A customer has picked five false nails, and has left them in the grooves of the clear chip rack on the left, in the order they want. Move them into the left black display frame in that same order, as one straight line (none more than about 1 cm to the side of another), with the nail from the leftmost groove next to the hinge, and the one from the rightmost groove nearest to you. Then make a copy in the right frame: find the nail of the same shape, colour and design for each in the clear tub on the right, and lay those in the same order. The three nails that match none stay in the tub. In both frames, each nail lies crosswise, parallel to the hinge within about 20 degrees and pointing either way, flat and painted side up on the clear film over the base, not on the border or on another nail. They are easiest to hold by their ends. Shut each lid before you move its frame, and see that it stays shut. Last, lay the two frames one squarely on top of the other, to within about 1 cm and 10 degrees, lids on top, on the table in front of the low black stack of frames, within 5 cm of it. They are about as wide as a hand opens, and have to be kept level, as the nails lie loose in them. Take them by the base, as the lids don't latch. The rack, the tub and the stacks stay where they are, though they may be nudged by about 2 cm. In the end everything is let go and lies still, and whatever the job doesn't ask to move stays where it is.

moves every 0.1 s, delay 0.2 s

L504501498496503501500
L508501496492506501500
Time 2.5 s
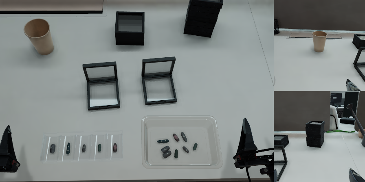C560 R564632316490496599599500510088 L420637313503506600600496497088

L518501492484512503485
L524504489477516505485
L529507486472519508480
L532508484470521510486
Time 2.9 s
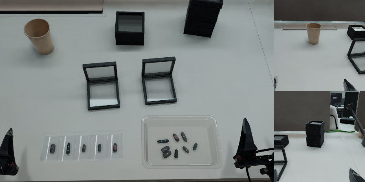C560 R564632316490496599599500510088 L424637312512521597599497489078

L530508484472520512483
L527507484474519512489
L519506487481513510490
L513504490487509508494
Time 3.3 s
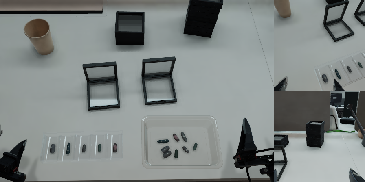C560 R564632316490496599599500510088 L436639307530557577593499464055

L505503495494505505500
L501501498498502502500
hold
hold
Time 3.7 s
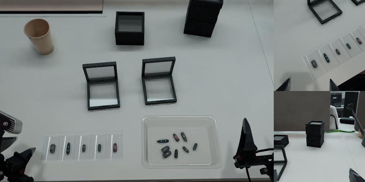C560 R564632316490496599599500510088 L440641305532570563589500454047

hold
L501500502497507502500
L502502504494513505500
L507514506489527509492
L509524507485537513492
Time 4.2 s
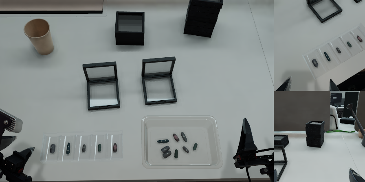C560 R564632316490496599599500510088 L440641306533573560587501451047

L511533508485545518491
L511538509487550522494
L510539508490548523493
L507537507494545523495
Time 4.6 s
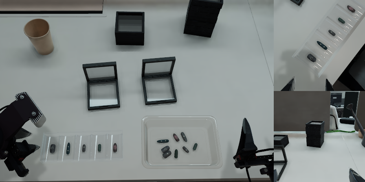C560 R564632316490496599599500510088 L442651310537589526556501417037

L504527505497534518500
L502520503499524513500
L500509499499512507500
L500503498499505502500
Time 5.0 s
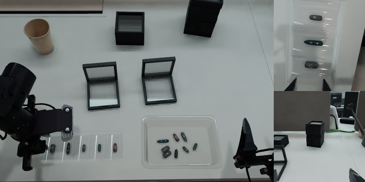C560 R564632316490496599599500510088 L445664314519598502508501400031

L500500498
L500500497
L500500497
L500500497
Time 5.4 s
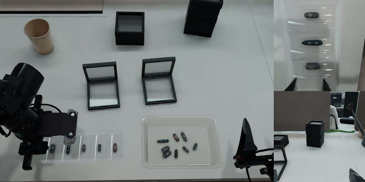C560 R564632316490496599599500510088 L445665315516599501501501400031

L500500497
L500500497
hold
hold
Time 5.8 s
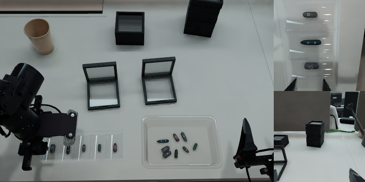C560 R564632316490496599599500510088 L445665314515599501500501400031

hold
hold
L500504500500499500500
L500507501
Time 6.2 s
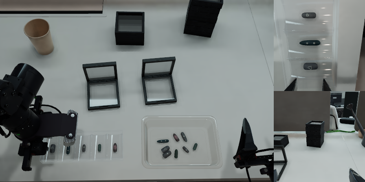C560 R564632316490496599599500510088 L445665314516599500500500400031

L500512503501498500500
L500517504501497500500
L500519504501497500500
L500519504
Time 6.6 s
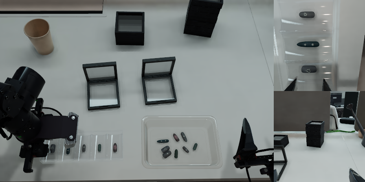C560 R564632316490496599599500510088 L445669313516599500501500400031

L500515503
L500511503
L500506503
L500503503
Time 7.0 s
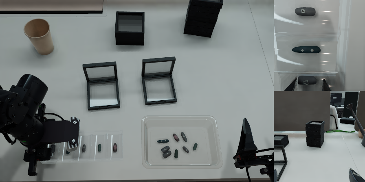C560 R564632316490496599599500510088 L445675314516599500503500400031

L500502502501499500484
L501502502501499500484
L500502501500499500491
L500503501500499501494
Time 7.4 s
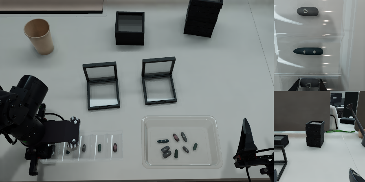C560 R564632316490496599599500510088 L445676314516599501503501400022

L500497501500499501494
L499491500500499501494
L499480500500500500504
L500471501
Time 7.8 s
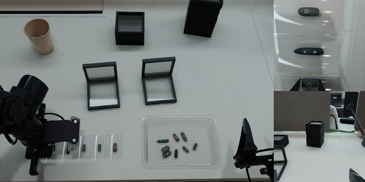C560 R564632316490496599599500510088 L445675314516599501504500400021

L506469506500490499500
L512472509499481498500
L522481517500467496500
L528489523501457495500
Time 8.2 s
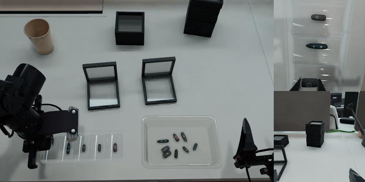C560 R564632316490496599599500510088 L446666316517599503511501401021

L534494531502447494500
L536495537504441493500
L538495539505439494500
L537495538505439495500
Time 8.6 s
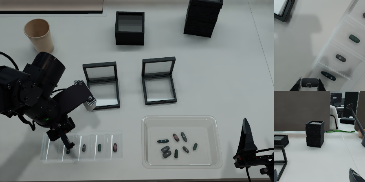C560 R564632316490496599599500510088 L458663326518597513561500421021

L533495535506444496500
L527495531506449497500
L518496523505462499500
L511496514503473500500
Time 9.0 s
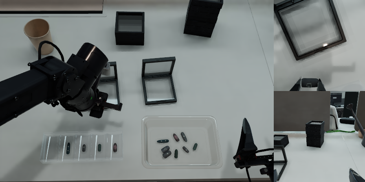C560 R564632316490496599599500510088 L472663339507596528598499480021

L502496507502485501500
L498496504502494501500
L497496503502498501500
L498495503
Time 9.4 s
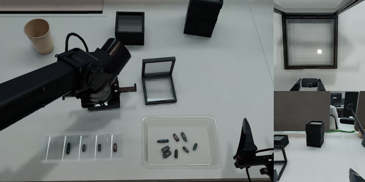C560 R564632316490496599599500510088 L477663344499595531600498509021

L498495503
L498495503
L499496502
L499497501
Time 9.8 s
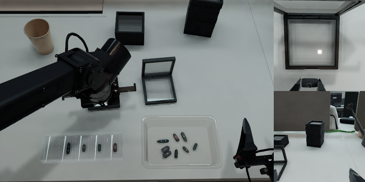C560 R564632316490496599599500510088 L476663344498595532599499510021

L500497501
L500498501
hold
hold
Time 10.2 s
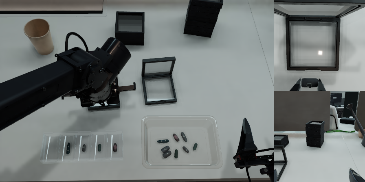C560 R564632316490496599599500510088 L476662345497594533599499511021

hold
L499502505
L499504510
L499510520
L499516526500500501500
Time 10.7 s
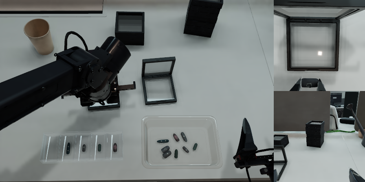C560 R564632316490496599599500510088 L476662346497594533599499511021

L500518529
L500518529501501500500
L500518523
L501517516
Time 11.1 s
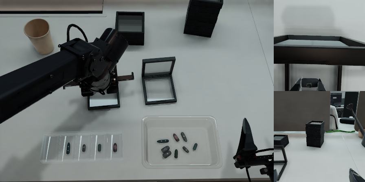C560 R564632316490496599599500510088 L474666355496594534599500513021

L503513508
L503510503
L503507501500501499514
L502506500499501499509
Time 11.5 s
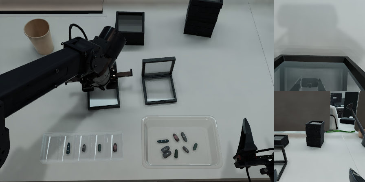C560 R564632316490496599599500510088 L474671361496594535599500512021

L502505500
L502505500
L501500499
L501496499
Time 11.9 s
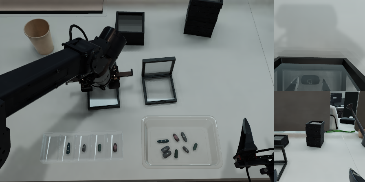C560 R564632316490496599599500510088 L474672361496593535599499512030

L500487497499503500500
L499481496499504500500
L494478486497514500500
L490479477496524500500
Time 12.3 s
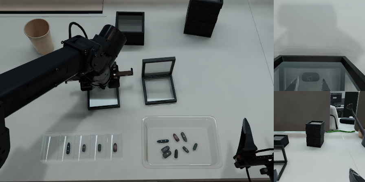C560 R564632316490496599599500510088 L474669361496594534599500510030

L484488464493537502500
L481496458492546503500
L480502452492554505507
L480504448492558506507
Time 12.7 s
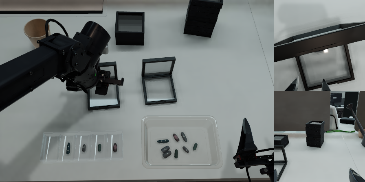C560 R564632316490496599599500510088 L469663350506596528597501478030

L480505447492559507507
L479506447493559508500
L481506452495553508500
L484506457496547507500
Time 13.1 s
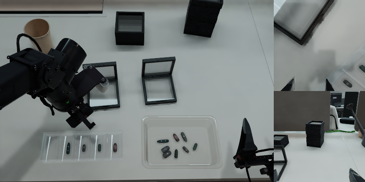C560 R564632316490496599600500510088 L461664331511599510560502420038

L489504469498535505500
L492503479499525504500
L496502489500513502500
L499502494499506501500
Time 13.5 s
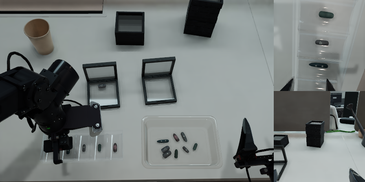C560 R564632316490496599600500510088 L455665317506600502511501401039

L500501498
L501501498
L501501498
L501501498
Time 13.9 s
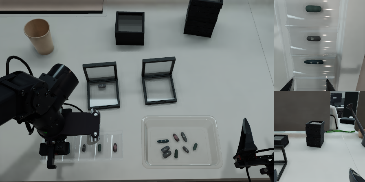C560 R564632316490496599600500510088 L454665315504600502503502400039

L501501498
L501501498
hold
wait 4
L500503500
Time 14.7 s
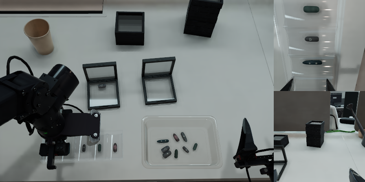C560 R564632316490496599600500510088 L454666315504600501502500400039

L500507500
L500513500
L500518501
L501519502
L501519503
L501515503
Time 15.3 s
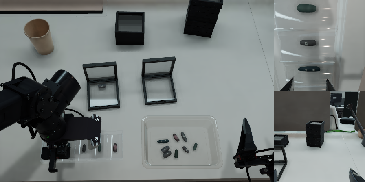C560 R564632316490496599600500510088 L454671314504600500502499400039

L501511502
L500506502
L500504502
L500504502500499499484
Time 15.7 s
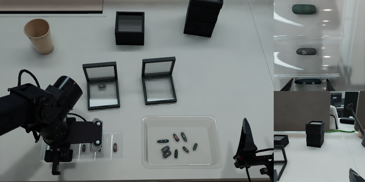C560 R564632316490496599600500510088 L455676314504600500502500400039

L500504502501499499484
L500504499500500500491
L500504498499500500494
L500498498499500500494
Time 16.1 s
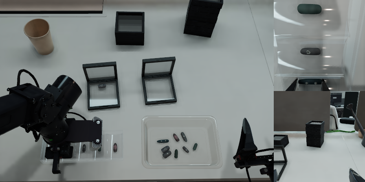C560 R564632316490496599600500510088 L455676315505600501503501400029

L500492498499500500494
L500481498499499500505
L500472500
L505469507501490499500
L508472510500480498500
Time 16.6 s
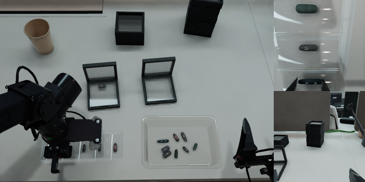C560 R564632316490496599600500510088 L455672315505600500502500400029

L514481518500466496500
L518490523500456495500
L523496529501447495500
L526496533503441494500
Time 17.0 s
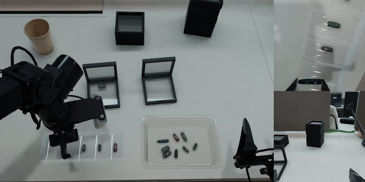C560 R564632316490496599600500510088 L459663320507600503531500405029

L526497536505438495500
L525496537505438496500
L522496534505443497500
L519496530505448498500
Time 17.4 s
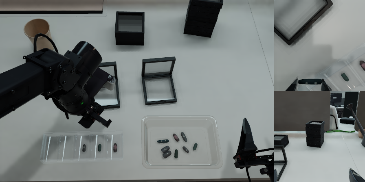C560 R564632316490496599600500510088 L469663332508599511585499448029

L511497522504461500500
L506497516503472501500
L500497509503485501500
L498497505502493501500
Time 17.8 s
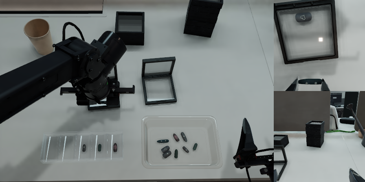C560 R564632316490496599600500510088 L477663342502598518600498502029

L497496503502497501500
L497496503502498502500
L497496503502499502500
L497496504
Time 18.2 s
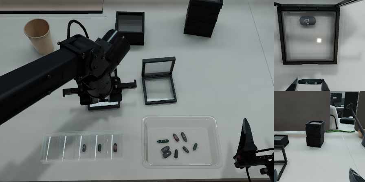C560 R564632316490496599600500510088 L477663343500598518599498510029

L498497503
L498498502
hold
hold
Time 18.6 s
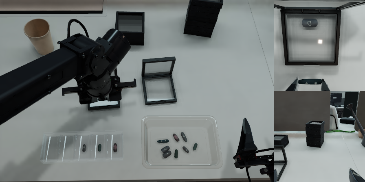C560 R564632316490496599600500510088 L476663344499598520599499511029

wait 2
L500502504
L500505508
L499510516
L499514521
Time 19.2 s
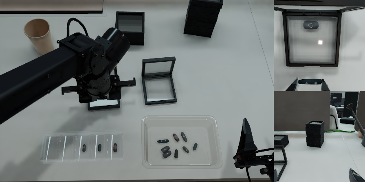C560 R564632316490496599600500510088 L476662345498598520599499511029

L499516523
L499517523
L501516518
L502515513
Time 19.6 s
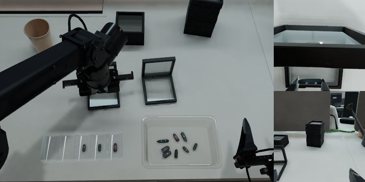C560 R564632316490496599600500510088 L474667353497598520599500512029

L503512507
L503509503
L503505500500501499514
L503505499500501499509
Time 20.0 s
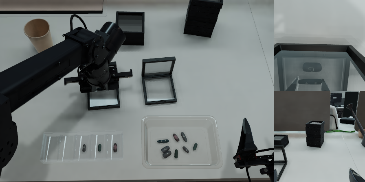C560 R564632316490496599600500510088 L474672357497598520599500512029

L502504499
L503502499
L503497499
L502492499
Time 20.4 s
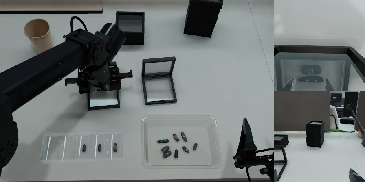C560 R564632316490496599600500510088 L474673357498598521599500512038

L501484497499502499500
L501478495499504499500
L498476487499515499500
L496478478498525500500
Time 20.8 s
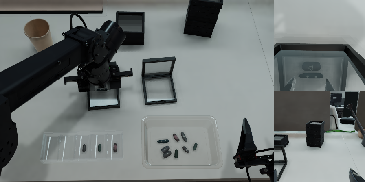C560 R564632316490496599600500510088 L474670357498598520599500511038

L493487467497537501495
L490495461496546502495
L490500457496554502495
L490502456497558502500
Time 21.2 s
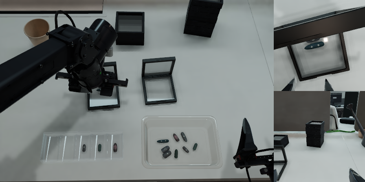C560 R564632316490496599600500510088 L471663347503599516597501477035

L491503454497559503500
L492504454498559503500
L494505458498554503495
L494505463499548503495
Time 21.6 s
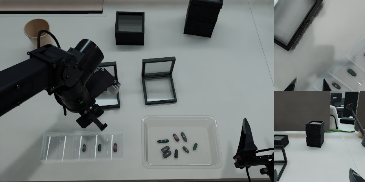C560 R564632316490496599600500510088 L467664329507600506559501419032

L496504473499535502500
L497502482500524501500
L499501491500513500500
L501501496500506500500
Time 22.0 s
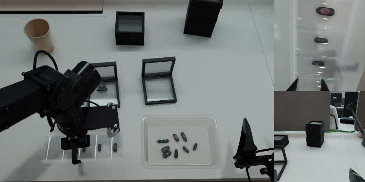C560 R564632316490496599600500510088 L464665317505600501510500401027

L501501498
hold
hold
hold
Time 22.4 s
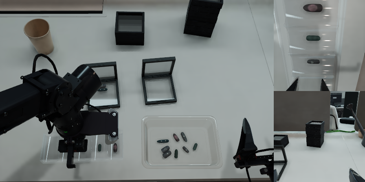C560 R564632316490496599600500510088 L464666315504600501502501400027

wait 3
L501503500
L501507500
L501513500499499499500
L501518500
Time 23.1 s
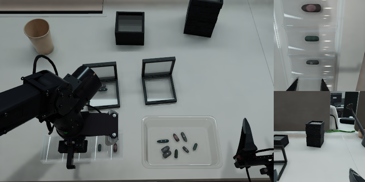C560 R564632316490496599600500510088 L464666315504600501502501400027

L501521500
L501520501
L501516501
L501512501
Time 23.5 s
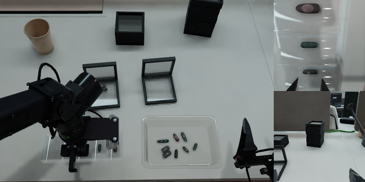C560 R564632316490496599600500510088 L464672315505600500502500400027

L500508501
L500505500
L500504500500499500484
L500504500500499500484
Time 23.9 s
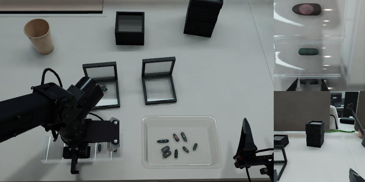C560 R564632316490496599600500510088 L465676315505600501502500400027

L499504498499499500492
L499505498499499500494
L499499498499499500494
L499493498498499500494
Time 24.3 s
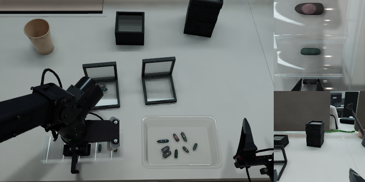C560 R564632316490496599600500510088 L465676315505600502502502400018

L499482498498499500504
L499472500
L502468506500489499500
L504470510500480498500
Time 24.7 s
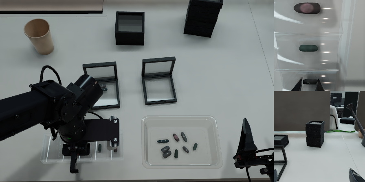C560 R564632316490496599600500510088 L465672315505600500502500400018

L507480518500466497500
L509488524500456496500
L512496530501447495500
L513497534502442495500
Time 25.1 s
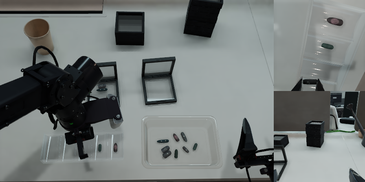C560 R564632316490496599600500510088 L467663321508600503532500405018

L514497537504439495500
L513497537505439496500
L512497533505444498500
L511496530505450498500
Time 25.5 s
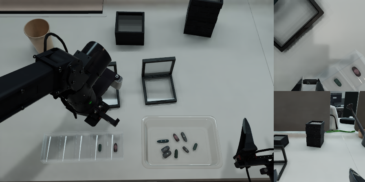C560 R564632316490496599600500510088 L472663333508599512586499449018

L505497521504462500500
L501497515503473501500
L499497508501486501500
L497497504501494501500
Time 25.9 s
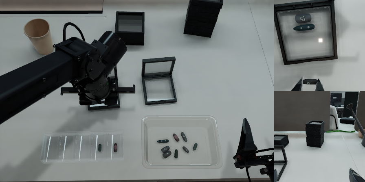C560 R564632316490496599600500510088 L477663342502598519600498502018

L497497502501497502500
L497497503
L497497503
L497497503
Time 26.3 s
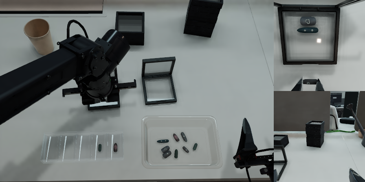C560 R564632316490496599600500510088 L477663343500598519599498510018

L498498502
L499498501
hold
hold
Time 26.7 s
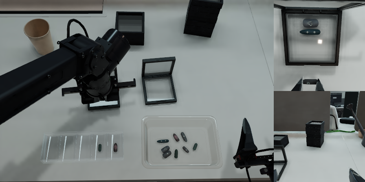C560 R564632316490496599600500510088 L476663344499598520599499511018

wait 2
L500502503
L499505507
L498510513
L498513518
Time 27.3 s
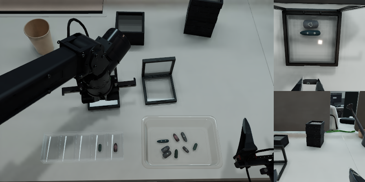C560 R564632316490496599599500510088 L476663344498598520599499512018

L499515520
L500516520
L501515516
L501514511
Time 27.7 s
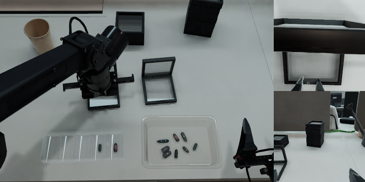C560 R564632316490496599599500510088 L475668351497598520599500513018

L502510506
L502507504
L502504502501501499514
L501504501500501499508
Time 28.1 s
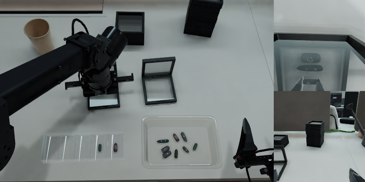C560 R564632316490496599599500510088 L475672354497598520599500512018

L500502500
hold
L501497500
L501492500
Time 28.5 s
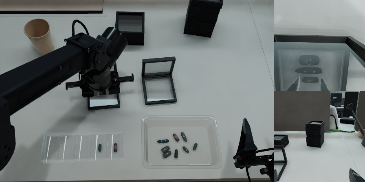C560 R564632316490496599599500510088 L475673354498598520599500512026

L500484499500503499500
L499478496500504499500
L499475488500514499500
L500477480499524500500
L500486469498537501500
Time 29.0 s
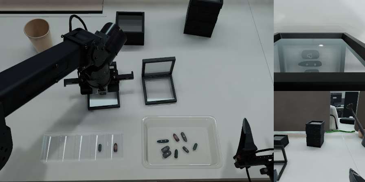C560 R564632316490496599599500510088 L475668353499598520600500507026

L501494462497546501500
L502499459498554501500
L502501457499558501500
L502502456499559501500
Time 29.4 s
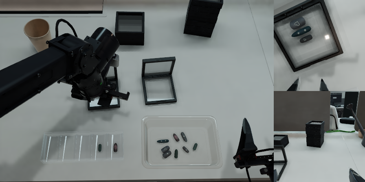C560 R564632316490496599599500510088 L474663341506599515592501462026

L503503457499558502500
L503503462499553502500
L502504465499547501500
L501503474499535500500
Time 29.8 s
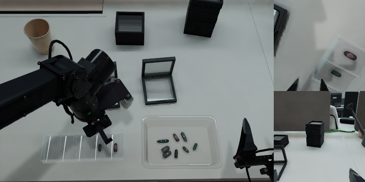C560 R564632316490496599599500510088 L474665325510599506544501410026

L502501481499525500500
L502500490500513499500
L501500494499505499500
L501499497
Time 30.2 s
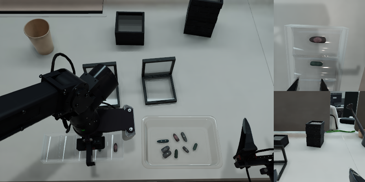C560 R564632316490496599599500510088 L474666316510600501505501400026

L502499498
L502499498
L502499498
L502499498
hold
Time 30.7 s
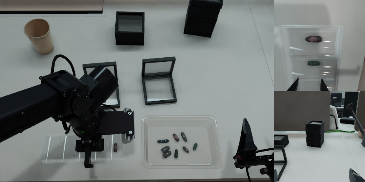C560 R564632316490496599599500510088 L474666316510599501503501400026

hold
hold
hold
L500503500
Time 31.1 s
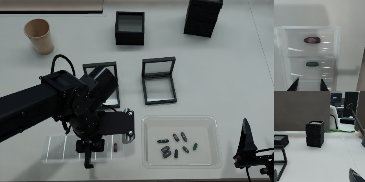C560 R564632316490496599599500510088 L475666315511599500503500400026

L500507500
L500514500
L501519500
L501522501
L501522501
L501518501
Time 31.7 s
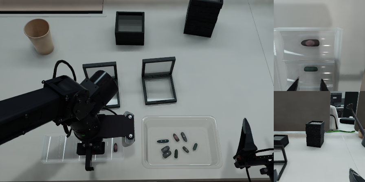C560 R564632316490496599599500510088 L475670315511599500502500400026

L501514501
L500508502
L500505501
L499504500500500500485
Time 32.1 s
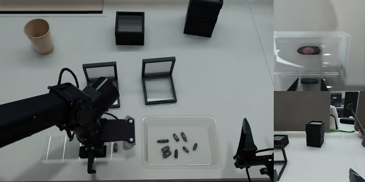C560 R564632316490496599599500510088 L475675315511599500502500400026

L499505500500500500485
L499505500500500500492
L499504500500500500494
L499499500499499500494
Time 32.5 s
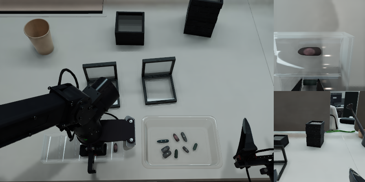C560 R564632316490496599599500510088 L475676315511599501502501400018

L499493500499499501494
L499482499499499501504
L498475499
L498473505500489500500
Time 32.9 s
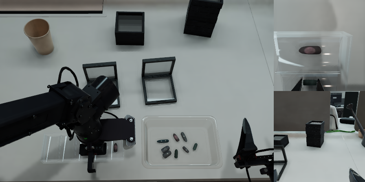C560 R564632316490496599599500510088 L475674315511599500502500400018

L499476510499480499500
L499485519499466498500
L499493524500456498500
L500499530500447498500
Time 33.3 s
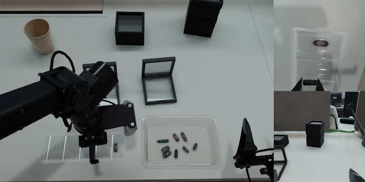C560 R564632316490496599599500510088 L476664318513599503518500402018

L501502535501441497500
L501502538502438497500
L501501538502438498500
L500501534502444499500
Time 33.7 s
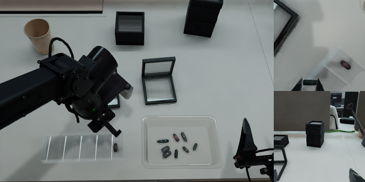C560 R564632316490496599599500510088 L476662329512599511574499433018

L497503529502449500500
L496503521502462501500
L496503515501473501500
L496502508501485501500
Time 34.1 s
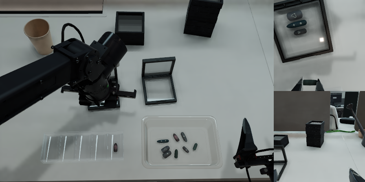C560 R564632316490496599599500510088 L477662341504598519600497492018

L495502504501493502500
L495502503501497502500
L496502503501498502500
L496502503501498502500
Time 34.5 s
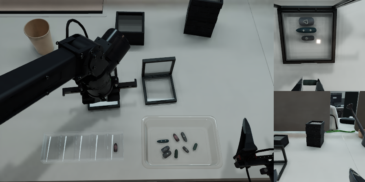C560 R564632316490496599599500510088 L477662343501598520600497509018

L496502503
L497502503
L498502502
hold
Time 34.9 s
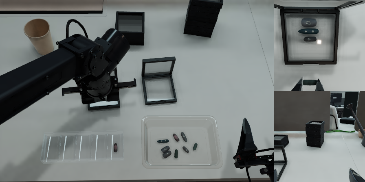C560 R564632316490496599599500510088 L477662344500598520599498511018

hold
hold
L500502503
L500505505
L500509510
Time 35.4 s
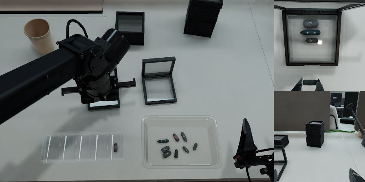C560 R564632316490496599599500510088 L476662344499598520599499511018

L500511513
L500514514
L500515514
L501514511
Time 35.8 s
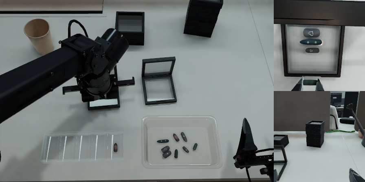C560 R564632316490496599599500510088 L475666348498598520599499512018

L502513508
L503509504
L503506502
L502504500500501500514
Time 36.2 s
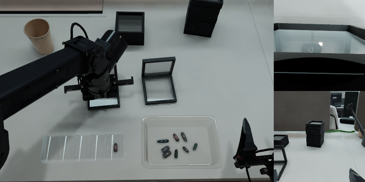C560 R564632316490496599599500510088 L475672351498598521599500512018

L501503499499501500509
L501501499
hold
L501495498
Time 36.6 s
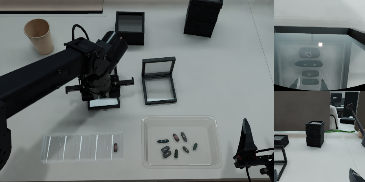C560 R564632316490496599599500510088 L475673352498598521599499512027

L501492498
L501484497500503499500
L501477496500504499500
L504474488499515499500
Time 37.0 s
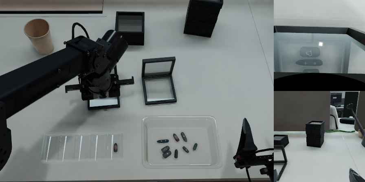C560 R564632316490496599599500510088 L475672352498598520599500512027

L506476480498525500500
L508485469496538501500
L509493463495546502500
L511498458495553502504
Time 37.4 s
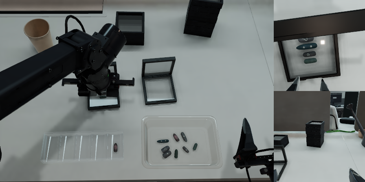C560 R564632316490496599599500510088 L476664347502598519600500491027

L512500456496557503500
L512501456497558503505
L511503457497558503500
L510503461497552503500
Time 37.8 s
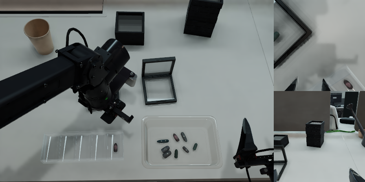C560 R564632316490496599599500510088 L480664332507599509573501432031

L509503465498547503500
L507501474499534502500
L505500482499524501500
L502499491499512500500
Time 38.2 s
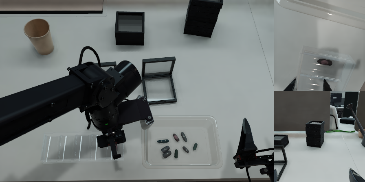C560 R564632316490496599599500510088 L484666319505600502519501402033

L500498495499505500500
L500498496
L500498497
L501498497
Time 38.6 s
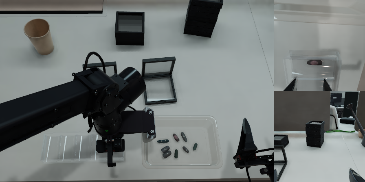C560 R564632316490496599599500510088 L484666316504600500505500400033

L501498497
L501498497
L500499498
hold
hold
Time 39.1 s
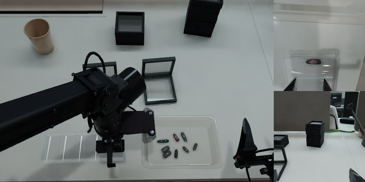C560 R564632316490496599599500510088 L484666316504600500504500400033

hold
hold
L501503500
L501507500
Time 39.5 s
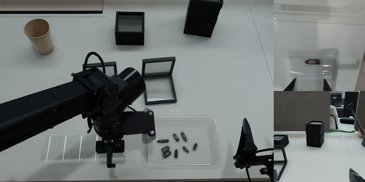C560 R564632316490496599599500510088 L484666315505600500504500400033

L501514500
L502519501
L502521501
L502521502
L502517502
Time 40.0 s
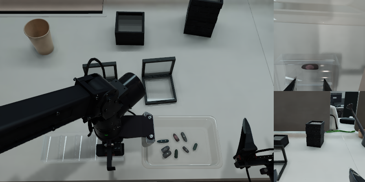C560 R564632316490496599599500510088 L484670315505600500504499400033

L502513502
L502508502
L501506502
L500504501500499500483
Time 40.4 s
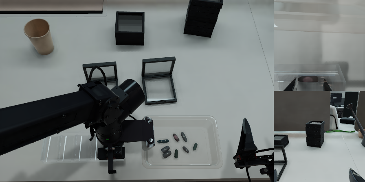C560 R564632316490496599599500510088 L485675315505600500504500400033

L500504501500499500483
L499505500500499501491
L499505500500499501494
L499499500500499501494
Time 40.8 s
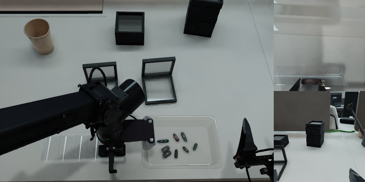C560 R564632316490496599599500510088 L485676315506600501504500400022

L499493500500499501494
L499482500500499501504
L500472501
L498468507501490498500
L496471512500480498500
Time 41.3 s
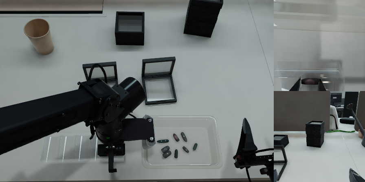C560 R564632316490496599599500510088 L485672315505600500504499400022

L493481520500466497500
L492488526501457496500
L492494531502448495500
L493496536504443494500
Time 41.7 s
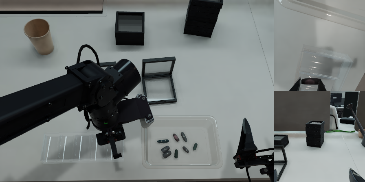C560 R564632316490496599599500510088 L483664320507600502533500406022

L492498538505440495500
L492497539505440496500
L493497535506446497500
L493498532506451498500
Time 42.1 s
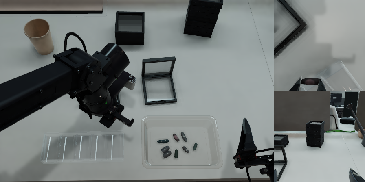C560 R564632316490496599599500510088 L479663332508599511586499450022

L495498524504463499500
L494498517503473500500
L495498509502485501500
L496498505502494501500
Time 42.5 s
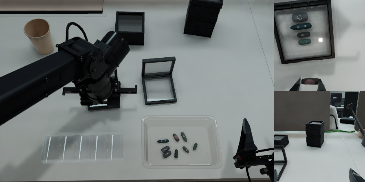C560 R564632316490496599599500510088 L477663342502598519600498502022

L497498504502498501500
L498498504
L498498504
L498498504
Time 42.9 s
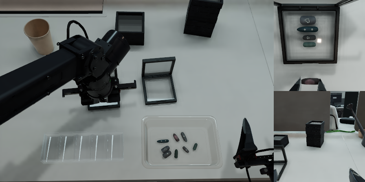C560 R564632316490496599599500510088 L477663343500598519600498509022

L499498503
L499498502
L500499502
hold
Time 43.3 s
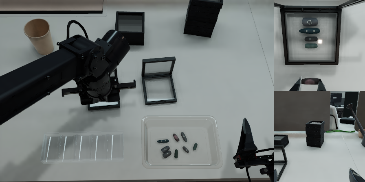C560 R564632316490496599599500510088 L476663343499598520599499510022

hold
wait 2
L500503502
L499506505
L499514508
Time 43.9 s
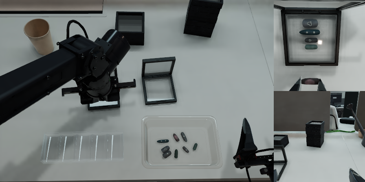C560 R564632316490496599599500510088 L476663344499598521599499510022

L499519510
R496501499497500500500 L500521508
R493502497495500500500 L501520506
R487505494489500499492 L501517502
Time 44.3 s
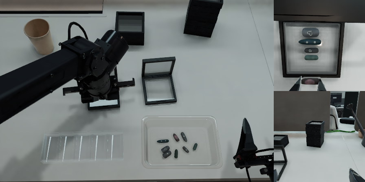C560 R564632316489497599599500511088 L476667347499598521599498512022

R482508492484500499492 L501513500
R476511489479501498487 L501508499499501501514
R474512488476502498490 L501505499499501501509
R474512487475503497486 L500503498
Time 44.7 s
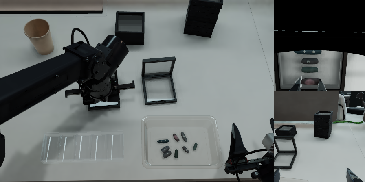C560 R555633313485512598599501515079 L476672349499598521599499512024

R473512486475504498490 L500501498
R473512485475503498487 L500497498
R474511486476503498491 L500493498
R477510487478502498489 L500485497501500500500
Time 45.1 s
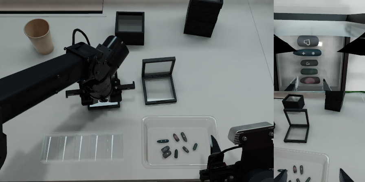C560 R542637308485544589599500517062 L476673349498598521599499511031

R479510487481501498492 L500479496503500500500
R485507490486501499494 L500475493506500500500
R491505493490501499500 L500477491508500501500
R497503496495501499500 L501486492508500501500
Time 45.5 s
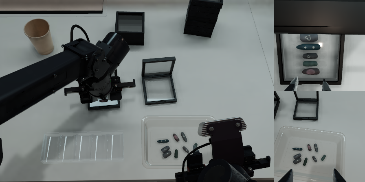C560 R532640303488566574599500516049 L476668348498597523599499511031

R501502498 L501493495508499500500
R503500499 L500497499505499499500
R503500499 L501497502
R503500500 L500497502
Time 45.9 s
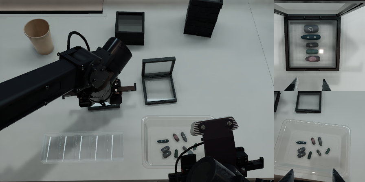C560 R530641302488571569599501516048 L476663345497595531600500510031

R502500500 L499498501
L499498500
hold
hold
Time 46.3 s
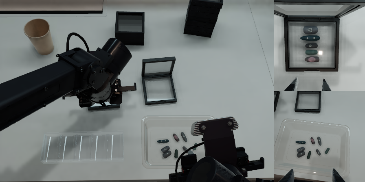C560 R531641301489571569599500516048 L476663345497594533599499510031

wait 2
L500494500
L500489500
L499478503
L499472506
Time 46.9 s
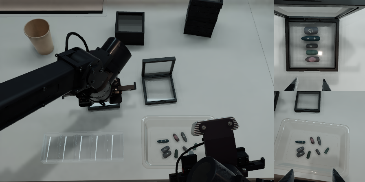C560 R531641301489571569599500516048 L476662345498594533599499511031

L497471516502500501500
L496476523503500502500
L495488531504501503500
L494496536504501503500
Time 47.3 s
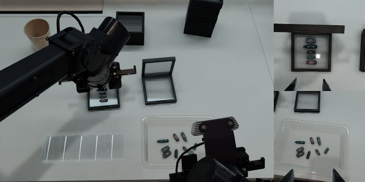C560 R531641301489571569599500515048 L476650350499593537599497512031

L495501536504501502500
L496502534504501502500
L499506526504501502500
L500511519503501502500
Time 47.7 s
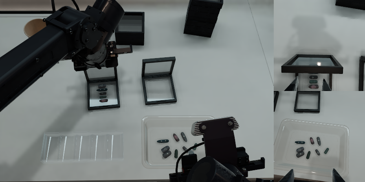C560 R531641301489571569599500515048 L474647364496590543599498512031

L502516510
L502518505
L502514498
L502509494
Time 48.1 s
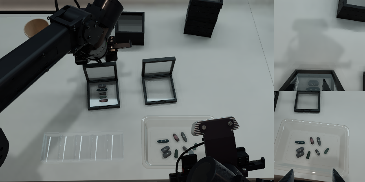C560 R531641301489571569599500515048 L473651370495589546599499512031

L503502488
L504498484
R496502504495496499495 L505499482
R492504508490492498495 L504501482
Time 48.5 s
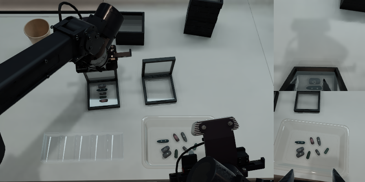C560 R531641301489571569599500515048 L473655366494589545599501512031

R481519514480483496491 L503502485
R473533518473476494493 L503502487
R469543519471472492490 L501500492502507499500
R469546519471472491493 L499499495503514499500
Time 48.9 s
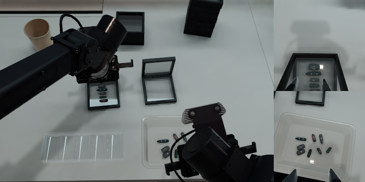C560 R528646306488583554597498525039 L474656360495589545599500511031

R476537514478477493495 L496498498505528499506
R483528507484482494500 L493498499507539499506
R491513501491490497500 L491497500510550498514
R496505498496495500500 L492497499511558497511
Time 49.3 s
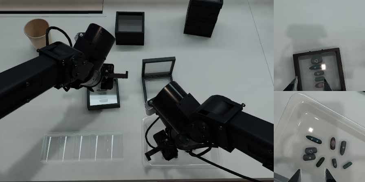C560 R518661314490597521586498551030 L471657356505588548599500489035

R499499496498498501500 L493499498510562495515
R498499497 L493501495509563494510
R498500497 L495506492507558493512
R498500497 L496511489505554493508
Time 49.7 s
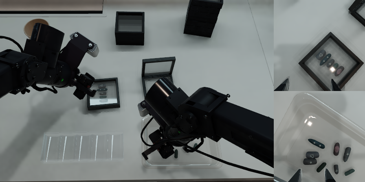C560 R517664314492598516583497556030 L464656356541582541571500430053

R499500498 L499509489503541493505
L500505490501530494500
L504501493500517495500
L505499493499508496500
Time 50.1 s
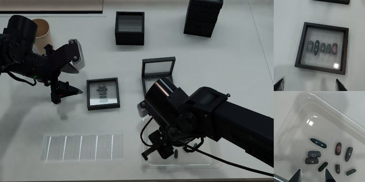C560 R517664314491598515583499556030 L460660355562577515522502402063

L506498495499503496500
L506498497499502496500
L506498497499502496500
L506498497499502496500
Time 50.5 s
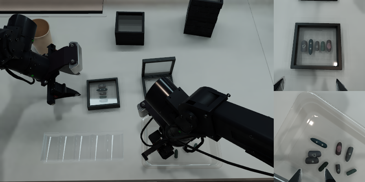C560 R517664314491598515582499557030 L460661354563577510513502401063

L504499498499501497500
L502500498
hold
hold
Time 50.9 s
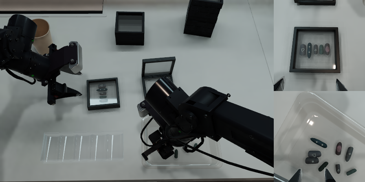C560 R517664314491598515582499557030 L461660354566575509512502401063

hold
R500504499500499500500
R500508500500498500500
R499516501500497500500
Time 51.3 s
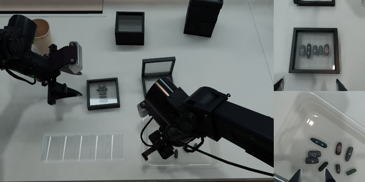C560 R517664314491599515582499557030 L461660353566574509512501401063

R498521502500496501500
R498525501500497500500
R497524502
R497519502
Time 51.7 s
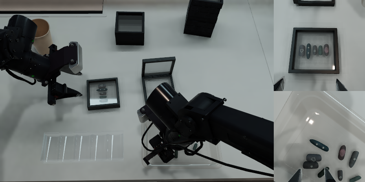C560 R517670313491599513580500560030 L461660353566574509512501401063

R498514502
R498508502
R499505502
R499505502501499501484
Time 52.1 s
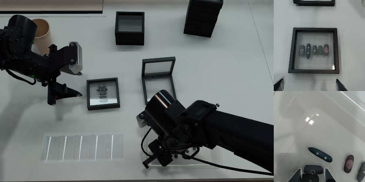C560 R517676313490599513580500560030 L461660353566574509512501401063

R499505502501499501484
R497505500500499501491
R497506499499500501494
R497500498499500501494
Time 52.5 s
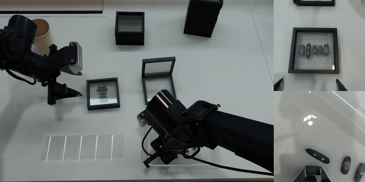C560 R518676314490598515580499560020 L461660353566574509512501401063

R497493499499500501494
R497482499499500501504
R499471500
R501468509501505500500
R502471517502509501500
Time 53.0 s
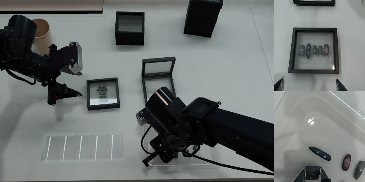C560 R517672314489598514579500561020 L461660353566574509512501401063

R503482530503515501500
R503491539504519501500
R504497546505523501500
R503497550507524502500
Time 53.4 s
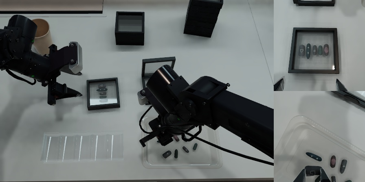C560 R516663322488598518586501551020 L461660353566574509512501401063

R502498549507523502500
R501499546507522501500
R501499534505517501500
R502498524504513500500
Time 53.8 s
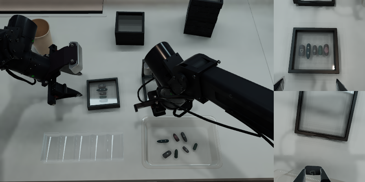C560 R515663340492596527597501525020 L461660353566574509512501401063

R502497513503507500500
R503498506502504499500
R502498503
R502498503
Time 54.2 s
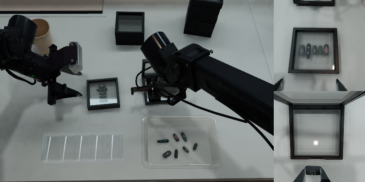C560 R515663347495595531599501513020 L461660353566574509512501401063

R502498503
R502498503
R501498502
hold
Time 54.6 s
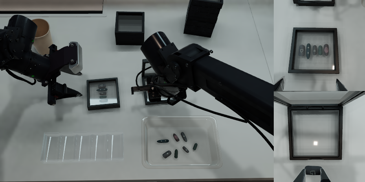C560 R515663348496595531599500511020 L461660353566574508512501401063

hold
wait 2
R500502505
R499505510
R499509518499500500500
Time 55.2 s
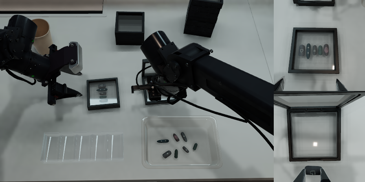C560 R515663349497595532599500511020 L461660353566574508512501401063

R499511524498499500500
R499514526
R498516524497498500500
R497515518
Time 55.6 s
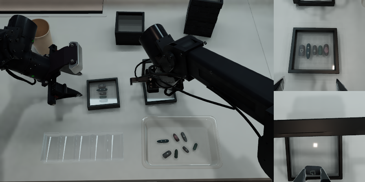C560 R515666357497595531600500509020 L461660353566574508512501401063

R498514513
R499510506
R499507501
R498503500500499501514
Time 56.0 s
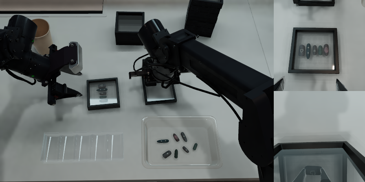C560 R514672363498596529600499510020 L461660353566574508512501401063

R498503500499499501509
R498502500
R499500499
R499496499
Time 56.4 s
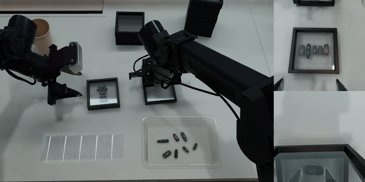C560 R514674364498596529600500510030 L461660353566574508512501401063

R500491498
R500483497
R500477496
R500473487499500501500
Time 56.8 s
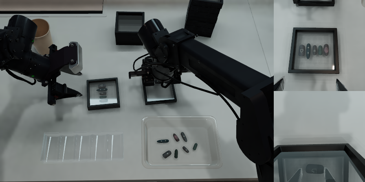C560 R514672364497596528599500510030 L461660353566574508512501401063

R499475477497500500500
R498485464495500500500
R499494455493500500500
R499498450492501500507
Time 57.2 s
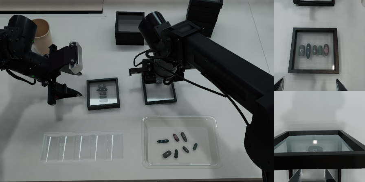C560 R514664358498596526599500510030 L461660353566574508512501401063

R499499449492501501507
R499500448492501501507
R499501449493501500500
R499501454493502500500
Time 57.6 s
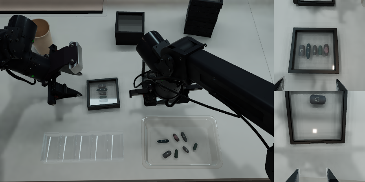C560 R515663339499599517599500510036 L461660353566574508512501401063

R499501459494502501500
R500501471495502501500
R500501479496501500500
R500501489
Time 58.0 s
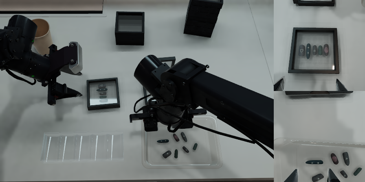C560 R515664323499600509600500509038 L461660353566574508512501401063

R501500494
R501499497
R501499497
R501499497
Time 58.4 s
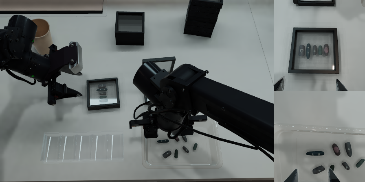C560 R515664320500600507600500508038 L461660353566574508512501401063

R501499497
R500499498
hold
hold
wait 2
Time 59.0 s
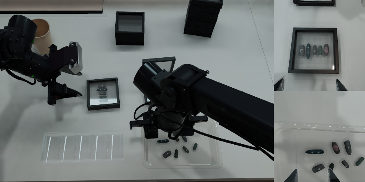C560 R515664319500600506600500508038 L461660353566574508512501401063

R500504500
R500508500
R499516501
R499521502
R498524503
R498524503
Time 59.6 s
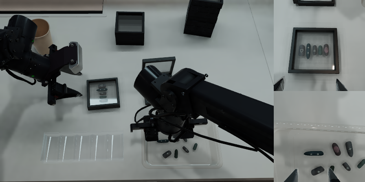C560 R516667319500600506600500508038 L461660353566574508512501401063

R499520503
R499515503
R499508504
R499504503
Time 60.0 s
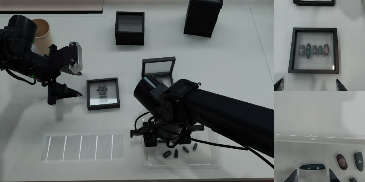C560 R516675318500600506600500508038 L461660353566574508512501401063

R499504503501500500484
R499505503501501500484
R499505502500500500491
R499505502500500500495
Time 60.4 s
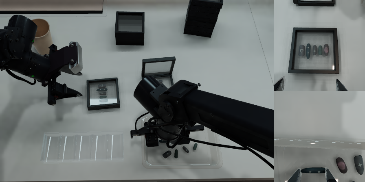C560 R516676319501600507600499508030 L461660353566574508512501401063

R499499502500500500495
R499493502500500500495
R499481501500500500505
R500472500
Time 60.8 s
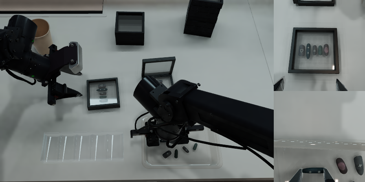C560 R516675319500600507600499508028 L461660353566574508512501401063

R502468507501500500500
R503471514502500500500
R504481525503499500500
R504490532505498499500
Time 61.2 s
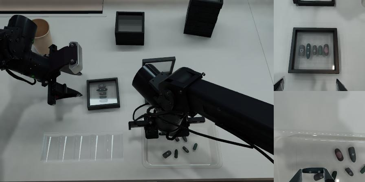C560 R515666321499600507600500507028 L461660353566574508512501401063

R505498536505498498500
R504499540506498499500
R504500539506498499500
R503500537506497499500
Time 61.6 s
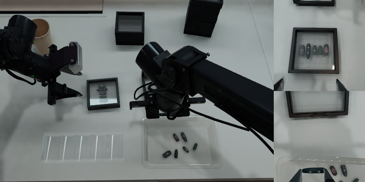C560 R515662334498599513600501508028 L461660353566574508512501401063

R502500528504498500500
R502500521503498500500
R501500511
R500500505
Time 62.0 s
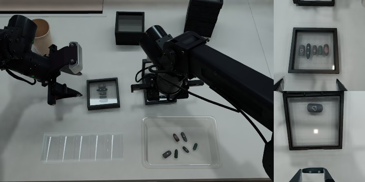C560 R515663346497598518600501509028 L461660353566574508512501401063

R500499503
R500499503
R500499502
R500499502
R500499502
R500499502
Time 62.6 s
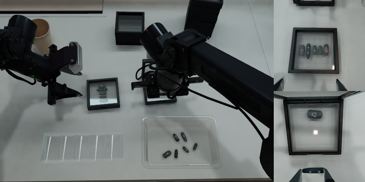C560 R515663347497598519599501511028 L461660353566574508512501401063

hold
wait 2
R500502504
R499504508
R499509514
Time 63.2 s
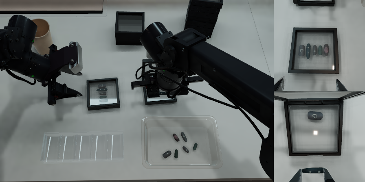C560 R515663348497598519599501511028 L461660353566574508512501401063

R499512519
R499514521
R498515521
R498514516
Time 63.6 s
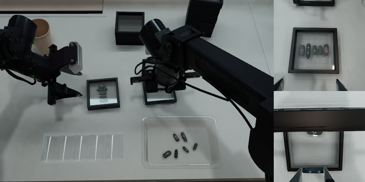C560 R515667354498598519599500511028 L461660353566574508512501401063

R498514511
R498509505
R498506502
R498503500501500500514
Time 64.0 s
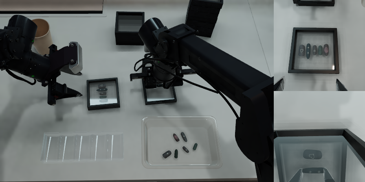C560 R515672360498598519599500511028 L461660353566574508512501401063

R498503499500500500509
R499502498
R499500498
R499495498
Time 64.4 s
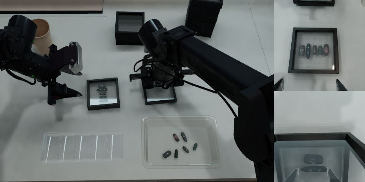C560 R514673360498598520599500511038 L461660353566574508512501401063

R499491498
R500483497
R501477495500502501500
R504474484499508501500
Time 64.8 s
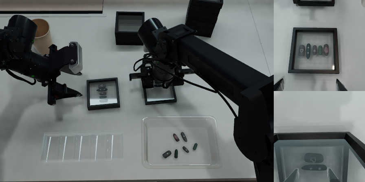C560 R514672360498598519599500511038 L461660353566574508512501401063

R506475475498514501500
R510485462496522501500
R513493454495527501500
R516498448495531501493
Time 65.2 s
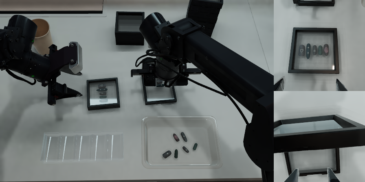C560 R516664354500598518600501499038 L461660353566574508512501401063

R516499446496534502493
R516500448496535503494
R515501450497534503500
R513502454497531503500
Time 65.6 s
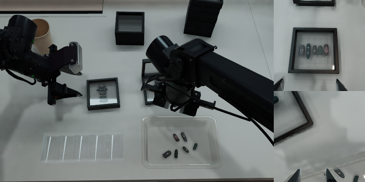C560 R523663334505599511593499462031 L461660353566574508512501401063

R511502458497528503500
R508501470498521503500
R505500479499515502500
R502500489499508501500
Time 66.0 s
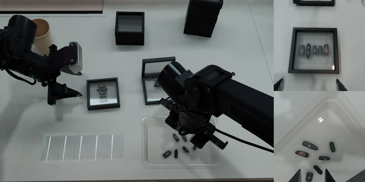C560 R529664318506600506573500432029 L461660353566574508512501401063

R500500495499504501500
R500500497
R501500497
R501500497
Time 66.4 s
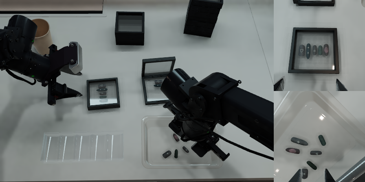C560 R530664314505600505567501425029 L461660353566574508512501401063

R501500497
R501500498
hold
hold
hold
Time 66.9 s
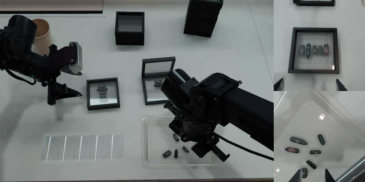C560 R530664314504600504566500425029 L461660353566574508512501401063

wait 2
R500504500
R499508500
R499516501
R498522502
R498524503
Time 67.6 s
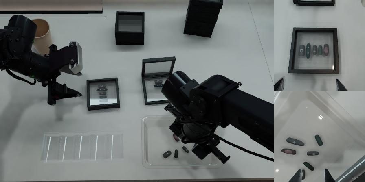C560 R530666313505600504566500425029 L461660353566574508512501401063

R498523504
R498518503
R498513503
R498508503
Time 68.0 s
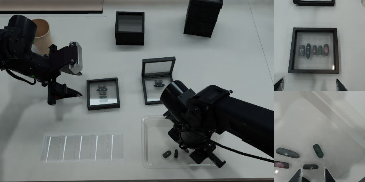C560 R530674313505600504566499424029 L461660353566574508512501401063

R498505502
R498504502501499500482
R498504502501499500482
R497505503501499501490
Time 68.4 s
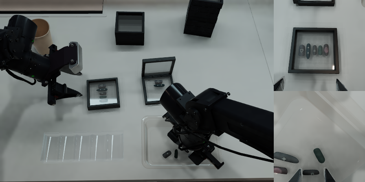C560 R530676313505600504565499424026 L461660353566574508512501401063

R497505504501499501494
R497499504501500501494
R497493503501500501494
R497481503501499501504
R499471501
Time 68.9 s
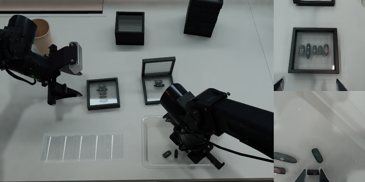C560 R530675313505600504566499424017 L461660353566574508512501401063

R497468509501491499500
R494471516501484497500
R490481529502474496500
R489491537503466494500
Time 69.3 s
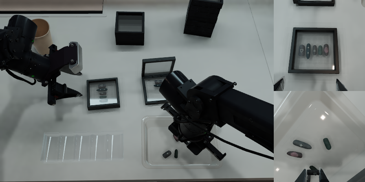C560 R528666317503600506570502428017 L461660353566574508512501401063

R487496544504461494500
R485497548506458495500
R485498546506460496500
R486499544506462497500
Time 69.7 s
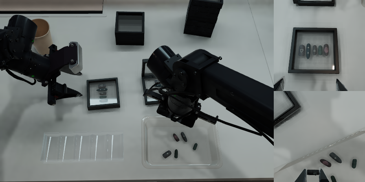C560 R522662332503599512593501463017 L461660353566574508512501401063

R489499533505471498500
R492499523503479499500
R495498511502488499500
R498498504501494500500
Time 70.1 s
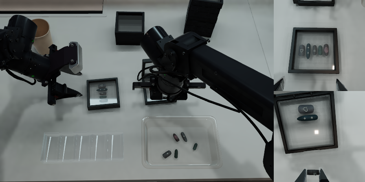C560 R516663346499598519600500503017 L461660353566574508512501401063

R499497501
R499497501
R499497502
R499497502
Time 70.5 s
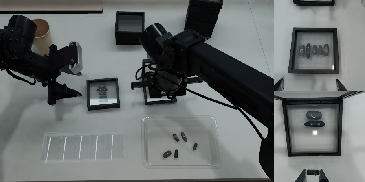C560 R515663347498598519599500510017 L461660353566574508512501401063

R500498501
hold
hold
hold
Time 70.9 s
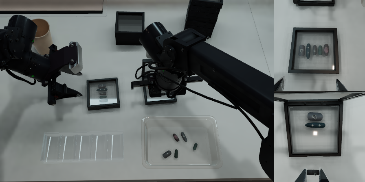C560 R515663348498598519599500511017 L461660353566574508512501401063

hold
R499502503
R499504507
R499509513
R499513516
R499516518
R498516519
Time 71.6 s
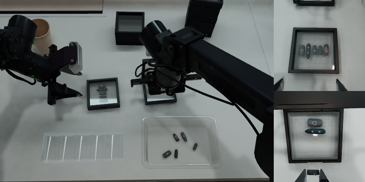C560 R515665351498598519599500511017 L461660353566574508512501401063

R498516516
R498515512
R498511507
R498508504
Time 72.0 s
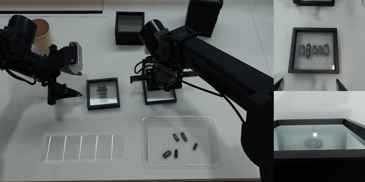C560 R515671357498598519599500511017 L461660353566574508512501401063

R499504502501500500514
R500503501500500500509
R500503500
R499502500
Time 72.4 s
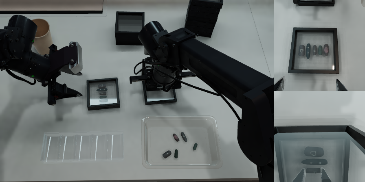C560 R514673358498598520599500511024 L461660353566574508512501401063

R500497500
R500493500
R501485498
R502479496500498500500
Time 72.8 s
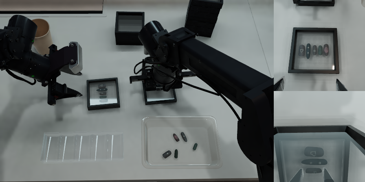C560 R514672358498598520599500511027 L461660353566574508512501401063

R506476486500491499500
R509476478499485499500
R515485466498478499500
R519494460497473499500
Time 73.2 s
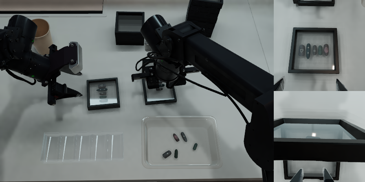C560 R516665355497598519598499517027 L461660353566574508512501401063

R520498456498468498500
R520500455499465499500
R520501454499465499500
R519502455499465498500
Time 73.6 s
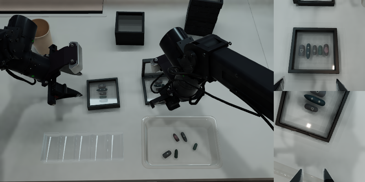C560 R525663339494599513587499550027 L461660353566574508512501401063

R516502459499468498500
R515502463499471498500
R511502473499479499500
R507501481499485499500
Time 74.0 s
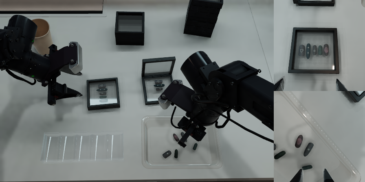C560 R533663322492599508559498581027 L461660353566574508512501401063

R503501490499492500500
R501501495499497500500
R499501497
R499501497
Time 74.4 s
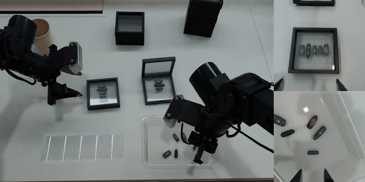C560 R536663316492599506545498589027 L461660353566574508512501401063

R499501498
R499501498
R499500498
hold
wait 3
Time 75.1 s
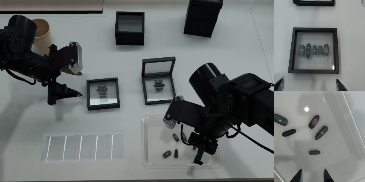C560 R536663316492600506544499590027 L461660353566574508512501401063

R500505500
R500509500
R500515501500499501500
R499520502
R499523503
R499523504
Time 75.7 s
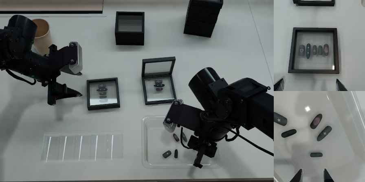C560 R537668315492600504544500590027 L461660353566574508512501401063

R499518505
R499513504
R499507504
R500504503
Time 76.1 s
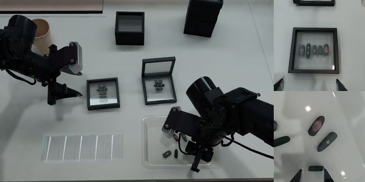C560 R536675315491600504544500590027 L461660353566574508512501401063

R500504503500500500485
R500504503500499500485
R499505500500499500491
R499505499499499500494
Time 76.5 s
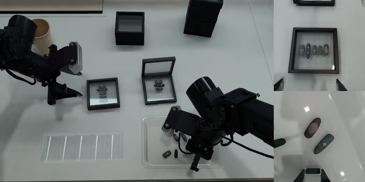C560 R537676316492599505544499590019 L461660353566574508512501401063

R499499499499500500494
R499493499499500500494
R498481499499500500504
R499471501
R495468510501508501500
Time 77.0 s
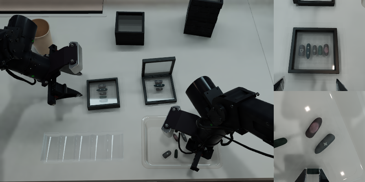C560 R536674315492600504543500590017 L461660353566574508512501401063

R491471517501517501500
R484481529501528502500
R481491537501536502500
R478496544502542502500
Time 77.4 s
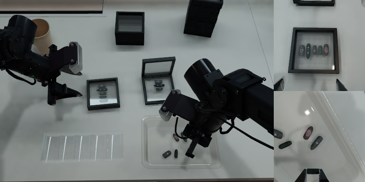C560 R532663321490599507555500584017 L461660353566574508512501401063

R476496547504545502500
R477498545504543502500
R480499542504541502500
R486499532503531500500
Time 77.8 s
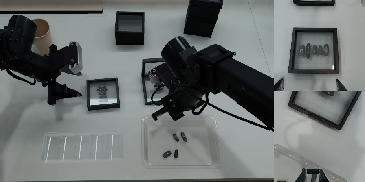C560 R522663336492599514588500548017 L461660353566574508512501401063

R492499523502523499500
R498498511502513499500
R502498505502506499500
R503497503502502499500
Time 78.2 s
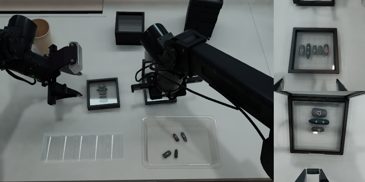C560 R515663347496598518599501515017 L461660353566574508512501401063

R503497503
R502496503
R502496504
R502496503
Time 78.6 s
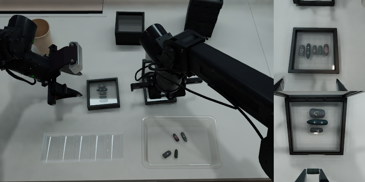C560 R515664347497598518599501512017 L461660353566574508512501401063

R501496503
R500497502
hold
hold
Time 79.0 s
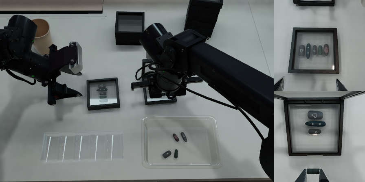C560 R515663347498598519599500511017 L461660353566574508512501401063

hold
R500503504
R500506508
R499514514
R499522515
R499523513
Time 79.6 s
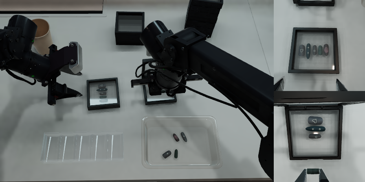C560 R515663350497598521599501510017 L461660353566574508512501401063

R498522511
R498517506
R499514502
R499510499499499500514
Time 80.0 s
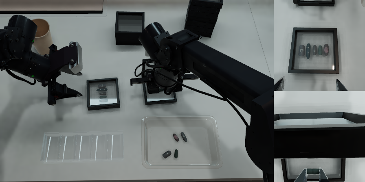C560 R515670355498598520600500510017 L461660353566574508512501401063

R500509498498499499509
R500507497
R500505498
R500499498
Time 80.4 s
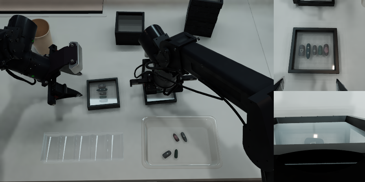C560 R514672355498598521600500510027 L461660353566574508512501401063

R500495497
R501487495498501500500
R501481494498503500500
R503478484498513500500
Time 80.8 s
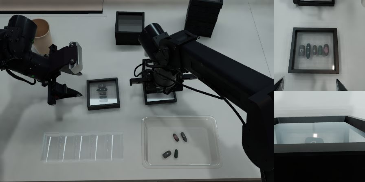C560 R515671355498598520599500510027 L461660353566574508512501401063

R505479475497523501500
R509488463495534501500
R512497457493542502500
R513502453493547502506
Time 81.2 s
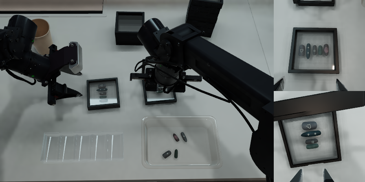C560 R516663349501598518600501491027 L461660353566574508512501401063

R513503453494549503506
R511503457495547503505
R510503460496543504500
R507503469497533503500
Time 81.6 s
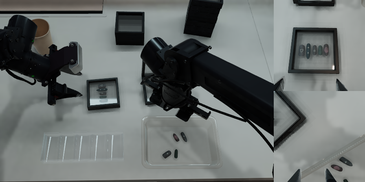C560 R521663333506599509579500438032 L461660353566574508512501401063

R504502479498524503500
R502502489498512501500
R500501495499505500500
R500501496
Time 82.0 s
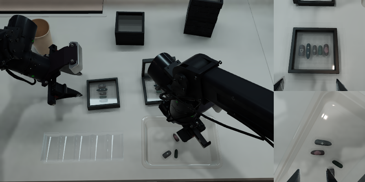C560 R524663323506600504550501413033 L461660353566574508512501401063

R501501497
R501501497
R502502497
R502501497
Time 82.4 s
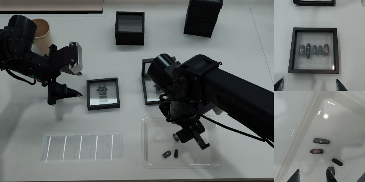C560 R524663323505600504548501412033 L461660353566574508512501401063

R501501498
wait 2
R500504500
R500508500499499500500
R499516501
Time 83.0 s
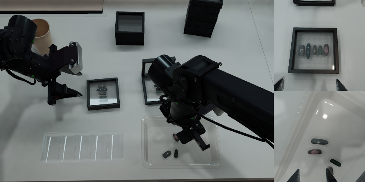C560 R524664322506600503547500412033 L461660353566574508512501401063

R499522502500498501500
R499525502
R498524503
R498520503
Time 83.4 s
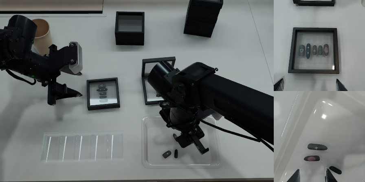C560 R524669321506600503548499412033 L461660353566574508512501401063

R498515502
R498508502
R499505502
R499504502500500500482
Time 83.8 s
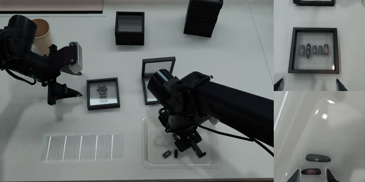C560 R524675322506600503548500412033 L461660353566574508512501401063

R499504502500500500482
R498504503501499501490
R498505503501499501495
R498499503501500501495
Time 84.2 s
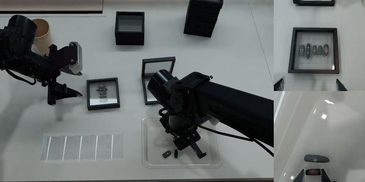C560 R525676321506600502548499412021 L461660353566574508512501401063

R498492503501500501495
R498480503501499501505
R500470501
R498467509500485498500
R496470518501472496500
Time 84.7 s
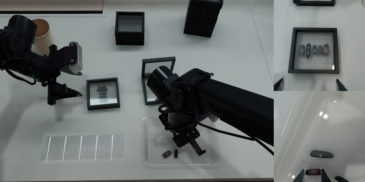C560 R524672323505600504549501413021 L461660353566574508512501401063

R494482530503456494500
R493491537504446492500
R492497541505441493500
R491498542507441495500
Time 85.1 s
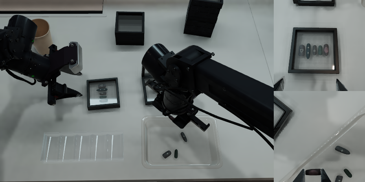C560 R520663332505599510578502438021 L461660353566574508512501401063

R492498533506453497500
R492498524504464498500
R495498511502480499500
R498498504501491500500
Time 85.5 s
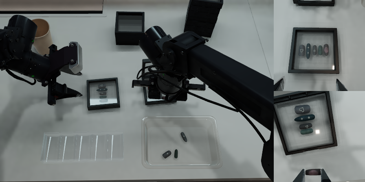C560 R516663346500598518600500498021 L461660353566574508512501401063

R499497501
R500497500
R500497500
R499497500
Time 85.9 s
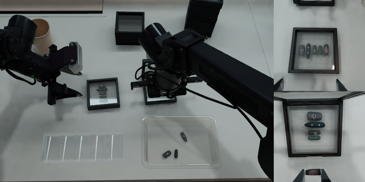C560 R515663348498598519599500510021 L461660353566574508512501401063

R499497500
R500498500
hold
hold
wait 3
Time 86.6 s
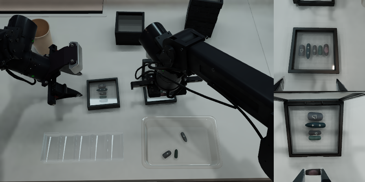C560 R515663348498598519599500511021 L461660353566574508512501401063

hold
R500503503
R500507505
R499513509
R498520512
R498521511
R498521509
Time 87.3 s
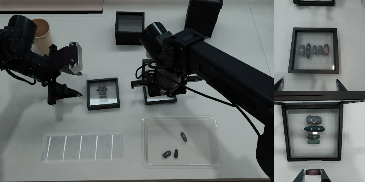C560 R515665350498598519599500511021 L461660353566574508512501401063

R498517506
R499515502
R499510501500500500514
R499507501500500500509
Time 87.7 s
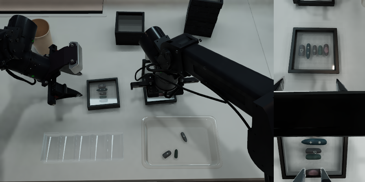C560 R515671352498598519599500511021 L461660353566574508512501401063

R500505501
R500505500
R500501500
R500495499
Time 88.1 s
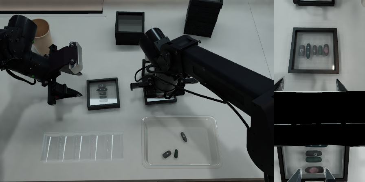C560 R515672353497598520599501511031 L461660353566574508512501401063

R500485498501500500500
R500478497503500500500
R500475494507500501500
R500476492509501500500
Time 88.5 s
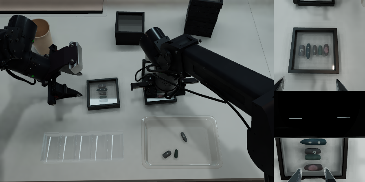C560 R515670352498598519599500511031 L461660353566574508512501401063

R500485493509501500500
R500492496508501501500
R500496500505501501500
R500496502503501500500
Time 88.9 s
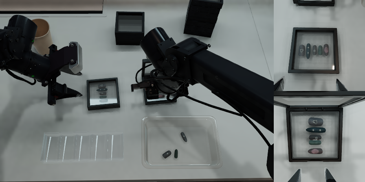C560 R515664348496596528599500512031 L461660353566574508512501401063

R500497502
R500497501
R500497501
R500497501
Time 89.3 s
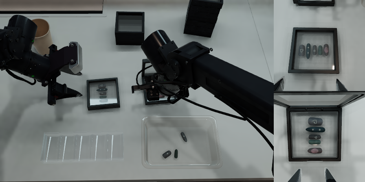C560 R515663348496595530599500512031 L461660353566574508512501401063

R500498501
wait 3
R500494500
R500488500
R500478503501500500500
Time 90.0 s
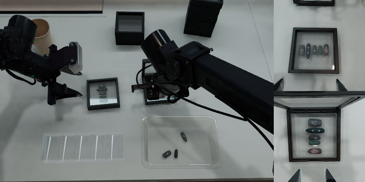C560 R515663349496595531599500511031 L461660353566574508512501401063

R500472506
R500471516503500500500
R501474524505500499500
R501487533506500499500
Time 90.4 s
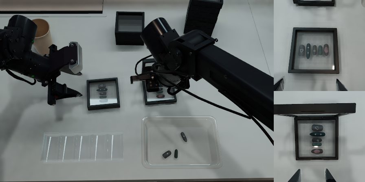C560 R514653351495594534599501511031 L461660353566574508512501401063

R500496537506500499500
R499501538506499499500
R498501538507499499500
R499505529506499500500
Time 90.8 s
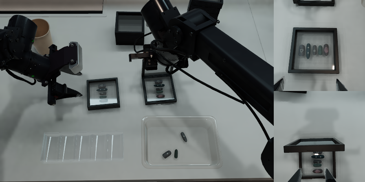C560 R513648364495591542600501510031 L461660353566574508512501401063

R499510521504499500500
R499515512
R499519506
R500514499
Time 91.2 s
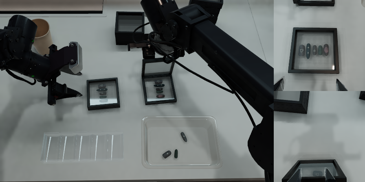C560 R512650373494588548599501510031 L461660353566574508512501401063

R501509494
R501504488
R500499486
R500499484
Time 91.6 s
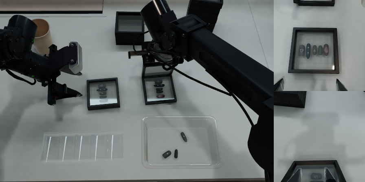C560 R513656372495588547599500510031 L461660353566574508512501401063

R500500483
R500501486
R499501488
R502501493502494500500 L502500501
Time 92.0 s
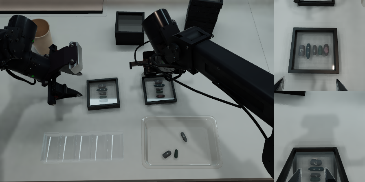C560 R514656364495588547599500511031 L461660353566574508512501401063

R504499497503487500500 L504500501
R508498500505471501492 L516501501
R511498500506459501492 L527502502
R513498501508447502486 L540505504
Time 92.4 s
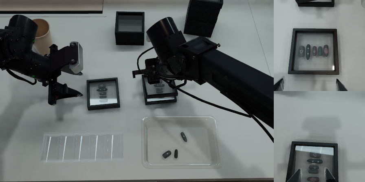C560 R515657361489587548598500522029 L463660353567574508511501401063

R513498499509440504489 L545507506
R512504496508435505488 L550510507
R512510494506434506493 L551512507
R510518490503439506491 L548512507
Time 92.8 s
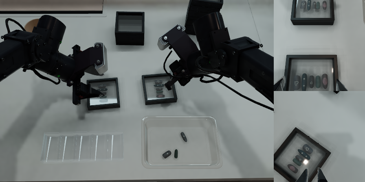C560 R523656362457582538566500575012 L478662354567574507510501400063

R509521487502445507495 L543512507500499500500
R505520487500459507500 L531508507
R502519488499470506500 L521506505
R499512491499484505500 L510502504
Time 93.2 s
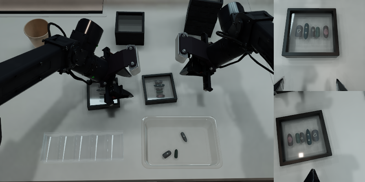C560 R529663363438579502502499600000 L496667356567574506509500400063

R498509493499493504500 L504500503
R497503497499498504500 L501500503
R497501497498499504500 L501500503
R497500497498500504500 L501500503
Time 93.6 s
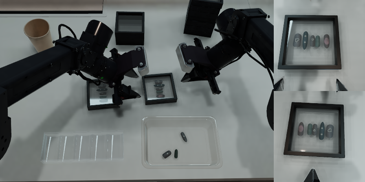C560 R530668361437577490482499598000 L500668357567574506510500400063

R497500497498500504500 L501500502
R497499497498500503500
R497499498498500503500
R498500498
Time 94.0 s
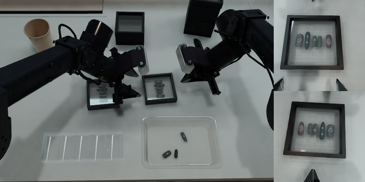C560 R530668361437577489482499598000 L500668357566574507511500401063

hold
hold
hold
hold
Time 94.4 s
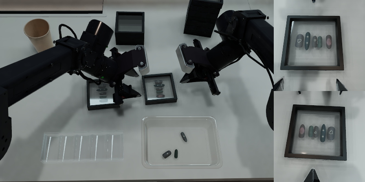C560 R530668360435575488482500598000 L500668357566574508511501401063

hold
R499503500 L500502500
R499505500 L500505500
R498511500 L501511501
R497515500 L502516500
R496517500 L502518499
R496516501 L502516499
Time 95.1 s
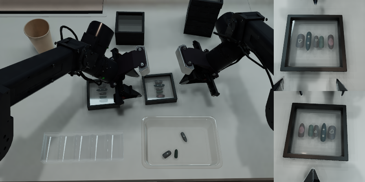C560 R529671360435575488482500598000 L500670358566574508511501401063

R496512501 L501512500
R497509500 L501510500
R496505500 L501506500
R496504500 L502504499
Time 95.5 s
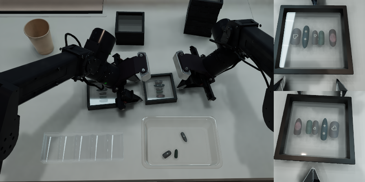C560 R528676360435575488481500598000 L501675358566574508511501401063

R495504499 L504504498
R493504499 L506504498
R493504499 L507504498
R490504498 L509504499
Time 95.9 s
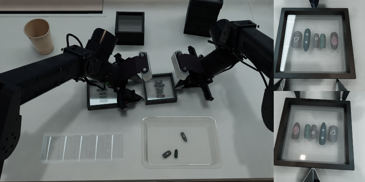C560 R527676360434574488482499598000 L502676359567574508511501401063

R489504498 L510504499
R488504498 L511504498
R486501497 L510501497
R485498496 L508497496
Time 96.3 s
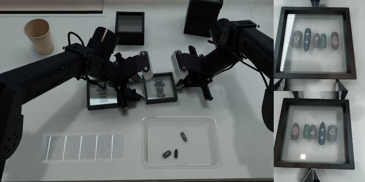C560 R527676361435575490484500599000 L503676359566575508512500401063

R479491495500497501500 L502491496
R472484494500497502500 L495485495
R463476493500497503500 L486478494
R459470494500498504500 L482471495501502496500
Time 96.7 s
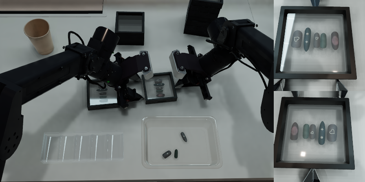C560 R526676361437577490483500599000 L501676359564576508513500401063

R455471494500499505500 L478471495502503495500
R453475492499499505500 L476474494501504495500
R450481492499499504500 L474480494501504495500
R449485492499499504500 L473485494501504494500
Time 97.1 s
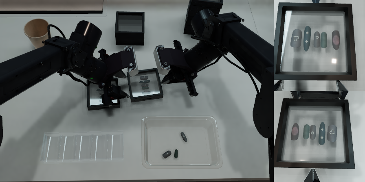C560 R515669360438577490482499598000 L490670358562578509514500401063

R450489493499499504500 L474488494501504494500
R452492493499499504500 L476489494501504493500
R456496494499499504500 L480488494501504493500
R460496494499499503500 L482488494501504493500
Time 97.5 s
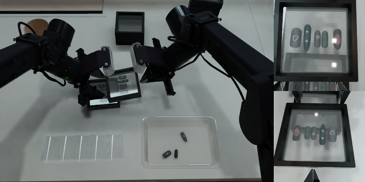C560 R500665358437577489482499598000 L475668356561579509514500401063

R466496495 L489487494501504493500
R471496495 L494488495501504493500
R479496496 L502488495501504492500
R484496496 L507488495501503492500
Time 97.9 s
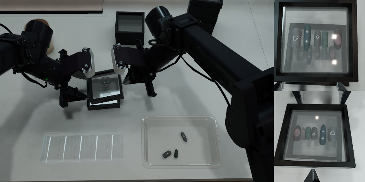C560 R489665357437576489482500598000 L464668355560579508514500401063

R487496496501499503500 L510488495500503492500
R489496497501499503500 L512488496500503492500
R489496497501499503500 L512488496500503492500
R489494497501499503500 L513488496501503492500
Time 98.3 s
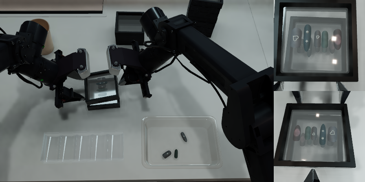C560 R487665356437576488483501599000 L462668355560579509514500401063

R489494497501498503500 L513488496500503492500
R490493498501498503500 L513489497500503492500
R490494498501498503500 L513489496500503492500
R491495497501498503500 L513490496500503493500
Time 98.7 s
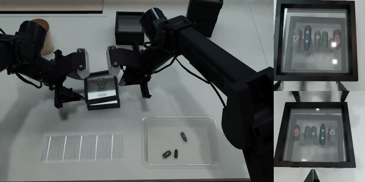C560 R487666356437577489483501599000 L462668355560579509514501401063

R491496497501498503500 L513491496500503493500
R491496497501498503500 L513491496500503493500
R491496497500498503500 L513491496500503493500
R491496497500498503500 L513491496500503493500
R491495497500498503500 L513491496500503493500
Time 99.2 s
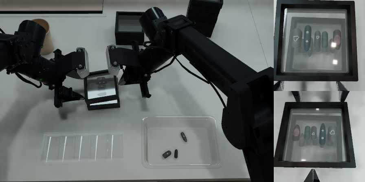C560 R487665356437577489483500599000 L462667355561579509514501401063

R491496497500498503500 L513492496500503493500
R491496497500498503500 L513492495499503493500
R491497497500498503500 L513492496499503493500
R491497497500498503500 L512493496499503493500
R491497497500498503500 L512493495499503493500
R491497497500498503500 L513493496499503493500
R491498497500498503500 L513494496499503493500
R491500497500498503500 L512496496499503493500
R491503498500498503500 L512498497499503493500
R490505499500498503500 L512501497500502493500
R490508500500497503500 L512504498499502493500
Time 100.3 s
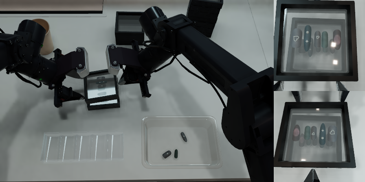C560 R487665356437577489483500599000 L462667355561579509514501401063

R490509500500497503500 L512504498499502493500
R490507500501497504500 L512503498499502493500
R490505500501497504500 L512502498499502493500
R491504500501497504500 L512500498499502493500
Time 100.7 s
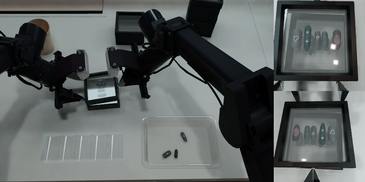C560 R486668357437577489483501599000 L462670355561579510514502401063

R491503499500497504500 L512500497499503494500
R494501499500498504500 L510500497499503494500
R496501498500498504500 L507501496499502494500
R500500499500498504500 L503500496499502494500
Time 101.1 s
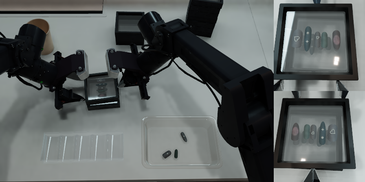C560 R486670357438577489483500598000 L461670356561578510514502401063

R503499499500498504500 L499501496499502496500
R507498499500498503500 L495501495499502497500
R511498500 L490503495
R515498502 L486504496
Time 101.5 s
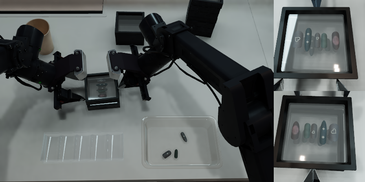C560 R486671357436576488481500598000 L462670356565575510513502401063

R518499504 L482506497498499503500
R526501504 L480508497498498505500
R533503502500503497500 L479510498498498507500
R542501499500503496500 L481506499498497507500
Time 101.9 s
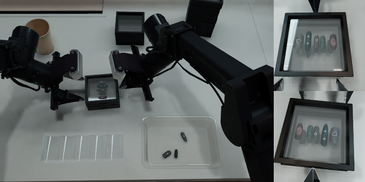C560 R487670356433573485478499598000 L461668355570571508510502401063

R548498496501503496500 L483502499498497507500
R555492492500502496514 L486495498498492508500
R559487488500502496506 L489491495498488510500
R561484485499501496516 L495494491496474514505
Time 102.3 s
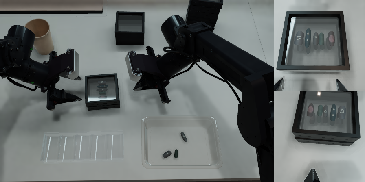C560 R499668354433573486479499598002 L460666354571570508511501401063

R561483485499501496513 L499499488494462517505
R556485484499501496529 L502504489492453518506
R552486484498501495522 L500508492491449518500
R540491487498501496521 L494511496492455516500
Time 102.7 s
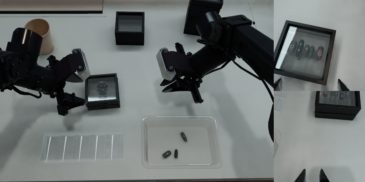C560 R518660350432573488480498598023 L466660347560577522536499407068

R532495489497501496512 L488510499494463513500
R522500492497501496506 L481509504497476510500
R516503495497501496500 L478508506499486509500
R513504497498501496500 L478508507500491509500
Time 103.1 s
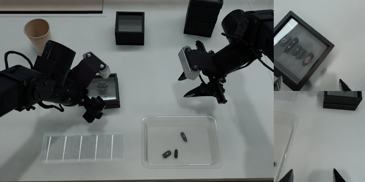C560 R528655347433573488480497598049 L472660343540585534571495430071

R513504497498501496500 L479508507501492509500
R513504497498502496500 L479507508502493509500
R513504497498502496500 L480507508502493508500
R511504498498501496500 L483506506501495507500
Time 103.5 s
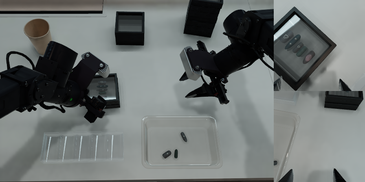C560 R528654347433573488479497598049 L471661343537586534574495433071

R507503499498501497500 L489504503501496505500
R503502499 L494503501500498503500
R502502500 L497502501
R501502500 L498501501
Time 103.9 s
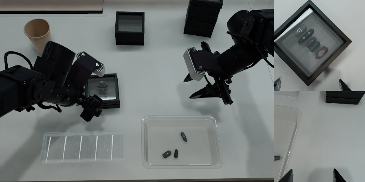C560 R531655346434575488480499598049 L467662344531588537578500437071

hold
hold
hold
hold
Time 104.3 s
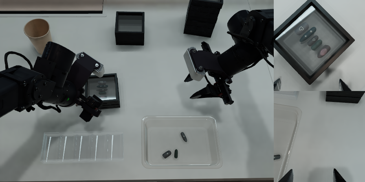C560 R531655346435575488480499598049 L466662344529588537578500437071

L501503502
L502507503
L504512504
L505516505
L504520504
L504521503
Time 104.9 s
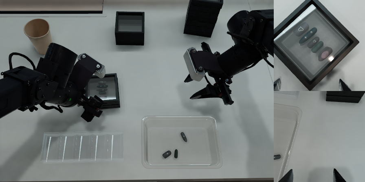C560 R531655346435575487480499598049 L467666345529589536578500437071

L505518504
L505515504
L505509504
L505504504
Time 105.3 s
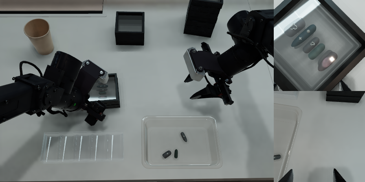C560 R531655346435575487480499598049 L468673346529589536578500437071

L505501505
L505499506
L508499509
L510499511
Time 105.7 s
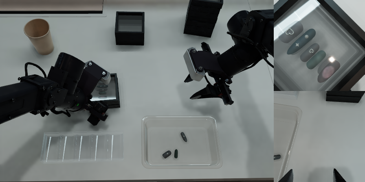C560 R531655346435575487480499598049 L469675348529589536578500437071

L513499515
L514499518
L517499520
L518500521
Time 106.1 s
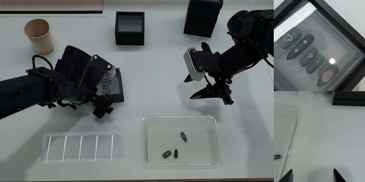C560 R531655346435575487480499598049 L473675353529588537578500437071

L519500522
L519500522
L518499522
L518499521
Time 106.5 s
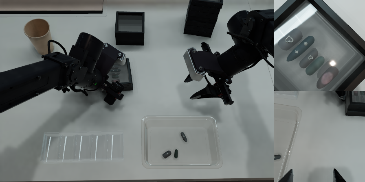C560 R531655346435575487480499598049 L479675363529588537578500437071

L516499519
L514500516
L511501512
L509500509
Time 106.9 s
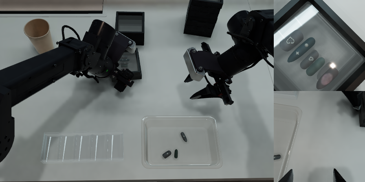C560 R531655346435575487480499598049 L485675373529588537578500437071

L506500504
L504500501
L500500497
L497499494
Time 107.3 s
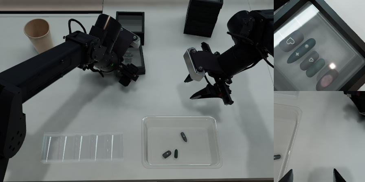C560 R531655346435575487480499598049 L488675376529588537578500437071

L493492490
L489486486
L488474486
L489464487
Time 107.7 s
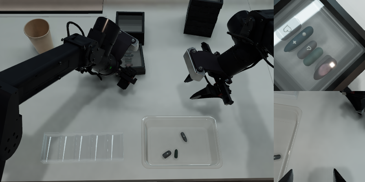C560 R531655346435575487480500598049 L486675373528589536578500438071

L489461486
L489463485
L491470487
L494476489
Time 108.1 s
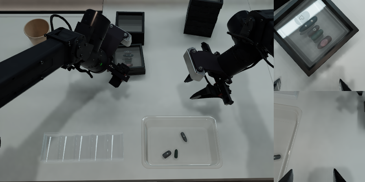C560 R531655346435575487480500598049 L481663368529588537579501438071

L497487492
L500492496
L501496498
L501496498
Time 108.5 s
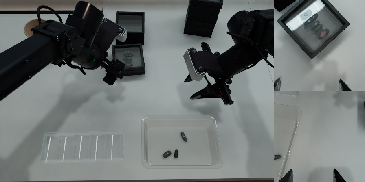C560 R531655346435575487480500598049 L479656365528589537579501438071

L501496499
L501496499
L501497499
L501498499
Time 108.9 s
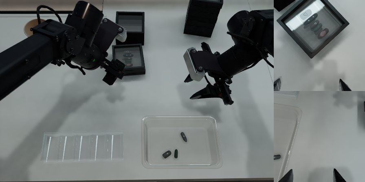C560 R531655346435575487480500598049 L479656365529589537578500438071

hold
hold
hold
hold
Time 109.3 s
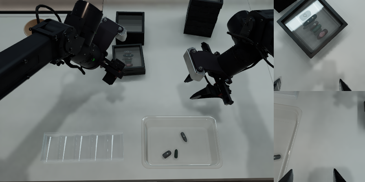C560 R531655346435575487480500598049 L479655365529588537578500438071

hold
hold
hold
hold
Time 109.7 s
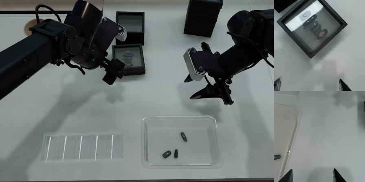C560 R531655346435575487480500598049 L479655365529588537578500438071

hold
hold
hold
hold
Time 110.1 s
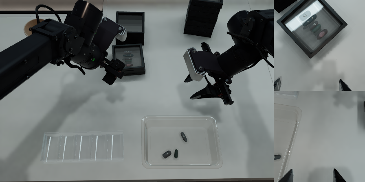C560 R531655346435575487480500598049 L479655365529588537578500438071

hold
hold
hold
hold
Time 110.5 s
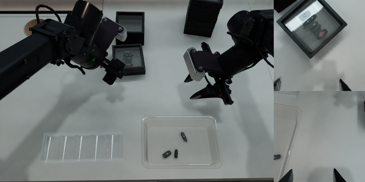C560 R531655346435575487480500598049 L479655365529588537578500438071

done
